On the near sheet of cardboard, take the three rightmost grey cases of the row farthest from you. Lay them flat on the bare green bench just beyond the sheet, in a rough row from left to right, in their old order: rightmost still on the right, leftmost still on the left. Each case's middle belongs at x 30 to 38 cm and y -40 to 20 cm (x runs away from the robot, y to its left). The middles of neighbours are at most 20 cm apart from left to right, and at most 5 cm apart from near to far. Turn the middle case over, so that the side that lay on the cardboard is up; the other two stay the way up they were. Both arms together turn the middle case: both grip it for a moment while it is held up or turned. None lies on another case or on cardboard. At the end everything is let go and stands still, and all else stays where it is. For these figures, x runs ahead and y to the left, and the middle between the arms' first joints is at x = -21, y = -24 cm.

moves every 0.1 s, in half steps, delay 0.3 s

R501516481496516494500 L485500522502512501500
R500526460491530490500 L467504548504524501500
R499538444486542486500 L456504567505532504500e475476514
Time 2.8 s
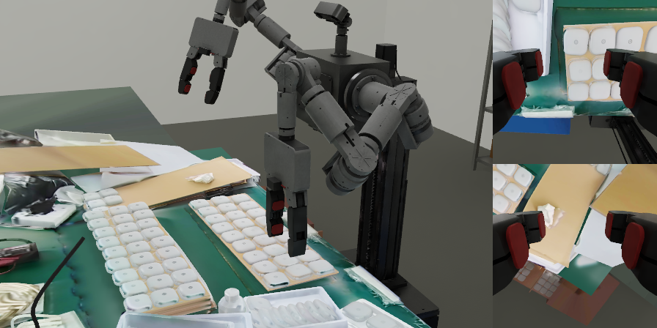C520 R451622785470594486418483554106e490554856 L526677591501600499466501594106e565612569

R500546436484550486500 L450504575505538504500e473472515
R499556427484556481500 L443504585505544504500
R500560421482562478500 L437504594506548507500
R500566415485566477500 L431506605506552507500
R499570410486570475500 L429508606506552507500
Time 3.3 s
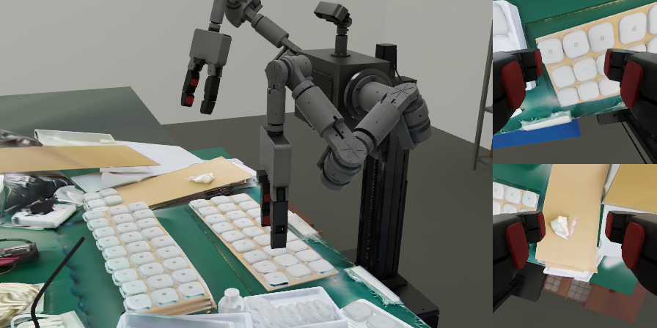C520 R451635768479596483450504586106e485555848 L514677610499600504500496600106e557609576

R500574408488572474500 L426510611505554508500
R501576406488572474500 L426512613505556510500
R501580404491574473500 L424514617504556512500e453514585
R503582407493574472500 L422514616504554512500e456516590
R502582413496568475500 L426516611504552512500
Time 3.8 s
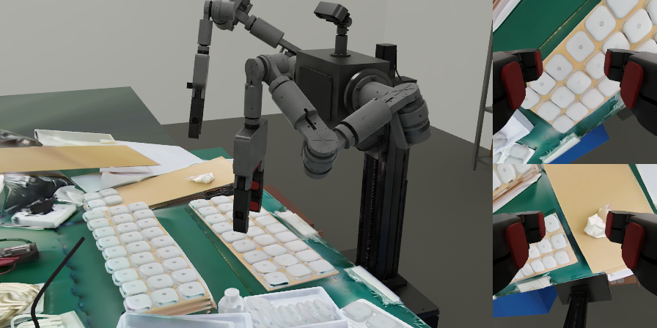C520 R451655744492598481519520596106e478559830 L495679639494599510549494587106e544608593

R500580415498566476500 L429518610504550512500
R502578422498560476500 L433522601502544511500
R505578429499556478500 L435524600502542511500e479496580
R503574441503548482500 L444532588501536509500e485502575
R502570449502540484500 L452536578501530509500
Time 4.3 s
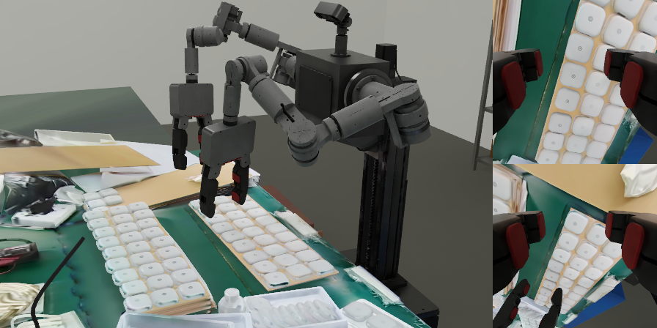C520 R451677722504598479576511564106e472570810 L476684667491598517583498556106e536608612

R501562464502524490500 L465542555500518506500
R502554477501508496500 L475548538501508503500
R502536488 L488538521
R500518496 L497524507
R501506498 L499512502
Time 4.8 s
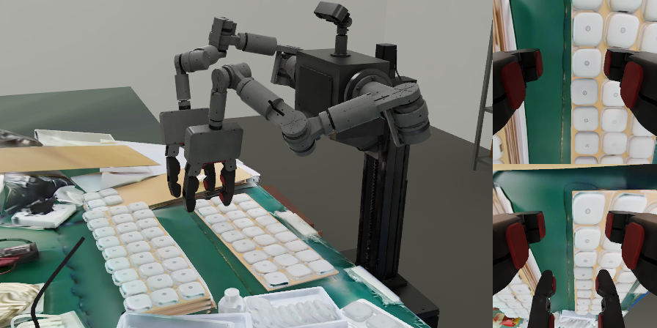C520 R452695712510597478591501542106e471580799 L466693683489597521592502539106e533607625

L500506500
L499504502
L499504502
hold
hold
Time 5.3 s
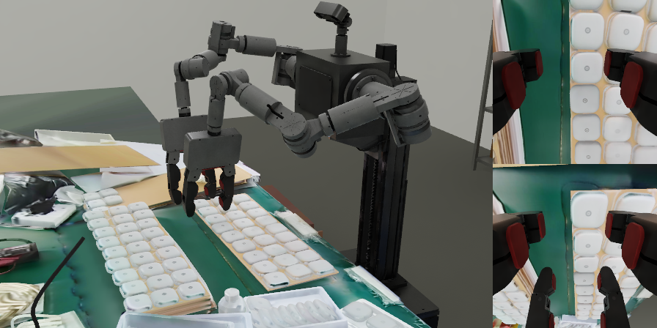C520 R452697712510597478591500542106e471582798 L466695684489597521592502539106e533609626

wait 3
R500508500 L501516496
R500516500 L505532493
R498518499 L504528495
R498516499 L501518496
R491508497499500504500 L489508494497500503500
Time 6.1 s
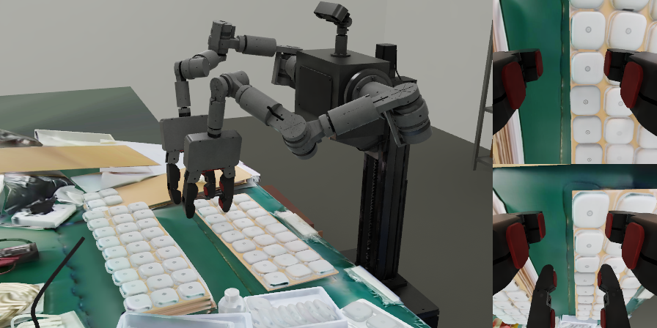C520 R451698711509597478591501542106e471582797 L467699683489597521592502539106e534611626

R481502493498500506500 L478500490496500505500
R478498490498500506500 L476498489498500506500
R476498489497500507500 L476496491497500507500e500508504
R489500496 L488498493e502510507
R500500500 L502502501
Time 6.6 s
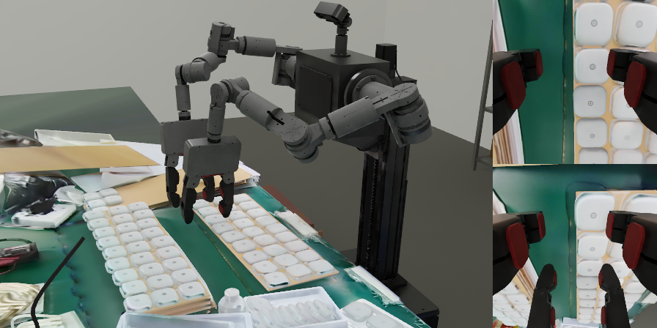C520 R449699710506597477591504542106e471583797 L464700682486597519592505539106e534613625

R509502503501500496500 L513504505501500496500
R514504507502500494500 L518506509503500493500
R511504506 L514506507
R505506504 L507506503
R504504501 L504504501
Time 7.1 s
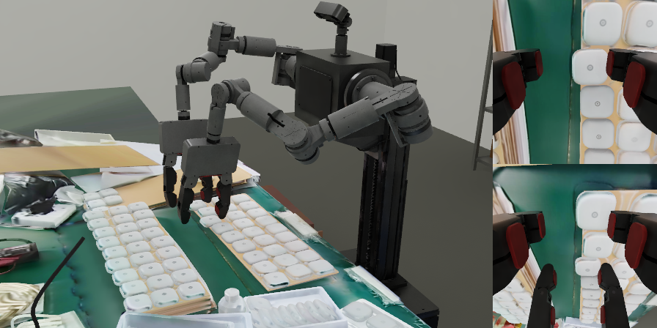C520 R448699710505597477591505542106e471583798 L463702680486597518592506539106e534614625

hold
hold
hold
hold
R489498496499500504500 L490498492498500506500
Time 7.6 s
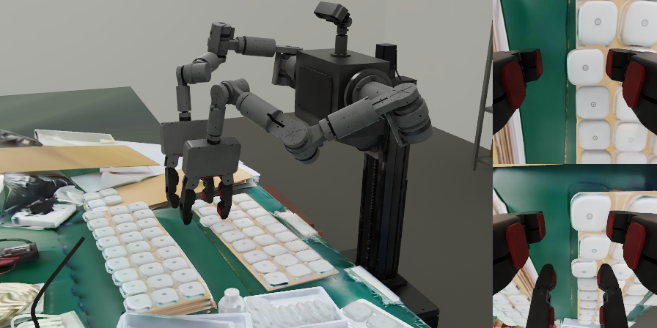C520 R449700710506597477591504542106e471582798 L464701682486597519592506538106e535615625

R478496490497500509500 L480494484497500509500
R470492484497500520500 L472490483490500515500
R463488480500502530500 L464486482482500521500
R459486478501502532500 L459488478479498522500
R456486479501502532500 L457488478481498523500
R463486480500502530500 L462488482482498519500e505526527
R466488481501502526500 L466488483483498517500e506532534
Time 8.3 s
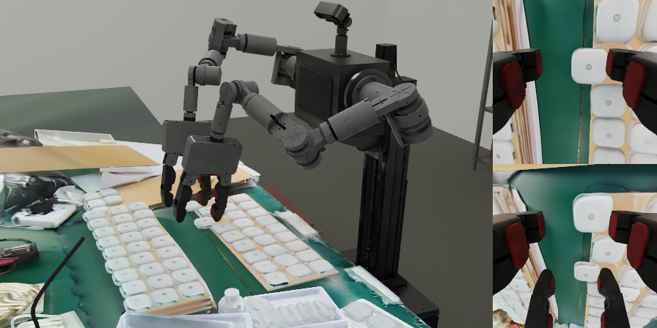C520 R441698706484596477588524540106e472578797 L455699676470595506589526537106e535618626

R481492489501502515500 L483494494492498510500
R497498497 L494498500
hold
hold
hold
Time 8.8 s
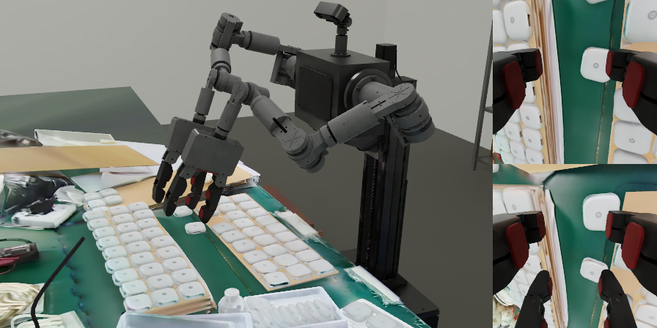C520 R435697703470593477584537539106e474574794 L450697674460592497585538535106e536623629

hold
R501502498499500504500 L478490518503506516500
R501504498495500507500 L457482535506510530500
R499502497495500507500 L459492540504506518500
R497502497497500509500 L467502543e501506554
R495500496497498509500 L481512527e504514546
R495498496495498509500 L495522509
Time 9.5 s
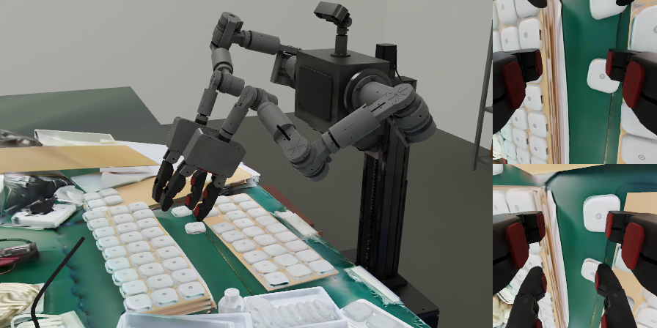C520 R435696703465590475583542537106e474573795 L443695680449586500581548533106e538627628

R495500496495500507500 L507516477
R493502495 L512506456
R499494497 L512502451
R500500500500500500500 L500500500
R500500500 L500500500
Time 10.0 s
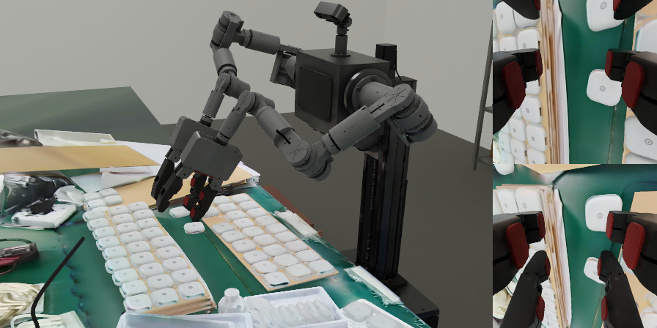C520 R435695702461588473580547537106e474572796 L442698678449586502581548533106e539630630

R497502501 L503498493
hold
hold
hold
hold
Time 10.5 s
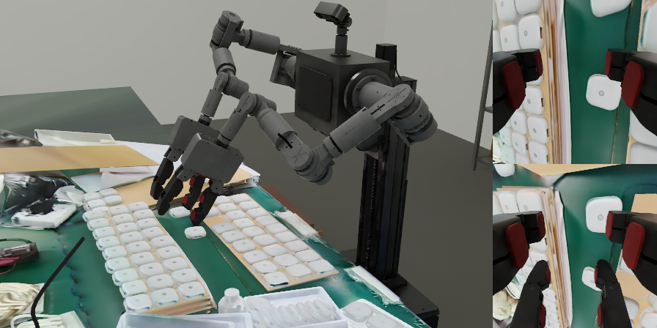C520 R434695703461588473580546537106e474572796 L443698675449586501581548533106e540631627

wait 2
R502492501 L491500497
R504484501 L482500491
R510478508 L492500482
R513470511 L505502474e512522492
R505480508 L511500470e514526492
R501494503 L512502468
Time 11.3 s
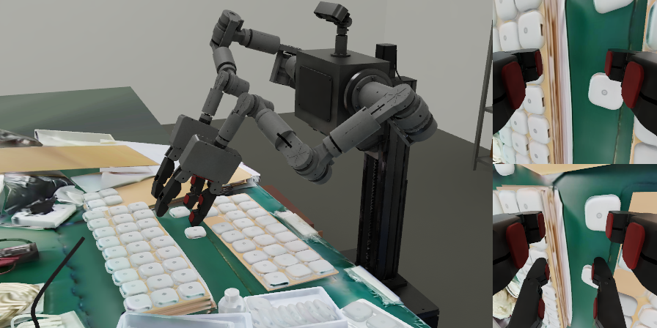C520 R436692703462588473580546537106e474571797 L441698674449586502581548533106e540632626

L510502474
L508502478
L504492489
L501484498
L500470504e492490516
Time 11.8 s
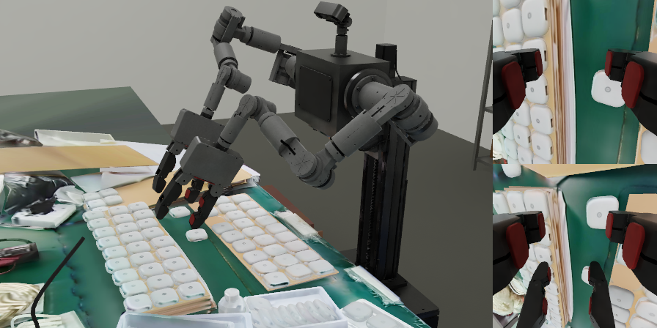C520 R436689704461588472580547537106e475568798 L443698667449586501581548533106e542634623

L499454508e489480517
L502472505
L502492501
hold
hold
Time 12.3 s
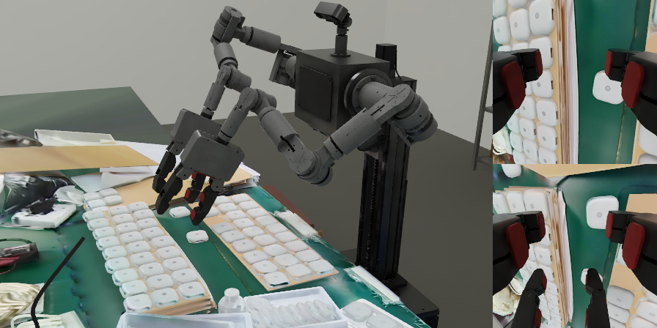C520 R436689704461588472580547537106e475568798 L443690668448586501581548533106e541633623

hold
R508490501497510497500 L500482489519492507500
R518480503494520493500 L499464478536486513500
R533480502489538485500 L510452467549484516500
R543482499484552479500 L521446461559482518500
R552490498483562477500 L533446457570482513500
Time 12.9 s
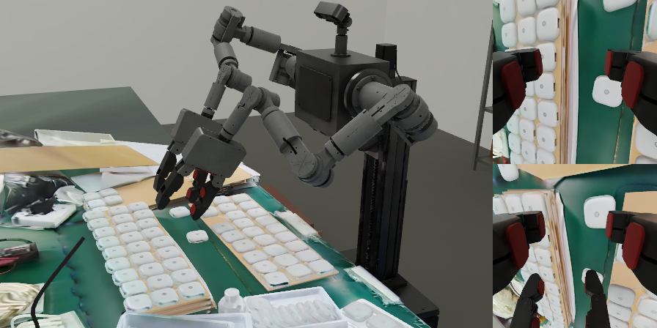C520 R438688705462589474584545530106e476568797 L444687666445583510577547543106e547639618

R559498496482570474500 L544444457577484510500e635584431
R562506495482574474500 L550438457585486506500e643570442
R562512493484576475500 L557438457588490503500
R560518493486576475500 L565438464589498497500
R556522493487574478500 L569438464590504493500
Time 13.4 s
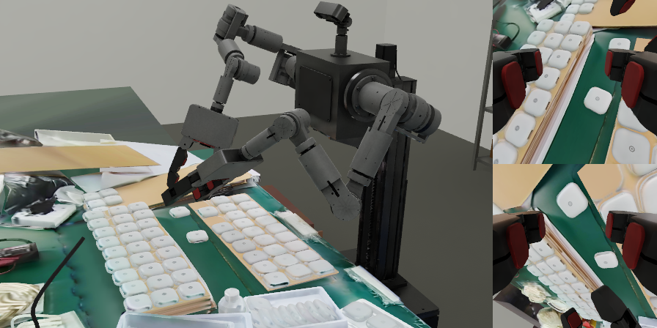C520 R452686704468593480592525468106e479567791 L453670655432555548564512576106e573658601

R550526493490566481500 L565438469584510493500
R543528493491560484500e506534468 L563440468578514491500
R530530494493544489500e499536478 L560442471570518490500
R520530499496530492500 L557448474559520490500
R509524499499514497500 L545460476541514492500
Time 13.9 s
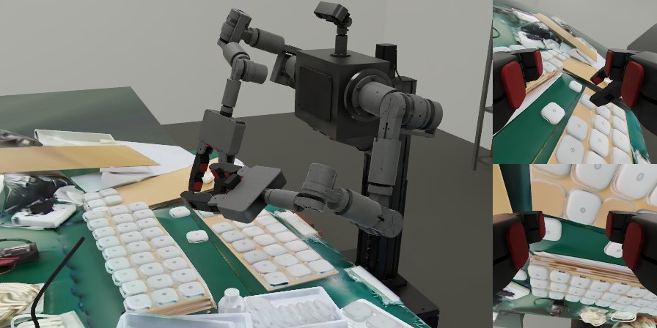C520 R467692701477597488551502414106e482571781 L471655644438504578565446554106e594665595

R502518501 L539466482527510495500
R500510500e493516502 L521482491513506499500
Re493514502 L505494498
hold
hold
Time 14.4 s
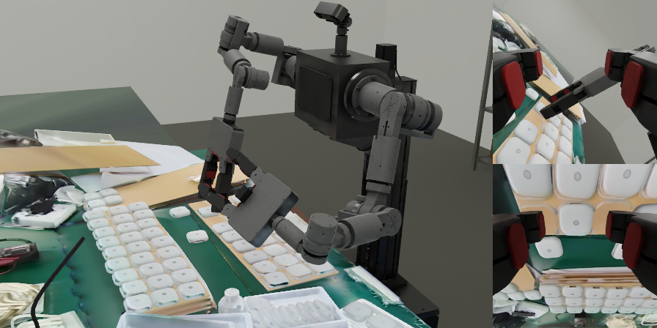C520 R468697701477597489542500409106e482576778 L480646639446483582566431529106e593663592

hold
R488504493501502498500
R476508489499504497500
R485514494
R497520497
R500518500e495528496
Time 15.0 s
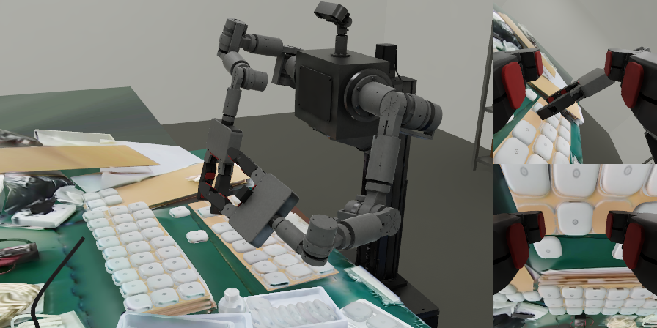C520 R465698700478597489540499409106e481579778 L480646639446483582566431529106e592662592

R500512500e494528498
R498506499502500501495
R500502500502500501495
R500502500500500500495
R500502500500500500495
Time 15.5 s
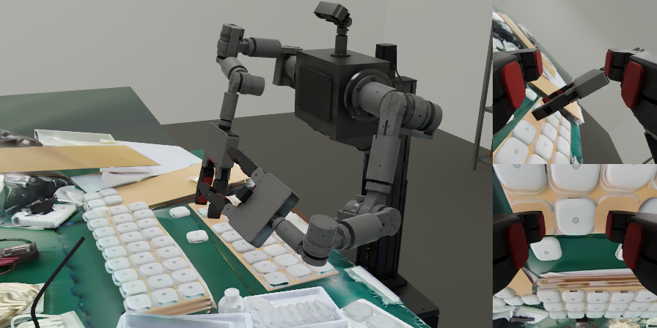C520 R465702700478597490540500409099e481583778 L480646639446483582566431529106e592662592

R500502500500500500495
R500502500500500500495e494520504
R500504500500500500495e492522504
R500506500500500500495
R500506500500500500495
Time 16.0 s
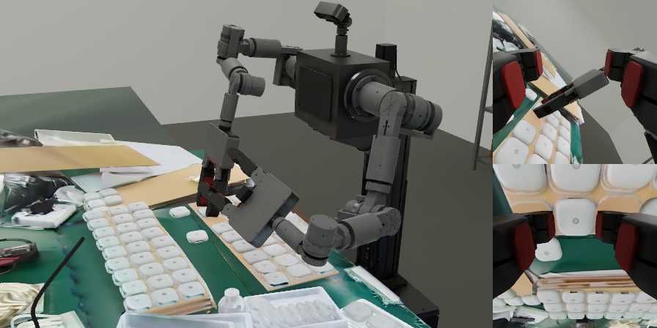C520 R465702700478597490540500408079e481584777 L480646639446483582566431529106e592662592

R500504500500500500495
R499504502500500500495
R500504500500500500495
R500502500500500500495e497514503
R500500500500500500495e494514504
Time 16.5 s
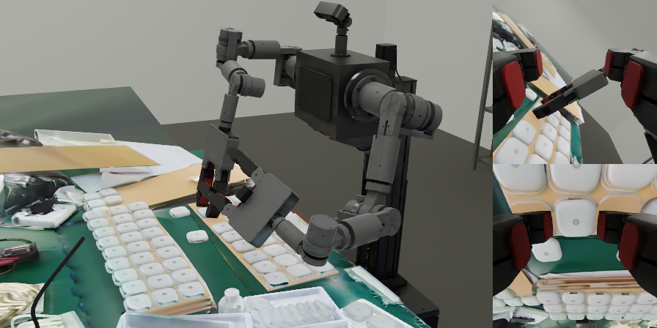C520 R465703700478597490541500409059e480587777 L480646639446483582566431529106e592662592

R499502502500500500495
R500500500500500500495
R500500500500500500495
R502500501500500500495
R500500500500500500495
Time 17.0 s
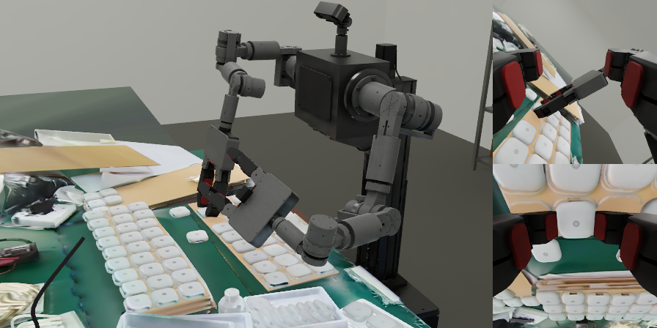C520 R465703700478597490541500409046e480588777 L480646639446483582566431529106e592662592

R500500500500500500495
R500500500500500500495
R500500500500500500508
R500496500
R500492500
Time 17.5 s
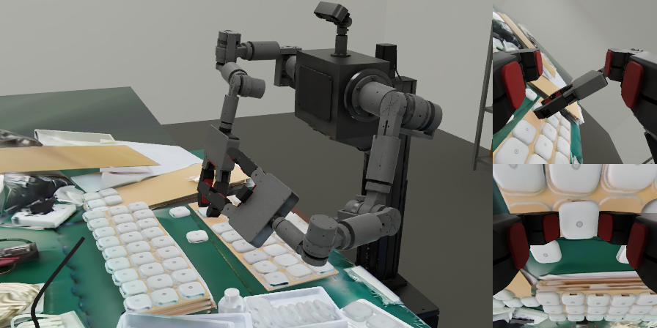C520 R465703700478597490541500409041e479588778 L480646639446483582566431529106e592662592

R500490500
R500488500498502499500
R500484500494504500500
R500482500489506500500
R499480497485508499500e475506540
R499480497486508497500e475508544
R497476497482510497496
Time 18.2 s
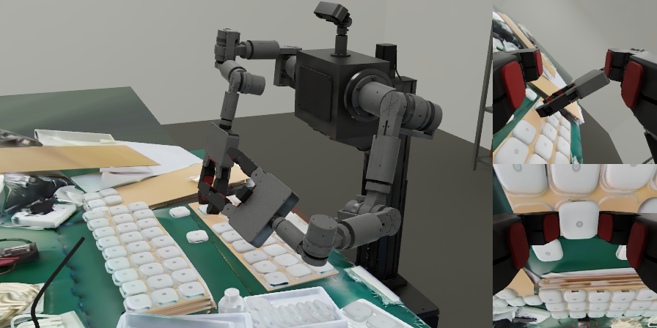C520 R466699700478597486537495407022e477587783 L480646639446483582566431529106e592662592

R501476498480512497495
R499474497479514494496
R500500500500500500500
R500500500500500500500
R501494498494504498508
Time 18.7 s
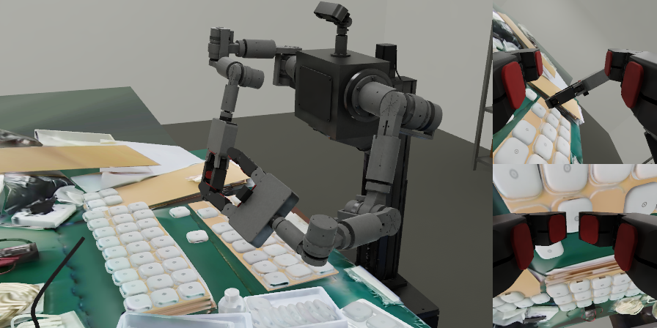C520 R466694699480594473528479406003e472587792 L480646639446483582566431529106e592662592

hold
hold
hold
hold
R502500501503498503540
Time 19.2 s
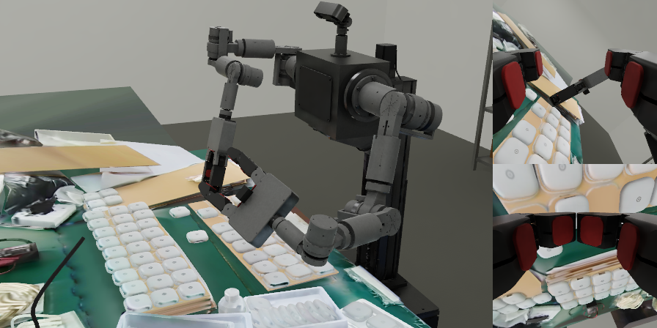C520 R466694700479594473528479406001e471587794 L480646639446483582566431529106e592662592

R504502500507494505540
R504504500509492505540
R504506500511492506540
R506506500512490507540
R509506499512490507525
R506506500512490507508
R506506500512490507500
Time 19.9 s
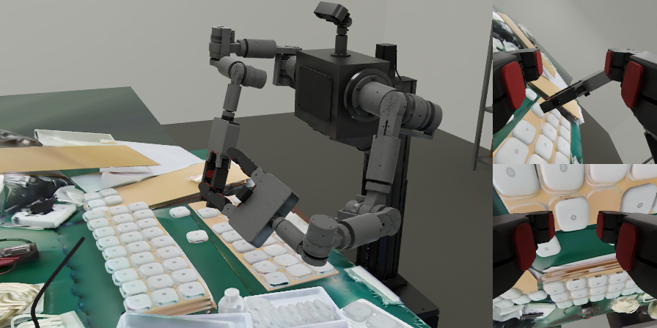C520 R467695699476595479536488407102e475586787 L480646639446483582566431529106e592662592

R506504500511492506500
R504502500509494505500
hold
Re501508498
Re497508501
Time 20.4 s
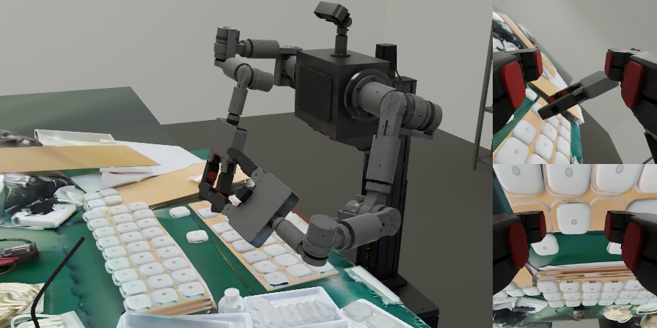C520 R468696699473595486542498409106e478586780 L480646639446483582566431529106e592662592

hold
hold
hold
hold
R482508491500500500495
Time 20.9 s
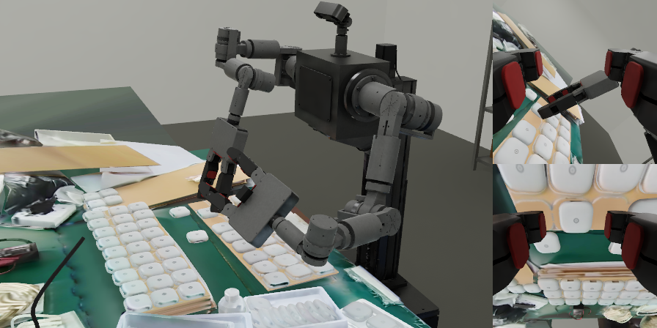C520 R468696699472595487542500409106e479587778 L480646639446483582566431529106e592662592

R465516480500500500495
R477520487500500500495
R495524496500500500495
R500520500500500500495
R502514501500500500495
R500506500500500500495e497518501
R500502500500500500495e497518503
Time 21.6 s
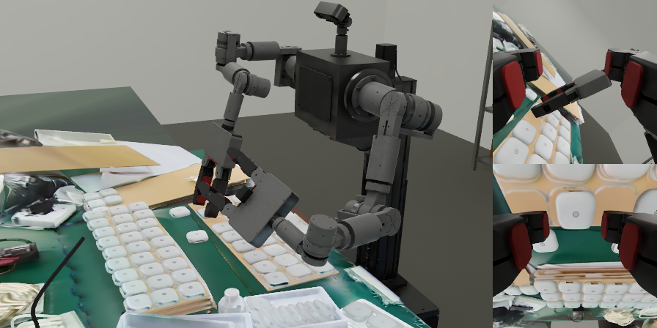C520 R463701697472595487543500409089e480590777 L480646639446483582566431529106e592662592

R500502500500500500495
R499504502500500500495
R500504500500500500495
R500504500500500500495
R497504497500500500495
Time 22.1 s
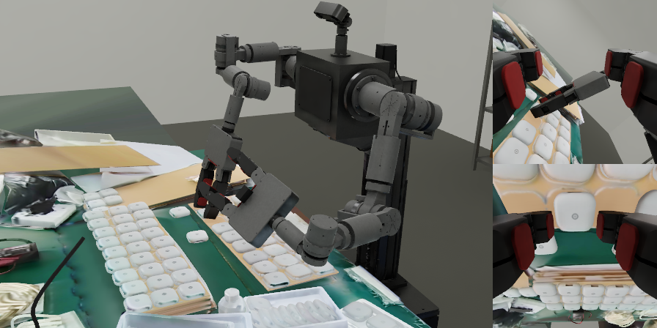C520 R463702697472595486542499409083e479592777 L480646639446483582566431529106e592662592

R495502492500500500495
R493500485500500500495
R491500479500500500495e510518485
R489500477500500500495e511520483
R491500479500500500495
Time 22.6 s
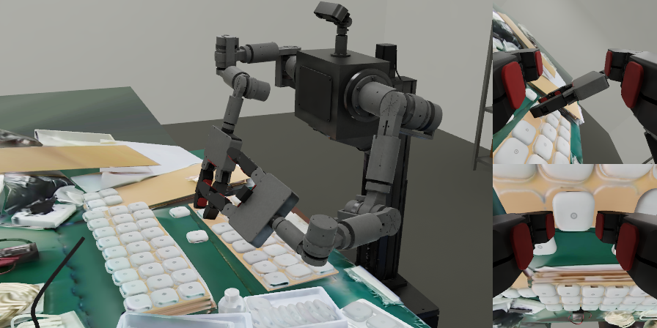C520 R462703695472595487543500410063e480594775 L480646639446483582566431529106e592662592

R494500483500500500496
R495500485500500500495
R496500492500500500506
R499498497500500500515
R501496498500500500509
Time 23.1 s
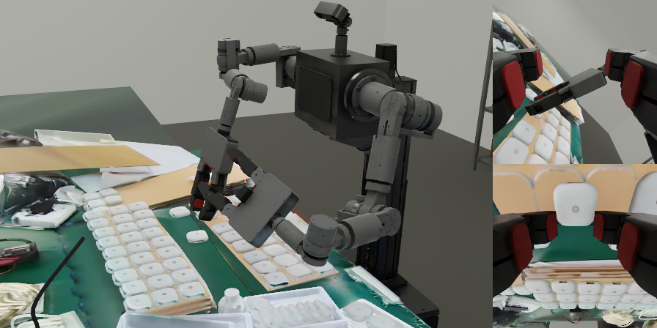C520 R460703690472595487542500409050e483595772 L480646639446483582566431529106e592662592

R500496500500500500520
R500496500500500500522e499510502
R500494500500500500525e500512500
R496496500499500502528
R490498498499500504522
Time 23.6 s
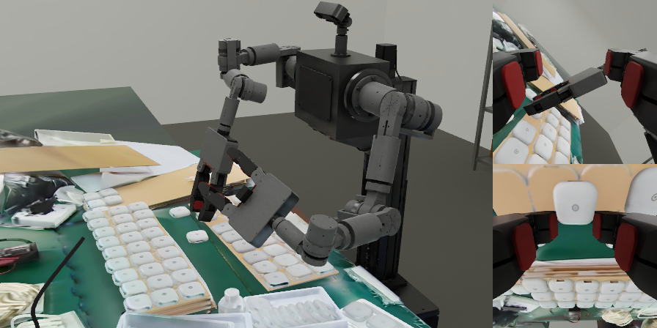C520 R459702689472595486542499409077e483596772 L480646639446483582566431529106e592662592

R487496495498500506506
R488496493498500506500
R489496494496500505500
R489496496496500505500
R492500499
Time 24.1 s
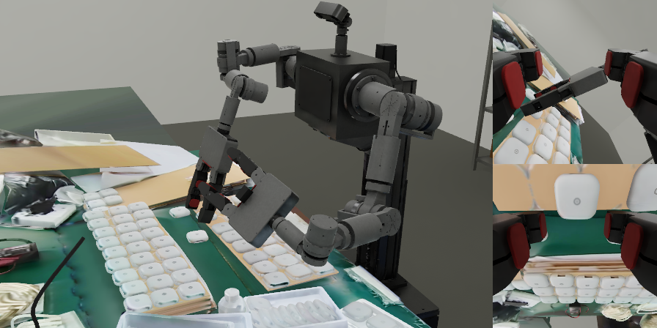C520 R457700688468594485543500409106e483597772 L480646639446483582566431529106e592662592

R498500499
hold
hold
R509502505503500499495
R516504508503500497495
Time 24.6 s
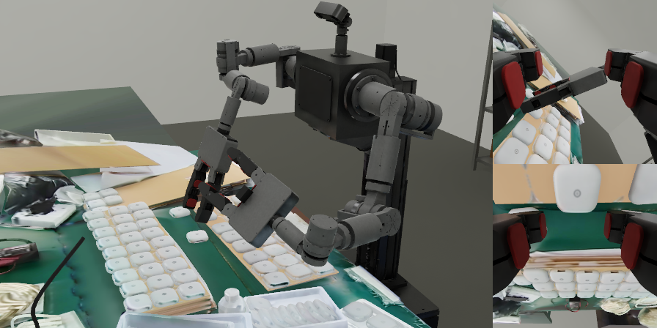C520 R456700688467593483543499410106e482597773 L480646639446483582566431529106e592662592

R523504507502500494495
R526502510503500493495
R524502509503500493495
R521502508502500494495
R511506504501500498495
R501508503502502501495e503516497
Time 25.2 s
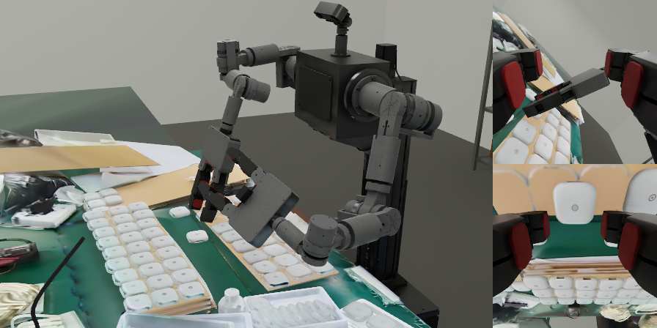C520 R462701690471595485543499410090e483597772 L480646639446483582566431529106e592662592

R500506500500502500495e504514495
R500504500500500500495
R500502500500500500495
R499502502500500500495
R500504500500500500495
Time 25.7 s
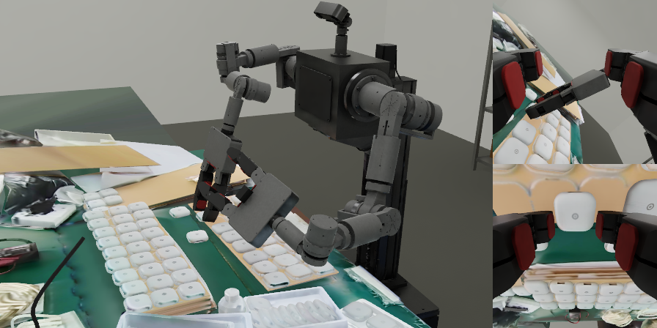C520 R463702691472595487542500409082e483599772 L480646639446483582566431529106e592662592

R500504500500500500495
R500504500500500500495
R500504500500500500495
R498502499500500500495
R494500498500500500495
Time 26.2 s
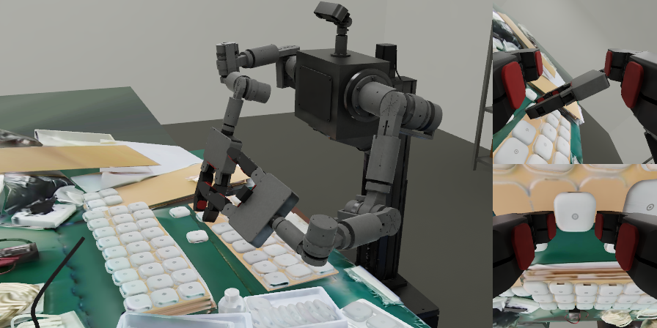C520 R463703691472595486542500409063e483599772 L480646639446483582566431529106e592662592

R493500497500500500495e504512495
R491500495500500500495e504512495
R489500494500500500495
R489500496
R493500497
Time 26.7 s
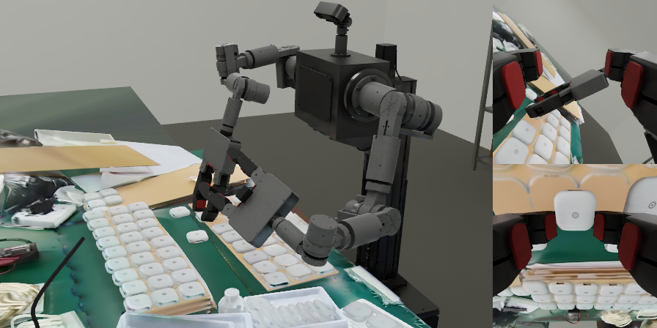C520 R461703690472595487542500409045e483600772 L480646639446483582566431529106e592662592

R498500499500500500505
R500500500500500500506
R500500500500500500506
R498500499500500500507
R494500498500500500507
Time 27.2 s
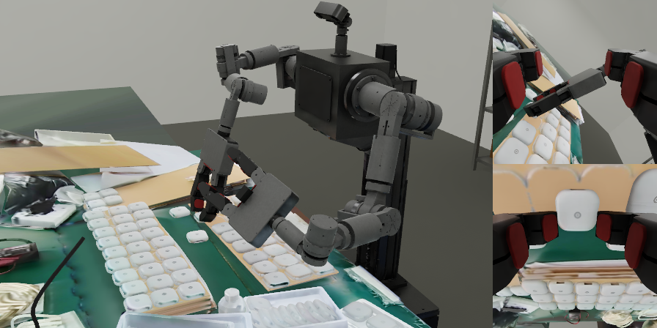C520 R460703689472595487543500409042e484601771 L480646639446483582566431529106e592662592

R495500496500500500507
R497500497500500500507
R498498499500500500517
R500496500500500500517
R500494500500500500514
R499494502500500500517
R500492500500500500521
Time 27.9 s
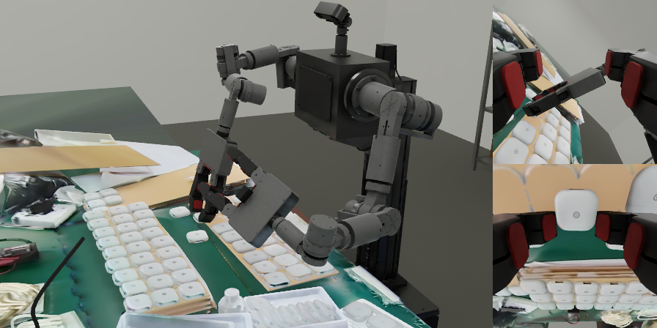C520 R459702688472595486543499410055e484600771 L480646639446483582566431529106e592662592

R500492500501500498523
R500496500501500498531
R498498499500500500526
R495498496499500504507
R490496492497500507500
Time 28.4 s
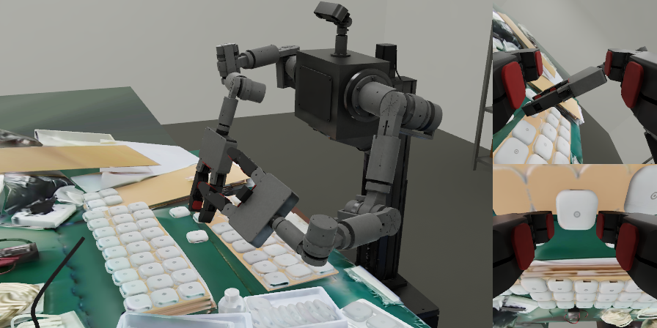C520 R459702689473595486543499410098e484600771 L480646639446483582566431529106e592662592

R488496491497500509500e499516502
R488498491495502509500e499518504
R491500497
hold
hold
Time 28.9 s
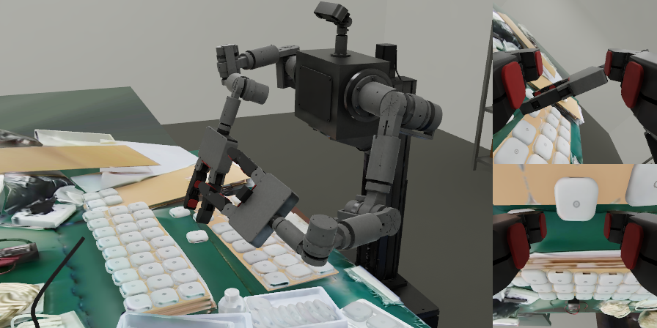C520 R457700687467593483542499409106e484601771 L480646639446483582566431529106e592662592

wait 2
R502506501502498501500
R502512501
R502514501
R500514500
R500508500501500498495
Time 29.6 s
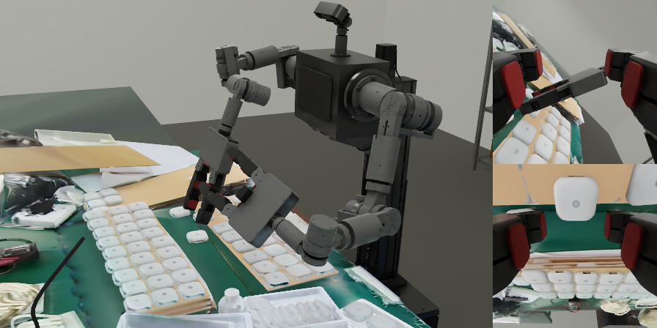C520 R457701687466593484543500410106e484602771 L480646639446483582566431529106e592662592

R500502500500500500495
R500502500500500500495
R500502500500500500495
R500502500500500500495
R500502500500500500495
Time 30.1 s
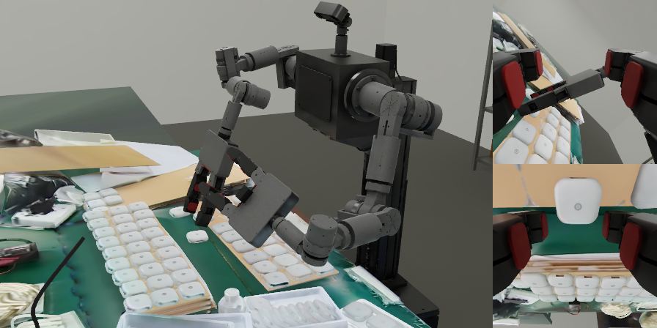C520 R456703687466593484543500410095e484603771 L480646639446483582566431529106e592662592

R500504500500500500495
R498504499500500500495
R499504497498500499495
R498506499500500500495e499514502
R496506500500500500495e503514499
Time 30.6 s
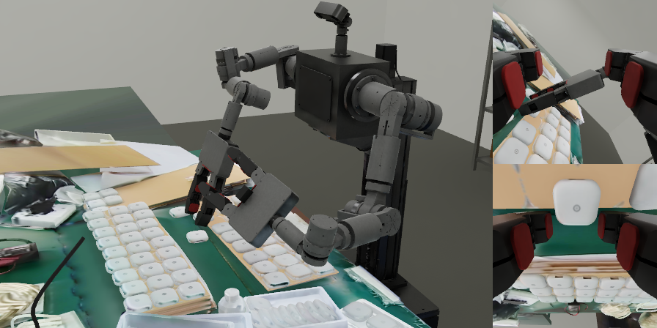C520 R456704687467593484543500410080e484604771 L480646639446483582566431529106e592662592

R498504499500500500495
R501502498500500500495
R500502500500500500495
R500502500500500500495
R500500500500500500495
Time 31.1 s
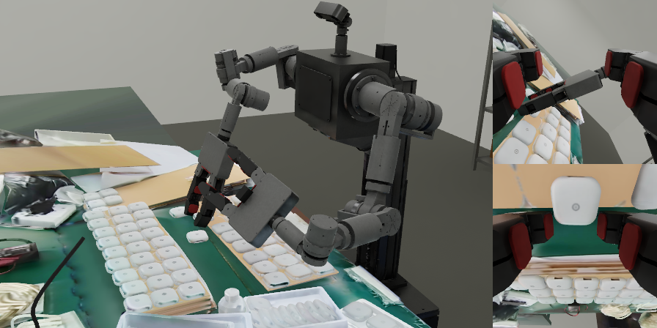C520 R456705687467593484543499410067e484605771 L480646639446483582566431529106e592662592

R500500500500500500495
R500500500500500500495
R500500500500500500495
R500500500500500500495
R500500500500500500495
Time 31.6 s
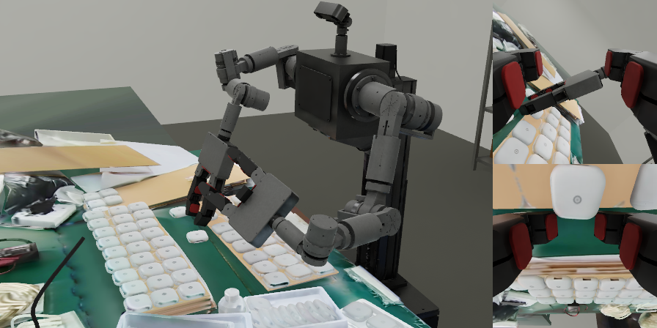C520 R456705687467593484543499410045e484605771 L480646639446483582566431529106e592662592

R500500500500500500495
R500500500500500500495
R500500500500500500495
R500500500500500500495
R500500500500500500495
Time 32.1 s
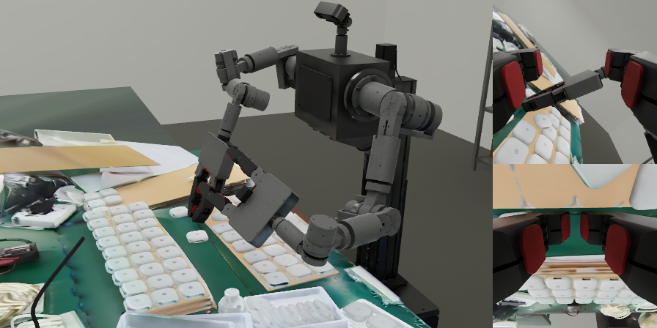C520 R456705686467593483543499410017e484605771 L480646639446483582566431529106e592662592

R500500500500500500495
R500500500500500500495
R500500500500500500495
R500500500500500500495
R500500500500500500495
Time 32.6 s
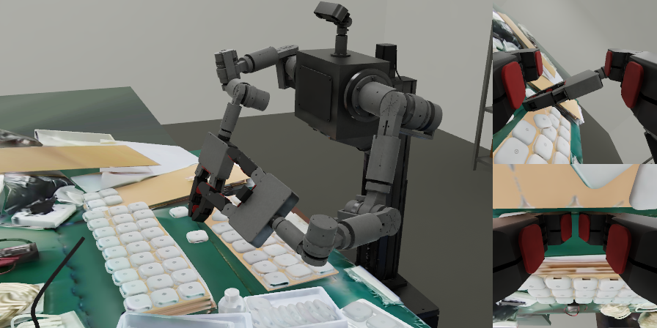C520 R456705686467593483543499410015e484605771 L480646639446483582566431529106e592662592

R500500500500500500496
hold
hold
hold
hold
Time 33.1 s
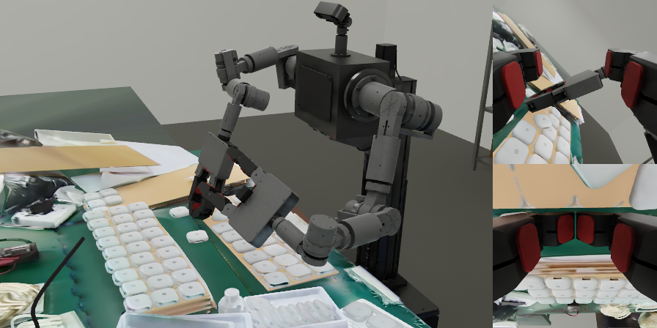C520 R456705686467593483543499410002e484605771 L480646639446483582566431529106e592662592

hold
R502490501500498500500
R506478502502496501500
R511472504507484503540
R514464503511472504540
R520462503517462506540
R523462507519456507540
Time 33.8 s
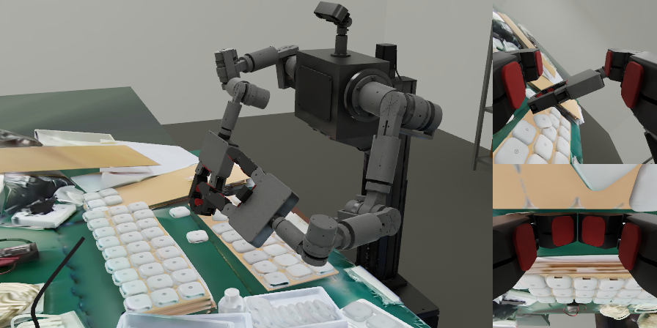C520 R457702687467593484548502412003e484603771 L480646639446483582566431529106e592662592

R532462506521452508540
R537464505521448508533
R541470505521448508521
R545474506522448508506
R547484507521448508500
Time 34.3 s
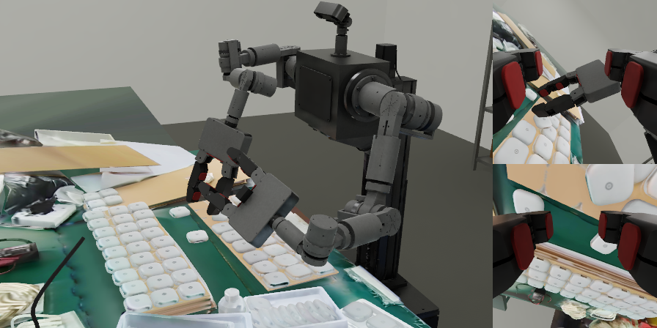C520 R464692688467593486579519442099e486595769 L480646639446483582566431529106e592662592

R547490507519452505500
R541502505518458504500
R535514503515464506500
R519520501509478503500
R507524498506488502500
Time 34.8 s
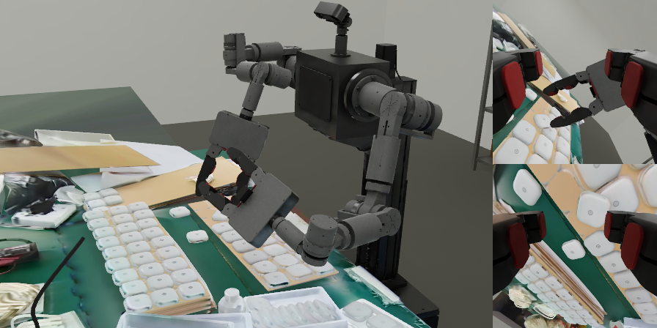C520 R476688689467594488594531487106e489591766 L480646639446483582566431529106e592662592

R503514499
R500504500
hold
hold
hold
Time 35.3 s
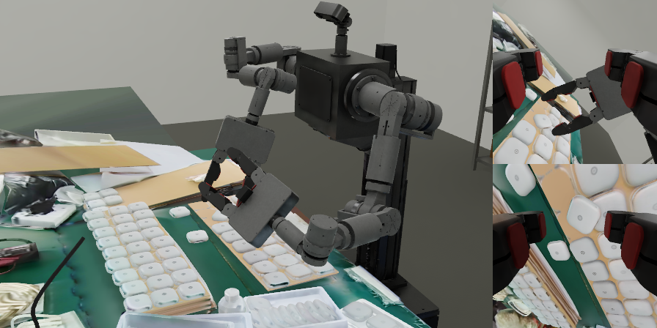C520 R479692690467594488594533500106e490593765 L480646639446483582566431529106e592662592

R490504498
R480508497
R474508495
R474506495
R472502494
R472500496
R474500497
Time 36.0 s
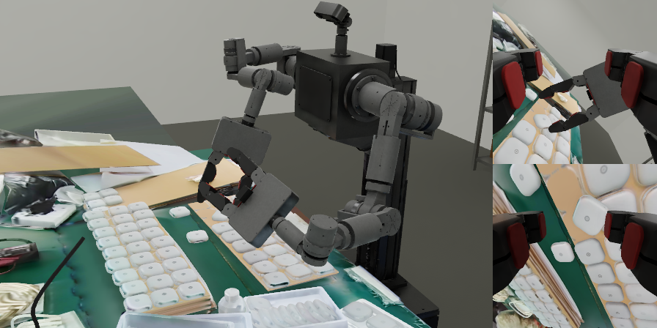C520 R474693689466594489594534500106e490594765 L480646639446483582566431529106e592662592

R476500495
R482500496
R486502497
R493502497
hold
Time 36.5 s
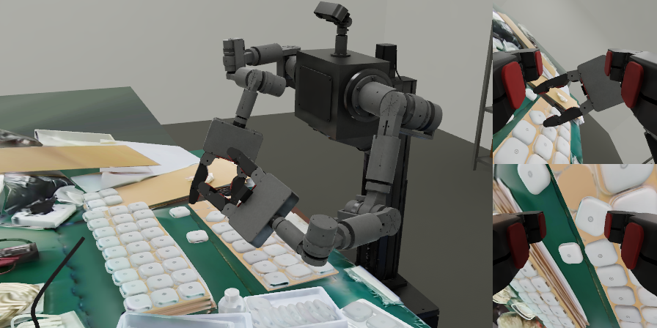C520 R468693688467594489594534500106e489594766 L480646639446483582566431529106e592662592

hold
hold
R503500486494498500500
R506500472487496500500
R504504472490496498500
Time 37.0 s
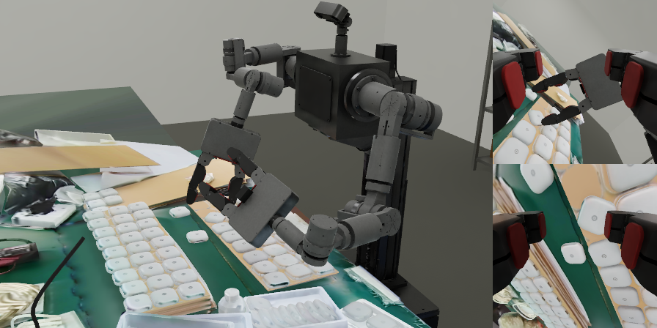C520 R467693688466594489594534500106e489595766 L480646639446483582566431529106e592662592

R500508477
R500508487
R501508498
R492508505500496500500
R485508511502494501500
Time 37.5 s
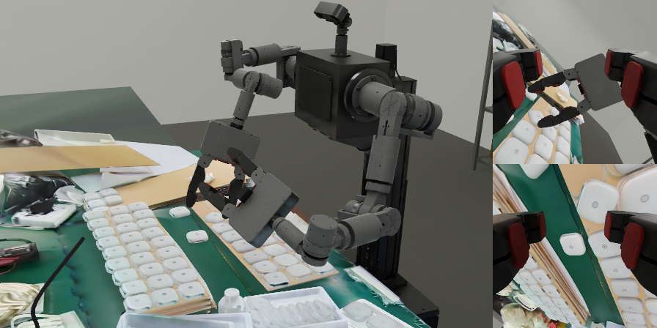C520 R467694682467593482594533500106e487596768 L480646639446483582566431529106e592662592

R481506516506486502500
R480506518508478501500
R478506518510468502500
R483504511510462502500
R484502509507468503500
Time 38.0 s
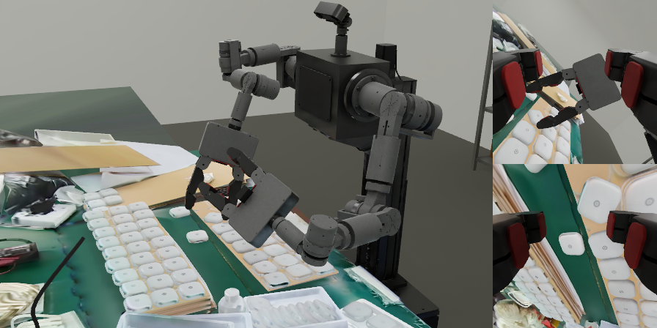C520 R464696684469593481594534511106e484596771 L480646639446483582566431529106e592662592

R485500505504474501500e483508523
R487500501502484501500e487510517
R484500503500494500500
R493500502
hold
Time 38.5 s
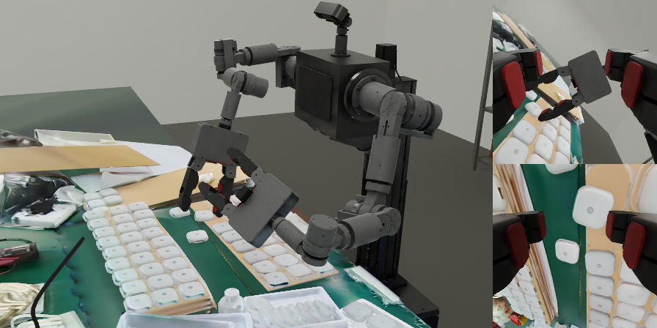C520 R459696686472594479586534537106e480596776 L480646639446483582566431529106e592662592

hold
hold
R496500511501498503500
R494500521503496503500
R490502520506498502500
R488502515504498501500
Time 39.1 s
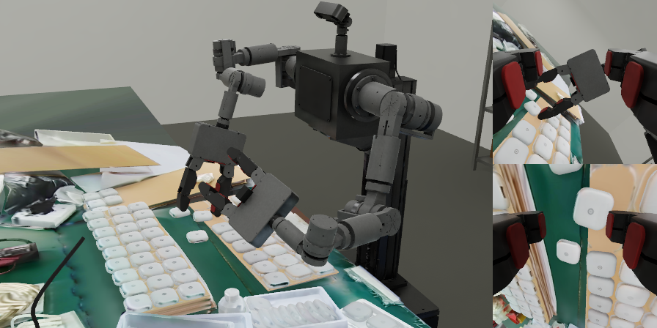C520 R459697687472594478586534538106e479597778 L480646639446483582566431529106e592662592

R487500506
R485500501502498501500
R488500498
R489500496
R491500497
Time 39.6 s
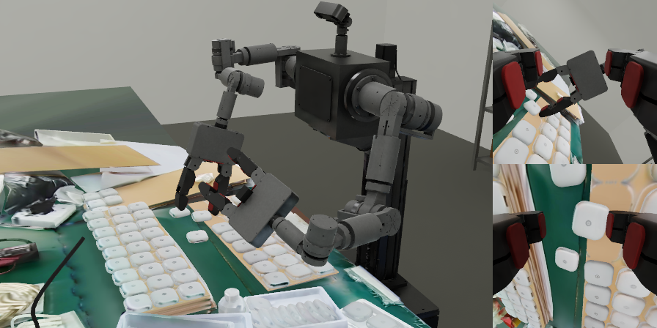C520 R456698691472594481584534542106e478597779 L480646639446483582566431529106e592662592

R493500497
hold
hold
hold
hold
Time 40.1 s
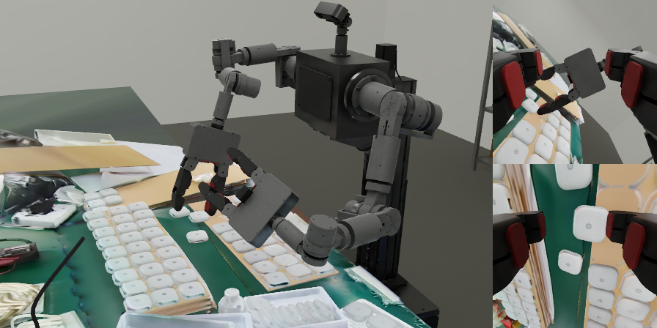C520 R454698690472594482584534542106e478596778 L480646639446483582566431529106e592662592

R502498501
R502496501
R502494501
R504492501
R504492501
R506492502
R504494501
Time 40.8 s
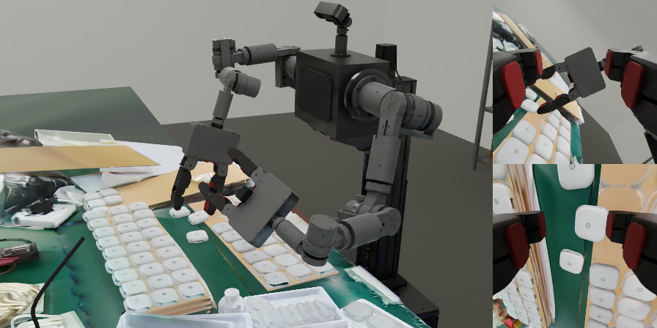C520 R454696690471594481584534542106e478596778 L480646639446483582566431529106e592662592

hold
hold
hold
R502496501498504499500
R502490501496510499500
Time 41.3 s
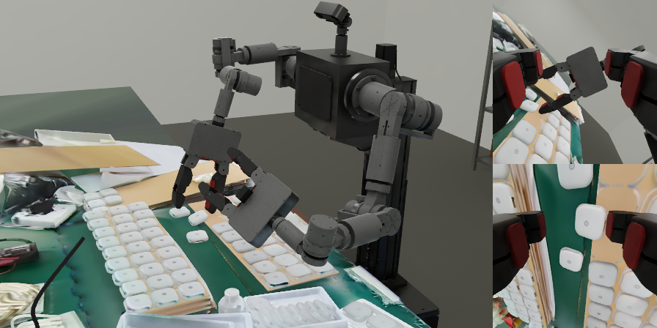C520 R454695690471594481584534542106e478595778 L480646639446483582566431529106e592662592

R502486501489534494500
R504486500485554490500
R503498497481570489500
R504512495477580487500
R504518495473584486500
R501520498473588486500
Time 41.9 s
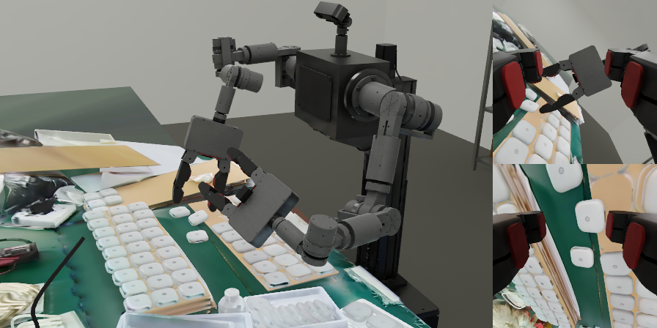C520 R455692690470594482595531503106e479596777 L480646639446483582566431529106e592662592

R499520497473586486500
R501520496474582488500
R501518498478572490500
R501518498480562490500
R500514500488540493500
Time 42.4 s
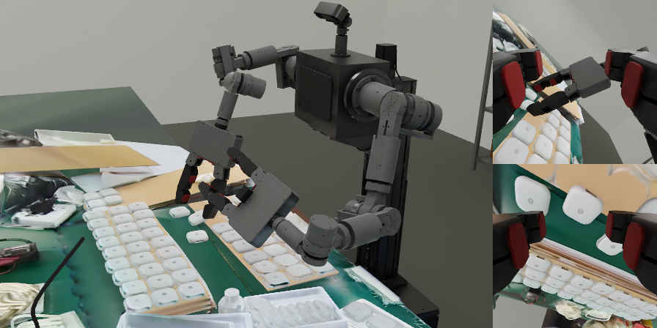C520 R455697689468593484567510427106e482603774 L480646639446483582566431529106e592662592

R500512500494518498500
R500506500498506499500
hold
hold
hold
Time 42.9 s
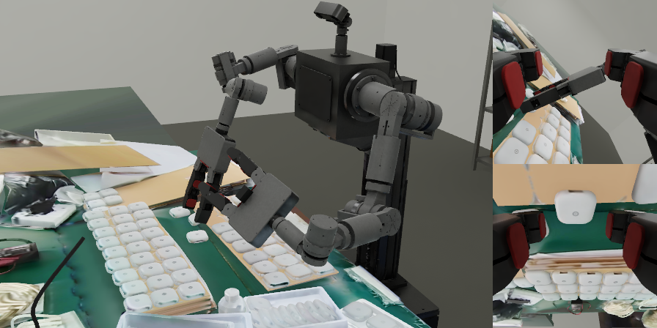C520 R455701689468593485541499409106e484607772 L480646639446483582566431529106e592662592

R500502500500500500495
R502506501500500500495
R502510501500500500495
R500512500500500500495
R500512500500500500495
R500512500500500500495
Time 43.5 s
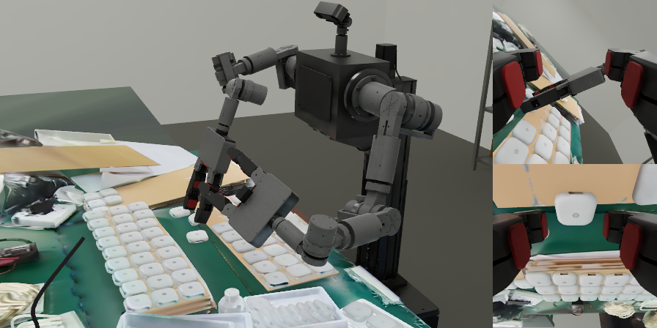C520 R455702689468594485541499409094e484608772 L480646639446483582566431529106e592662592

R500508500500500500495
R501506498500500500495
R501504498500500500495
R500502500500500500495
R500502500500500500495
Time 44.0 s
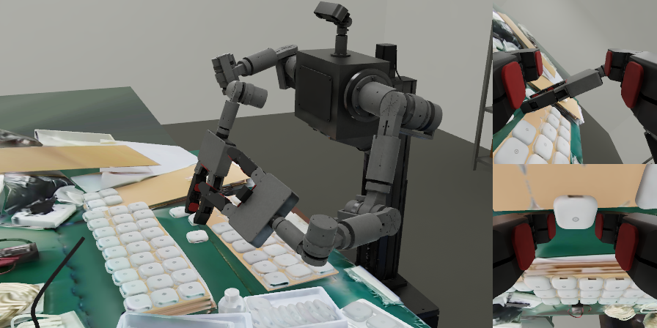C520 R455704689468593485541499409086e484609772 L480646639446483582566431529106e592662592

R498504499500500500495
R498504499500500500495
R498504499500500500495
R500506500500500500495
R500506500500500500495
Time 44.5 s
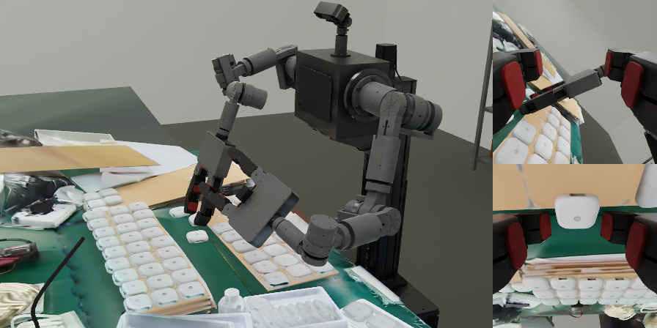C520 R455705689468593484541499409059e484610772 L480646639446483582566431529106e592662592

R500502500500500500495
R501500498500500500496
hold
hold
hold
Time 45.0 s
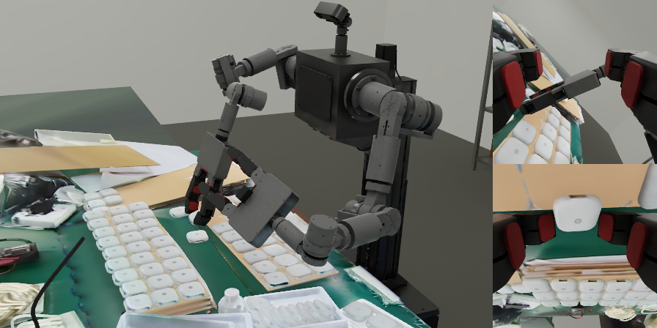C520 R455706689468593485541499409047e484610772 L480646639446483582566431529106e592662592

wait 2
R500496500
R500494500
R500490500
R500488500
R498486499497502501500
R498484499494504500500
R498480499490506498500
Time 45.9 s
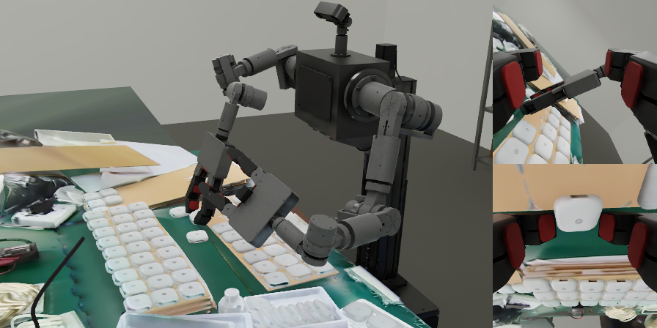C520 R455705689468594485540499409045e484610773 L480646639446483582566431529106e592662592

R497478501488508498500
R498478499486510497500
R496476499484512498500
R496474499482514497500
R496474500480514497500
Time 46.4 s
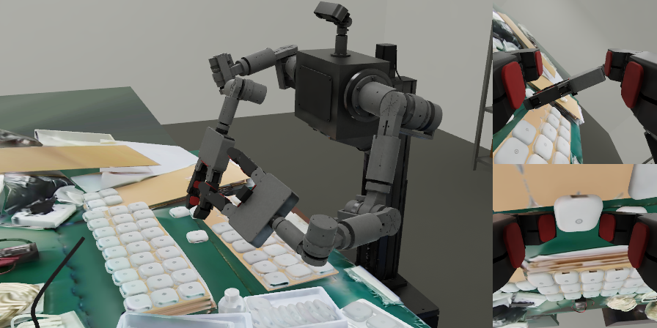C520 R455698688468592477534488407044e479611779 L480646639446483582566431529106e592662592

R494472498476514495500
R494472498475516493500
R493470497476516491500
R493470495474516490500
R493470495472518490500
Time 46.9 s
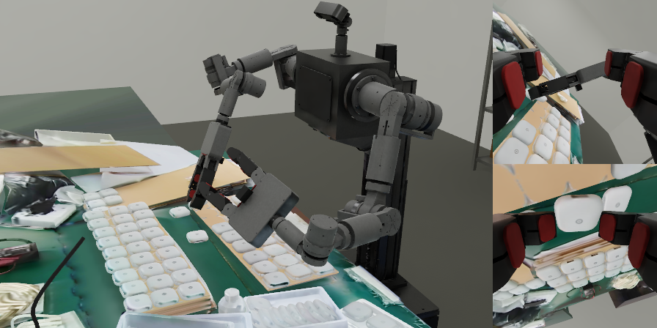C520 R454692688468588464521470407044e474614790 L480646639446483582566431529106e592662592

R493470495470518489505
R492468493469518486505
R491468495470518484505
R494468493470516484505e499528566
R494470493468516484505e502530569
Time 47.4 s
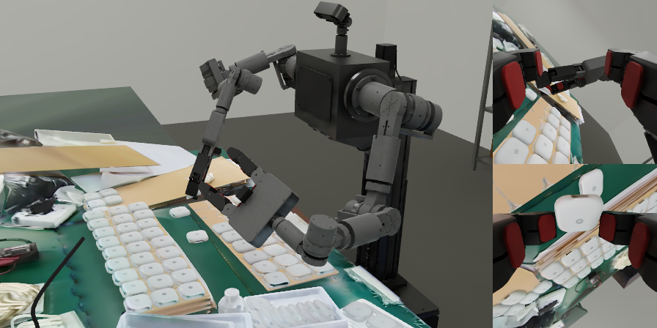C520 R453683686469579447502445417044e471622805 L480646639446483582566431529106e592662592

R490468492468516482505 L493500506
R492472493469514480505 L488502515498498499500
R493470491468514477505 L484504520496496500500
R493470491468512477505 L481504523
R493470491470512478505 L478504526496496499500
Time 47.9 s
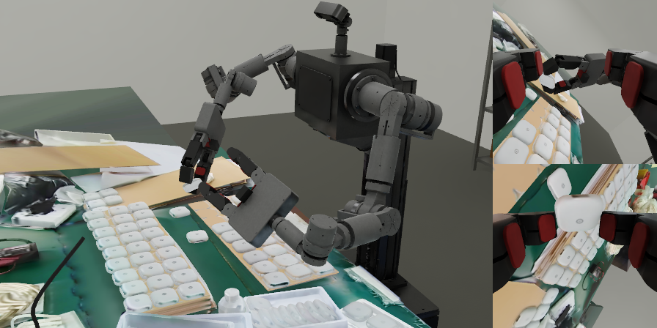C520 R451673683473564428478423440044e474632823 L479646640445484582566432531106e592663593

R495472492470510476505e521520553 L474504529496494500500
R495474490472508477505e519514552 L474506531496494500500
R493474491472508477505 L473504533494496500500
R495476490474506478505 L473506533494496500500
R496474488474504478505 L471506532494494500500
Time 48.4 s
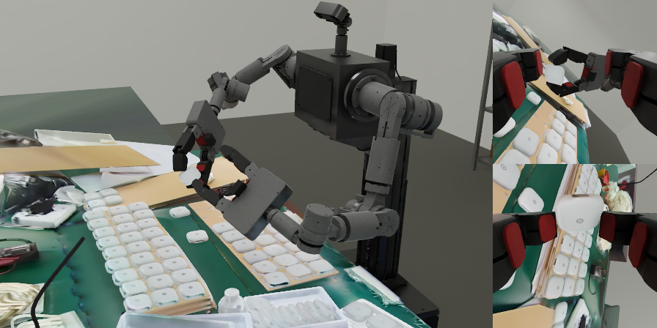C520 R450666681476548416458417464044e479639835 L473647647442487580565433536106e592666598

R495478490477504476505 L470506534494494498500
R497478490479504477505 L470504534496496499500
R500480489480502480505 L473506533496496500500
R500482489480502480505e505496521 L473506533494494500500
R499484491481500482505e500490517 L474504531494494500500
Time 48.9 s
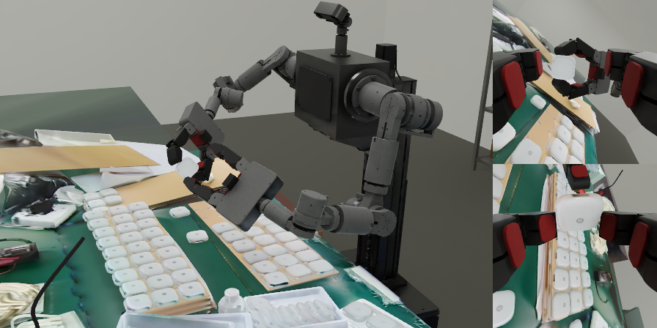C520 R449659677482531407438423486043e484644844 L465648657438492578563435543106e592669605

R499482491484500486505 L474506529494496500500
R501486492488500487505 L478506526
R500486494488500487505 L478504524496496499500
R502490494491500490505 L482502521
R502494494494500493505 L486502516497498501500
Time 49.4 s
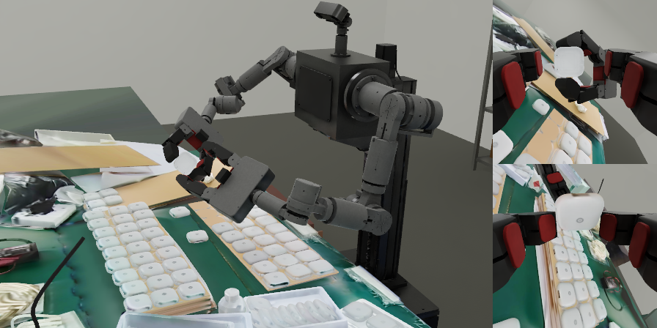C520 R449654675485519403427431498043e486644847 L458650665435496576561437549106e590670610

R500496496495500496505e492488504 L492502510
R500500500499500497505e492486505
R500500500500500500505
R498500499500500500505
R500498500500500500505
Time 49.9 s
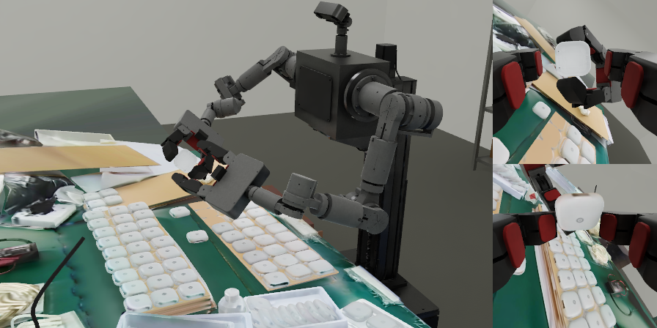C520 R450655674486516402423436500043e486644847 L456650668434497575560438550106e589671612

R500500500500500500505
R500500500500500500506
R500500500500500500506 L499502502506492500500
R500500500500500500506 L498504506513486500500
R500500500500500500506 L497508507515486501500
R500500500500500500506 L498510510515486501500
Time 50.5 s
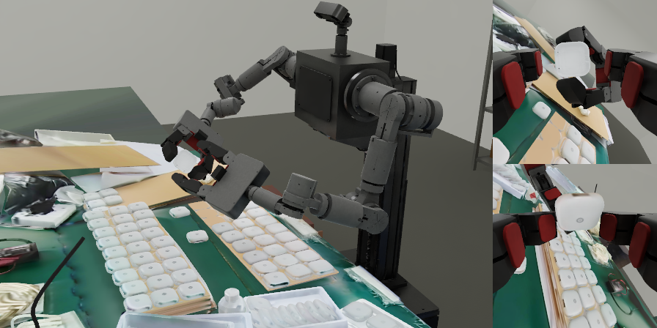C520 R449654674486516402424435501043e485643847 L455650668432494573559436550106e592672617

R500500500500500500506 L498504506508492501500
R500500500500500500506 Le509502499
R500500500500500500506
R500500500500500500506
R500500500500500500506
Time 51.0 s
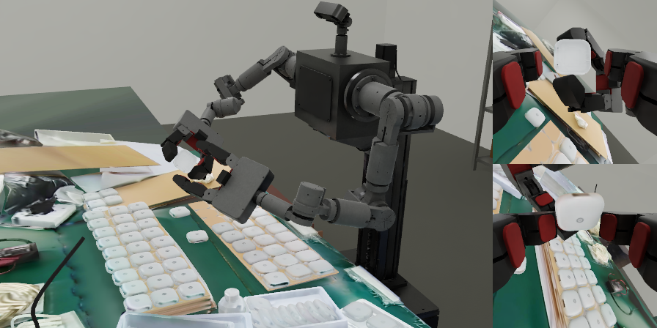C520 R449654674486516402424435501043e485643847 L455651670427488567555433549106e598675626

R500500500500500500506
R500500500500500500506
R500500500500500500506 L499500504500500500495
R500500500500500500506 L497498507499500502495
R500500500500500500506 L495498507499500502493
R500500500500500500506 L493498506500500500493
R500500500500500500506 L491498507500500500493e504500484
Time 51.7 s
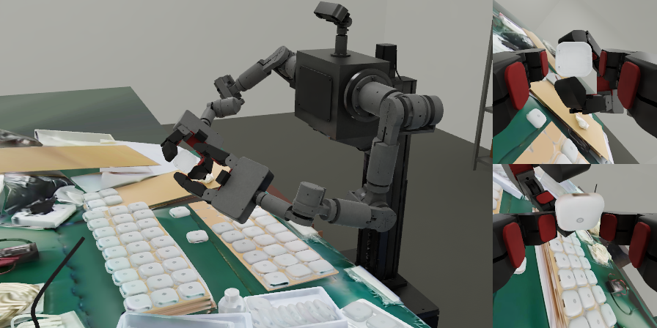C520 R449654674486516402424435501043e485643847 L455651670427488567556434550103e598675625

R500500500500500500506 L491498507500500500493e503500482
R500500500500500500506 L493500508500500500493
R500500500500500500507 L491500507500500500493
R500500500500500500508 L490498509500500500493
R500500500500500500508 L490498509500500500493
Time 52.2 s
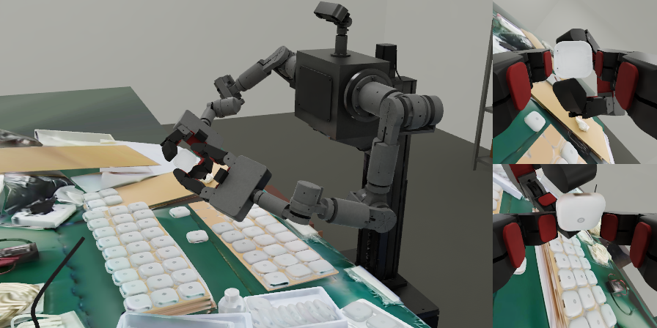C520 R449654674486516402424436501041e485643847 L453651673426488567556434550070e597675624

R500500500500500500508 L491498507500500500493e499498487
R500500500500500500506 L491498507500500500493e502498484
R500500500500500500509 L495496507500500500493
R500502500500500500505 L499498502500500500493
R500500500500500500508 L500500500500500500495
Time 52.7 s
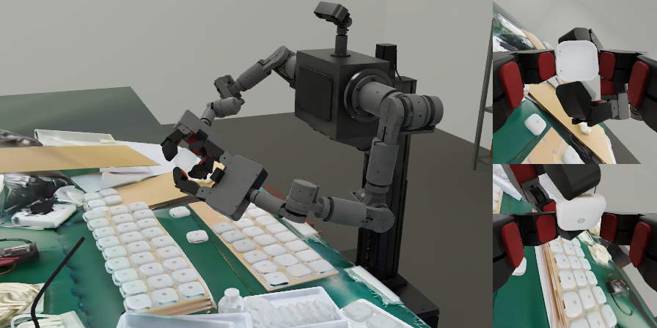C520 R449653674486515402423436501040e485643847 L450651674426488566556434551043e596675623

R500498500500500500509 L499500502500500500495
R500500500500500500509 L502500501500500500507
R500502500500500500506
R500500500500500500509
R500500500500500500506
R500500500500500500507
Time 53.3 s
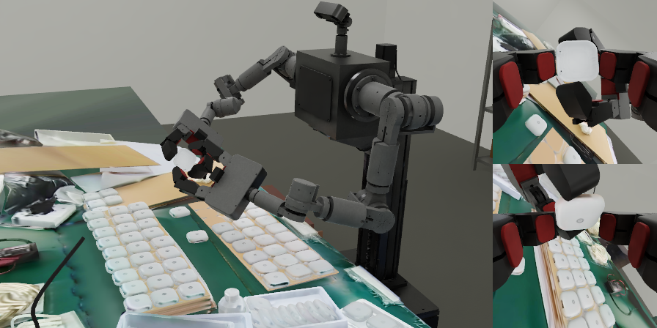C520 R449653674486515402424435501040e485643847 L450651674426489566556434551042e596675622

R500500500500500500509
R500500500500500500509 L496498500
R500500500500500500509 L494496500
R500500500500500500506 L494496500
R500500500500500500507 L492494499
R500500500500500500506 L492494499
R500500500500500500509 L494494500
R500500500500498500505 L496498499e500498487
R500500500500500500509 Le502500488
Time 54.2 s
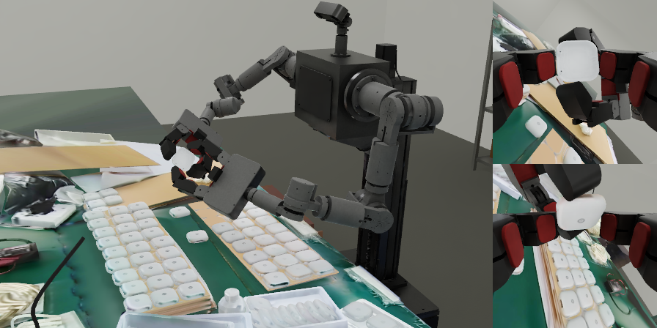C520 R448653674485515402424435502040e485643847 L448650674426489566556435551042e595674622

R502500501500500500505 L500500500503500499495
R500502500500500500508 L500498500502500501495
R498498499500500500509 L500500500500500500495
R500498500500500500507 L500500500501500498508
R502502501500500500508
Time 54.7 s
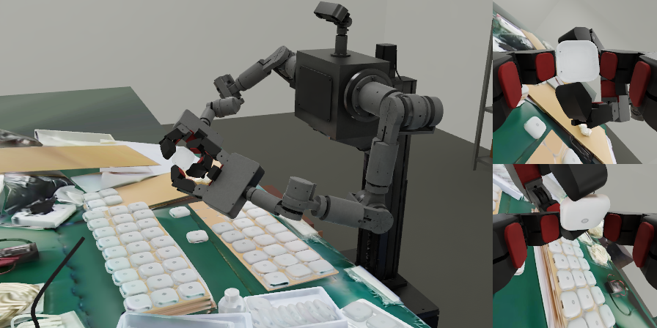C520 R449653674486515402424435501041e485642847 L448650674426489566556434551038e595674620

R500502500500500500509
R498500499500500500506
R500500500500500500508
R500500500500500500509
R500500500500500500509
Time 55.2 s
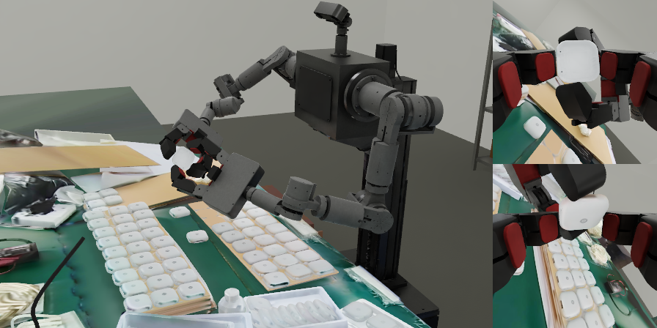C520 R449653674486515402424435501040e485642847 L448650675426489567555434550038e595674620

R500500504500500500540
R502500507500500500540
R501500509500500500540 L501500503499500502508
R503498510500500500540 L499500502499500502495
R501498513500500500511 L500500500500500500495
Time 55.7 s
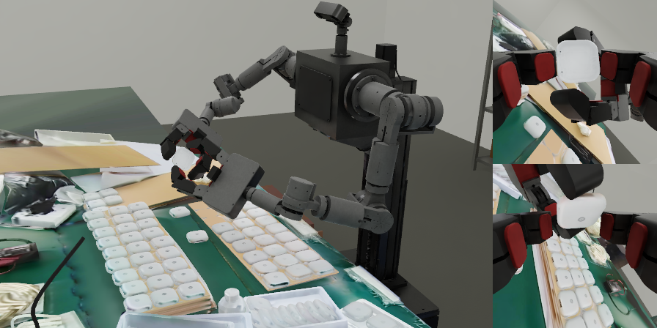C520 R448653675485515402424435501077e485642848 L448650674426489566555433550034e595674620

R501498515e496480518 L500500500500500500495
R498500523 L500500500500500500495
R495504530 L500500500500500500495
R486504544 L498500495498500499508e499498485
R478502554 L493502491e496496482
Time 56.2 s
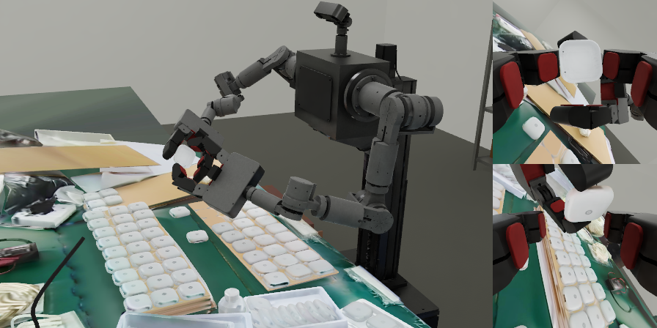C520 R450655679486516402424435500106e485638853 L448649675426488567556434550037e595674620

R475504561 L491512490493498497500
R476504566 L493520491489496496500
R479504561 L492532493483494494500
R482504553e520490533 L494538500478494492500
R485502539e512486524 L495544502472494490500
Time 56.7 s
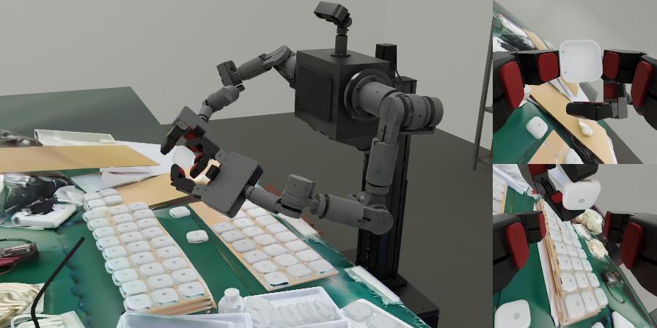C520 R443654693485515402425434501106e487630863 L446650673425492566554435553037e594674618

R489502530 L494548504470492489500
R493502519 L496552505466492487500
R496500511 L498556506463494486500
R499500504 L499558508463496486500
L500558506461496485500
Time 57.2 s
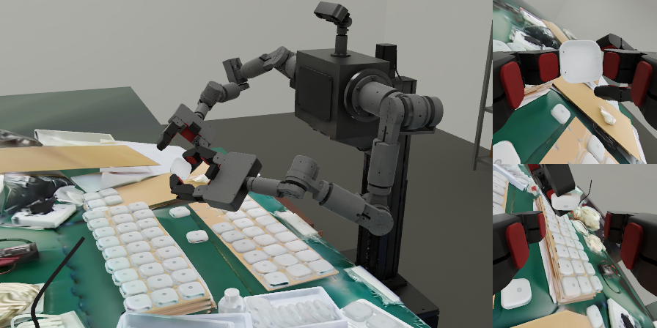C520 R441655703486515402424435501106e491629870 L445663674422517560544446572038e592673618

L501558509461496483500
Re495486502 L499558508461498483500
Re495486502 L499554508461500483500e429468484
L501554509462500482500e424458476
L500552506464500482500
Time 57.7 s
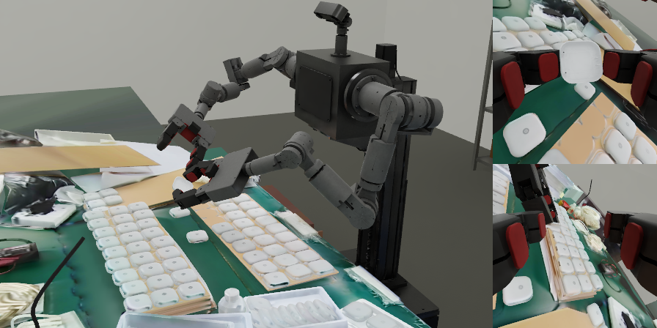C520 R441656703486516402424435501106e491629870 L445679678425547547536469588038e580670623

L500550506468502484500
L502548505471502485500e441456499
L502542507475502486500e444454496
L500540504479502488500
L501538503483502489500
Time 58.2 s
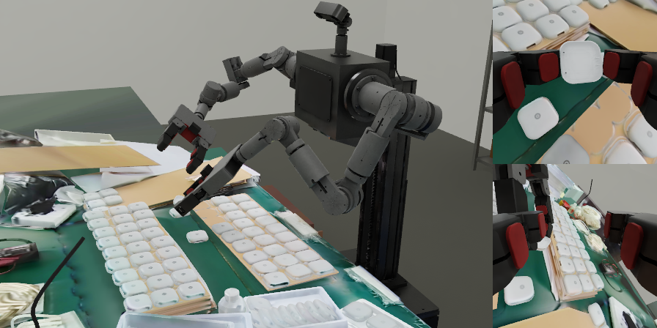C520 R441656703486516402424435500106e491628870 L446694681437572528534494594038e562660624

Re495486502 L505534504488502491500
Re495486502 L502526505493502495508
L501520503e498496489
L502516501e501500485
L499510502
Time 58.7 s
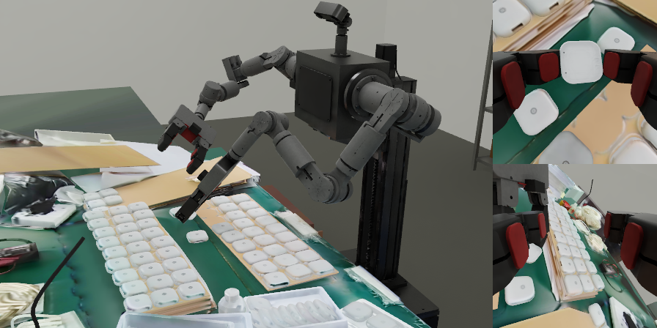C520 R441656703486516402424435500106e490626871 L447703681443580519535502594038e555654626

L500512500
L500506500
hold
hold
hold
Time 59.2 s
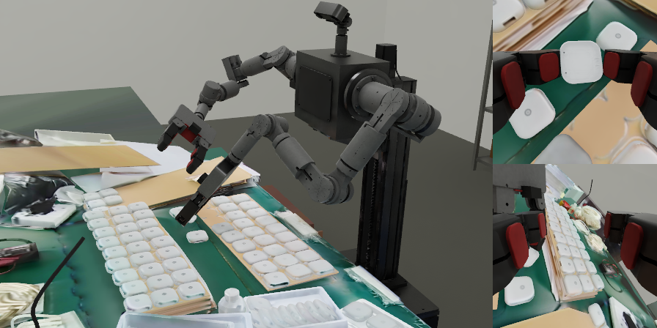C520 R441656703486516402424435500106e490626871 L447705682443580520535502594039e555654625

L499500497500500500540
L495500496500500500540
L495496496500500500532
L495492496500500500522
L499488497
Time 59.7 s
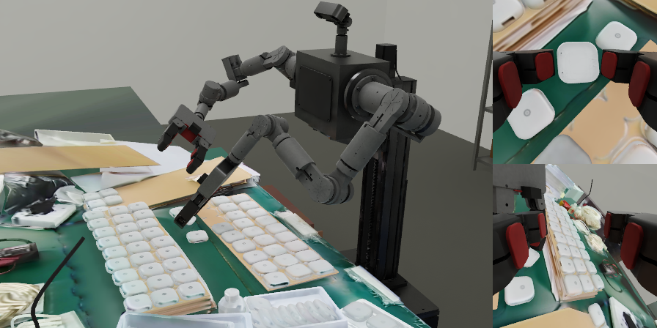C520 R441656703486516402424435500106e490626871 L447705683443580520536502593069e555654625

L500484500500500500510
L500464500500500500506
L499442502
L494422498500500500530
L488410491500500500535e456438486
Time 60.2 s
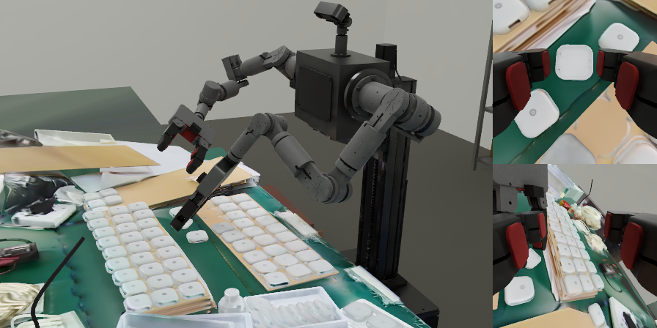C520 R441656703486516402424435500106e490626871 L447702681444580519535503593079e553650624

L483410487500500500506e454428474
L478412483
L487450489
L496486499
hold
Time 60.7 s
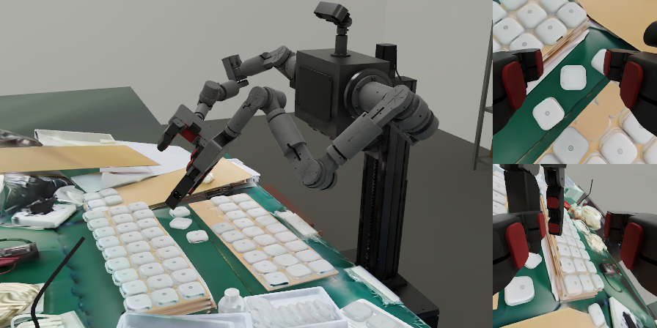C520 R441656703486516402424435501106e490626871 L443680679443580520536503593106e544639623

hold
hold
hold
hold
hold
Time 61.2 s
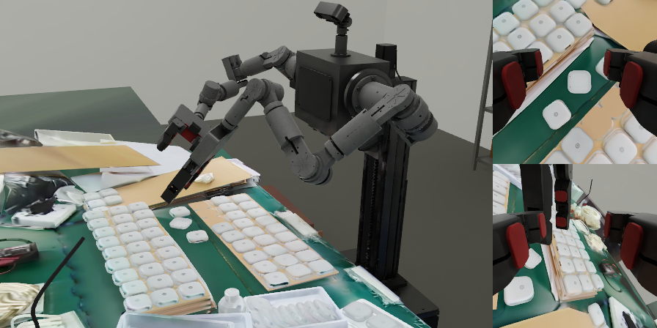C520 R441656703486515402424435501106e490626871 L442677678443580519535503594106e542635622

hold
hold
hold
hold
hold
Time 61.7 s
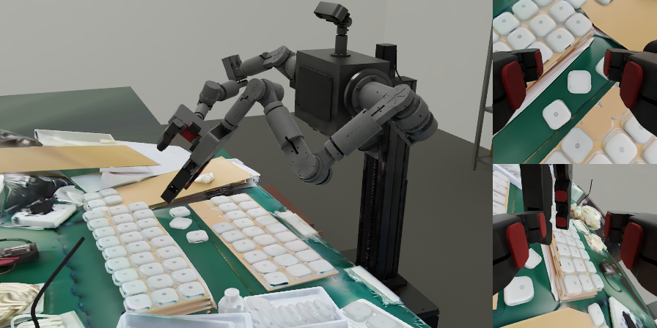C520 R441656703486515402424435501106e490626871 L442677678443580519535503594106e542635622

hold
hold
hold
hold
hold
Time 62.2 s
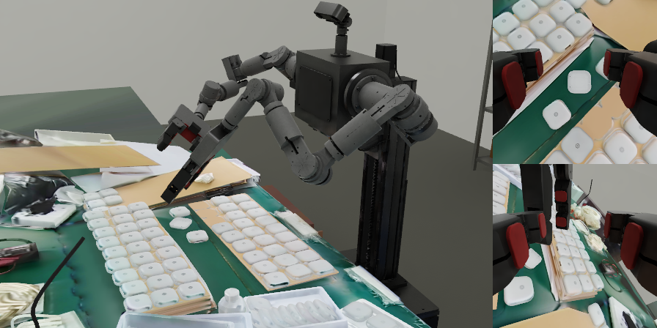C520 R441656703486515402424435501106e490626871 L442677678443580519535503594106e542635622

done
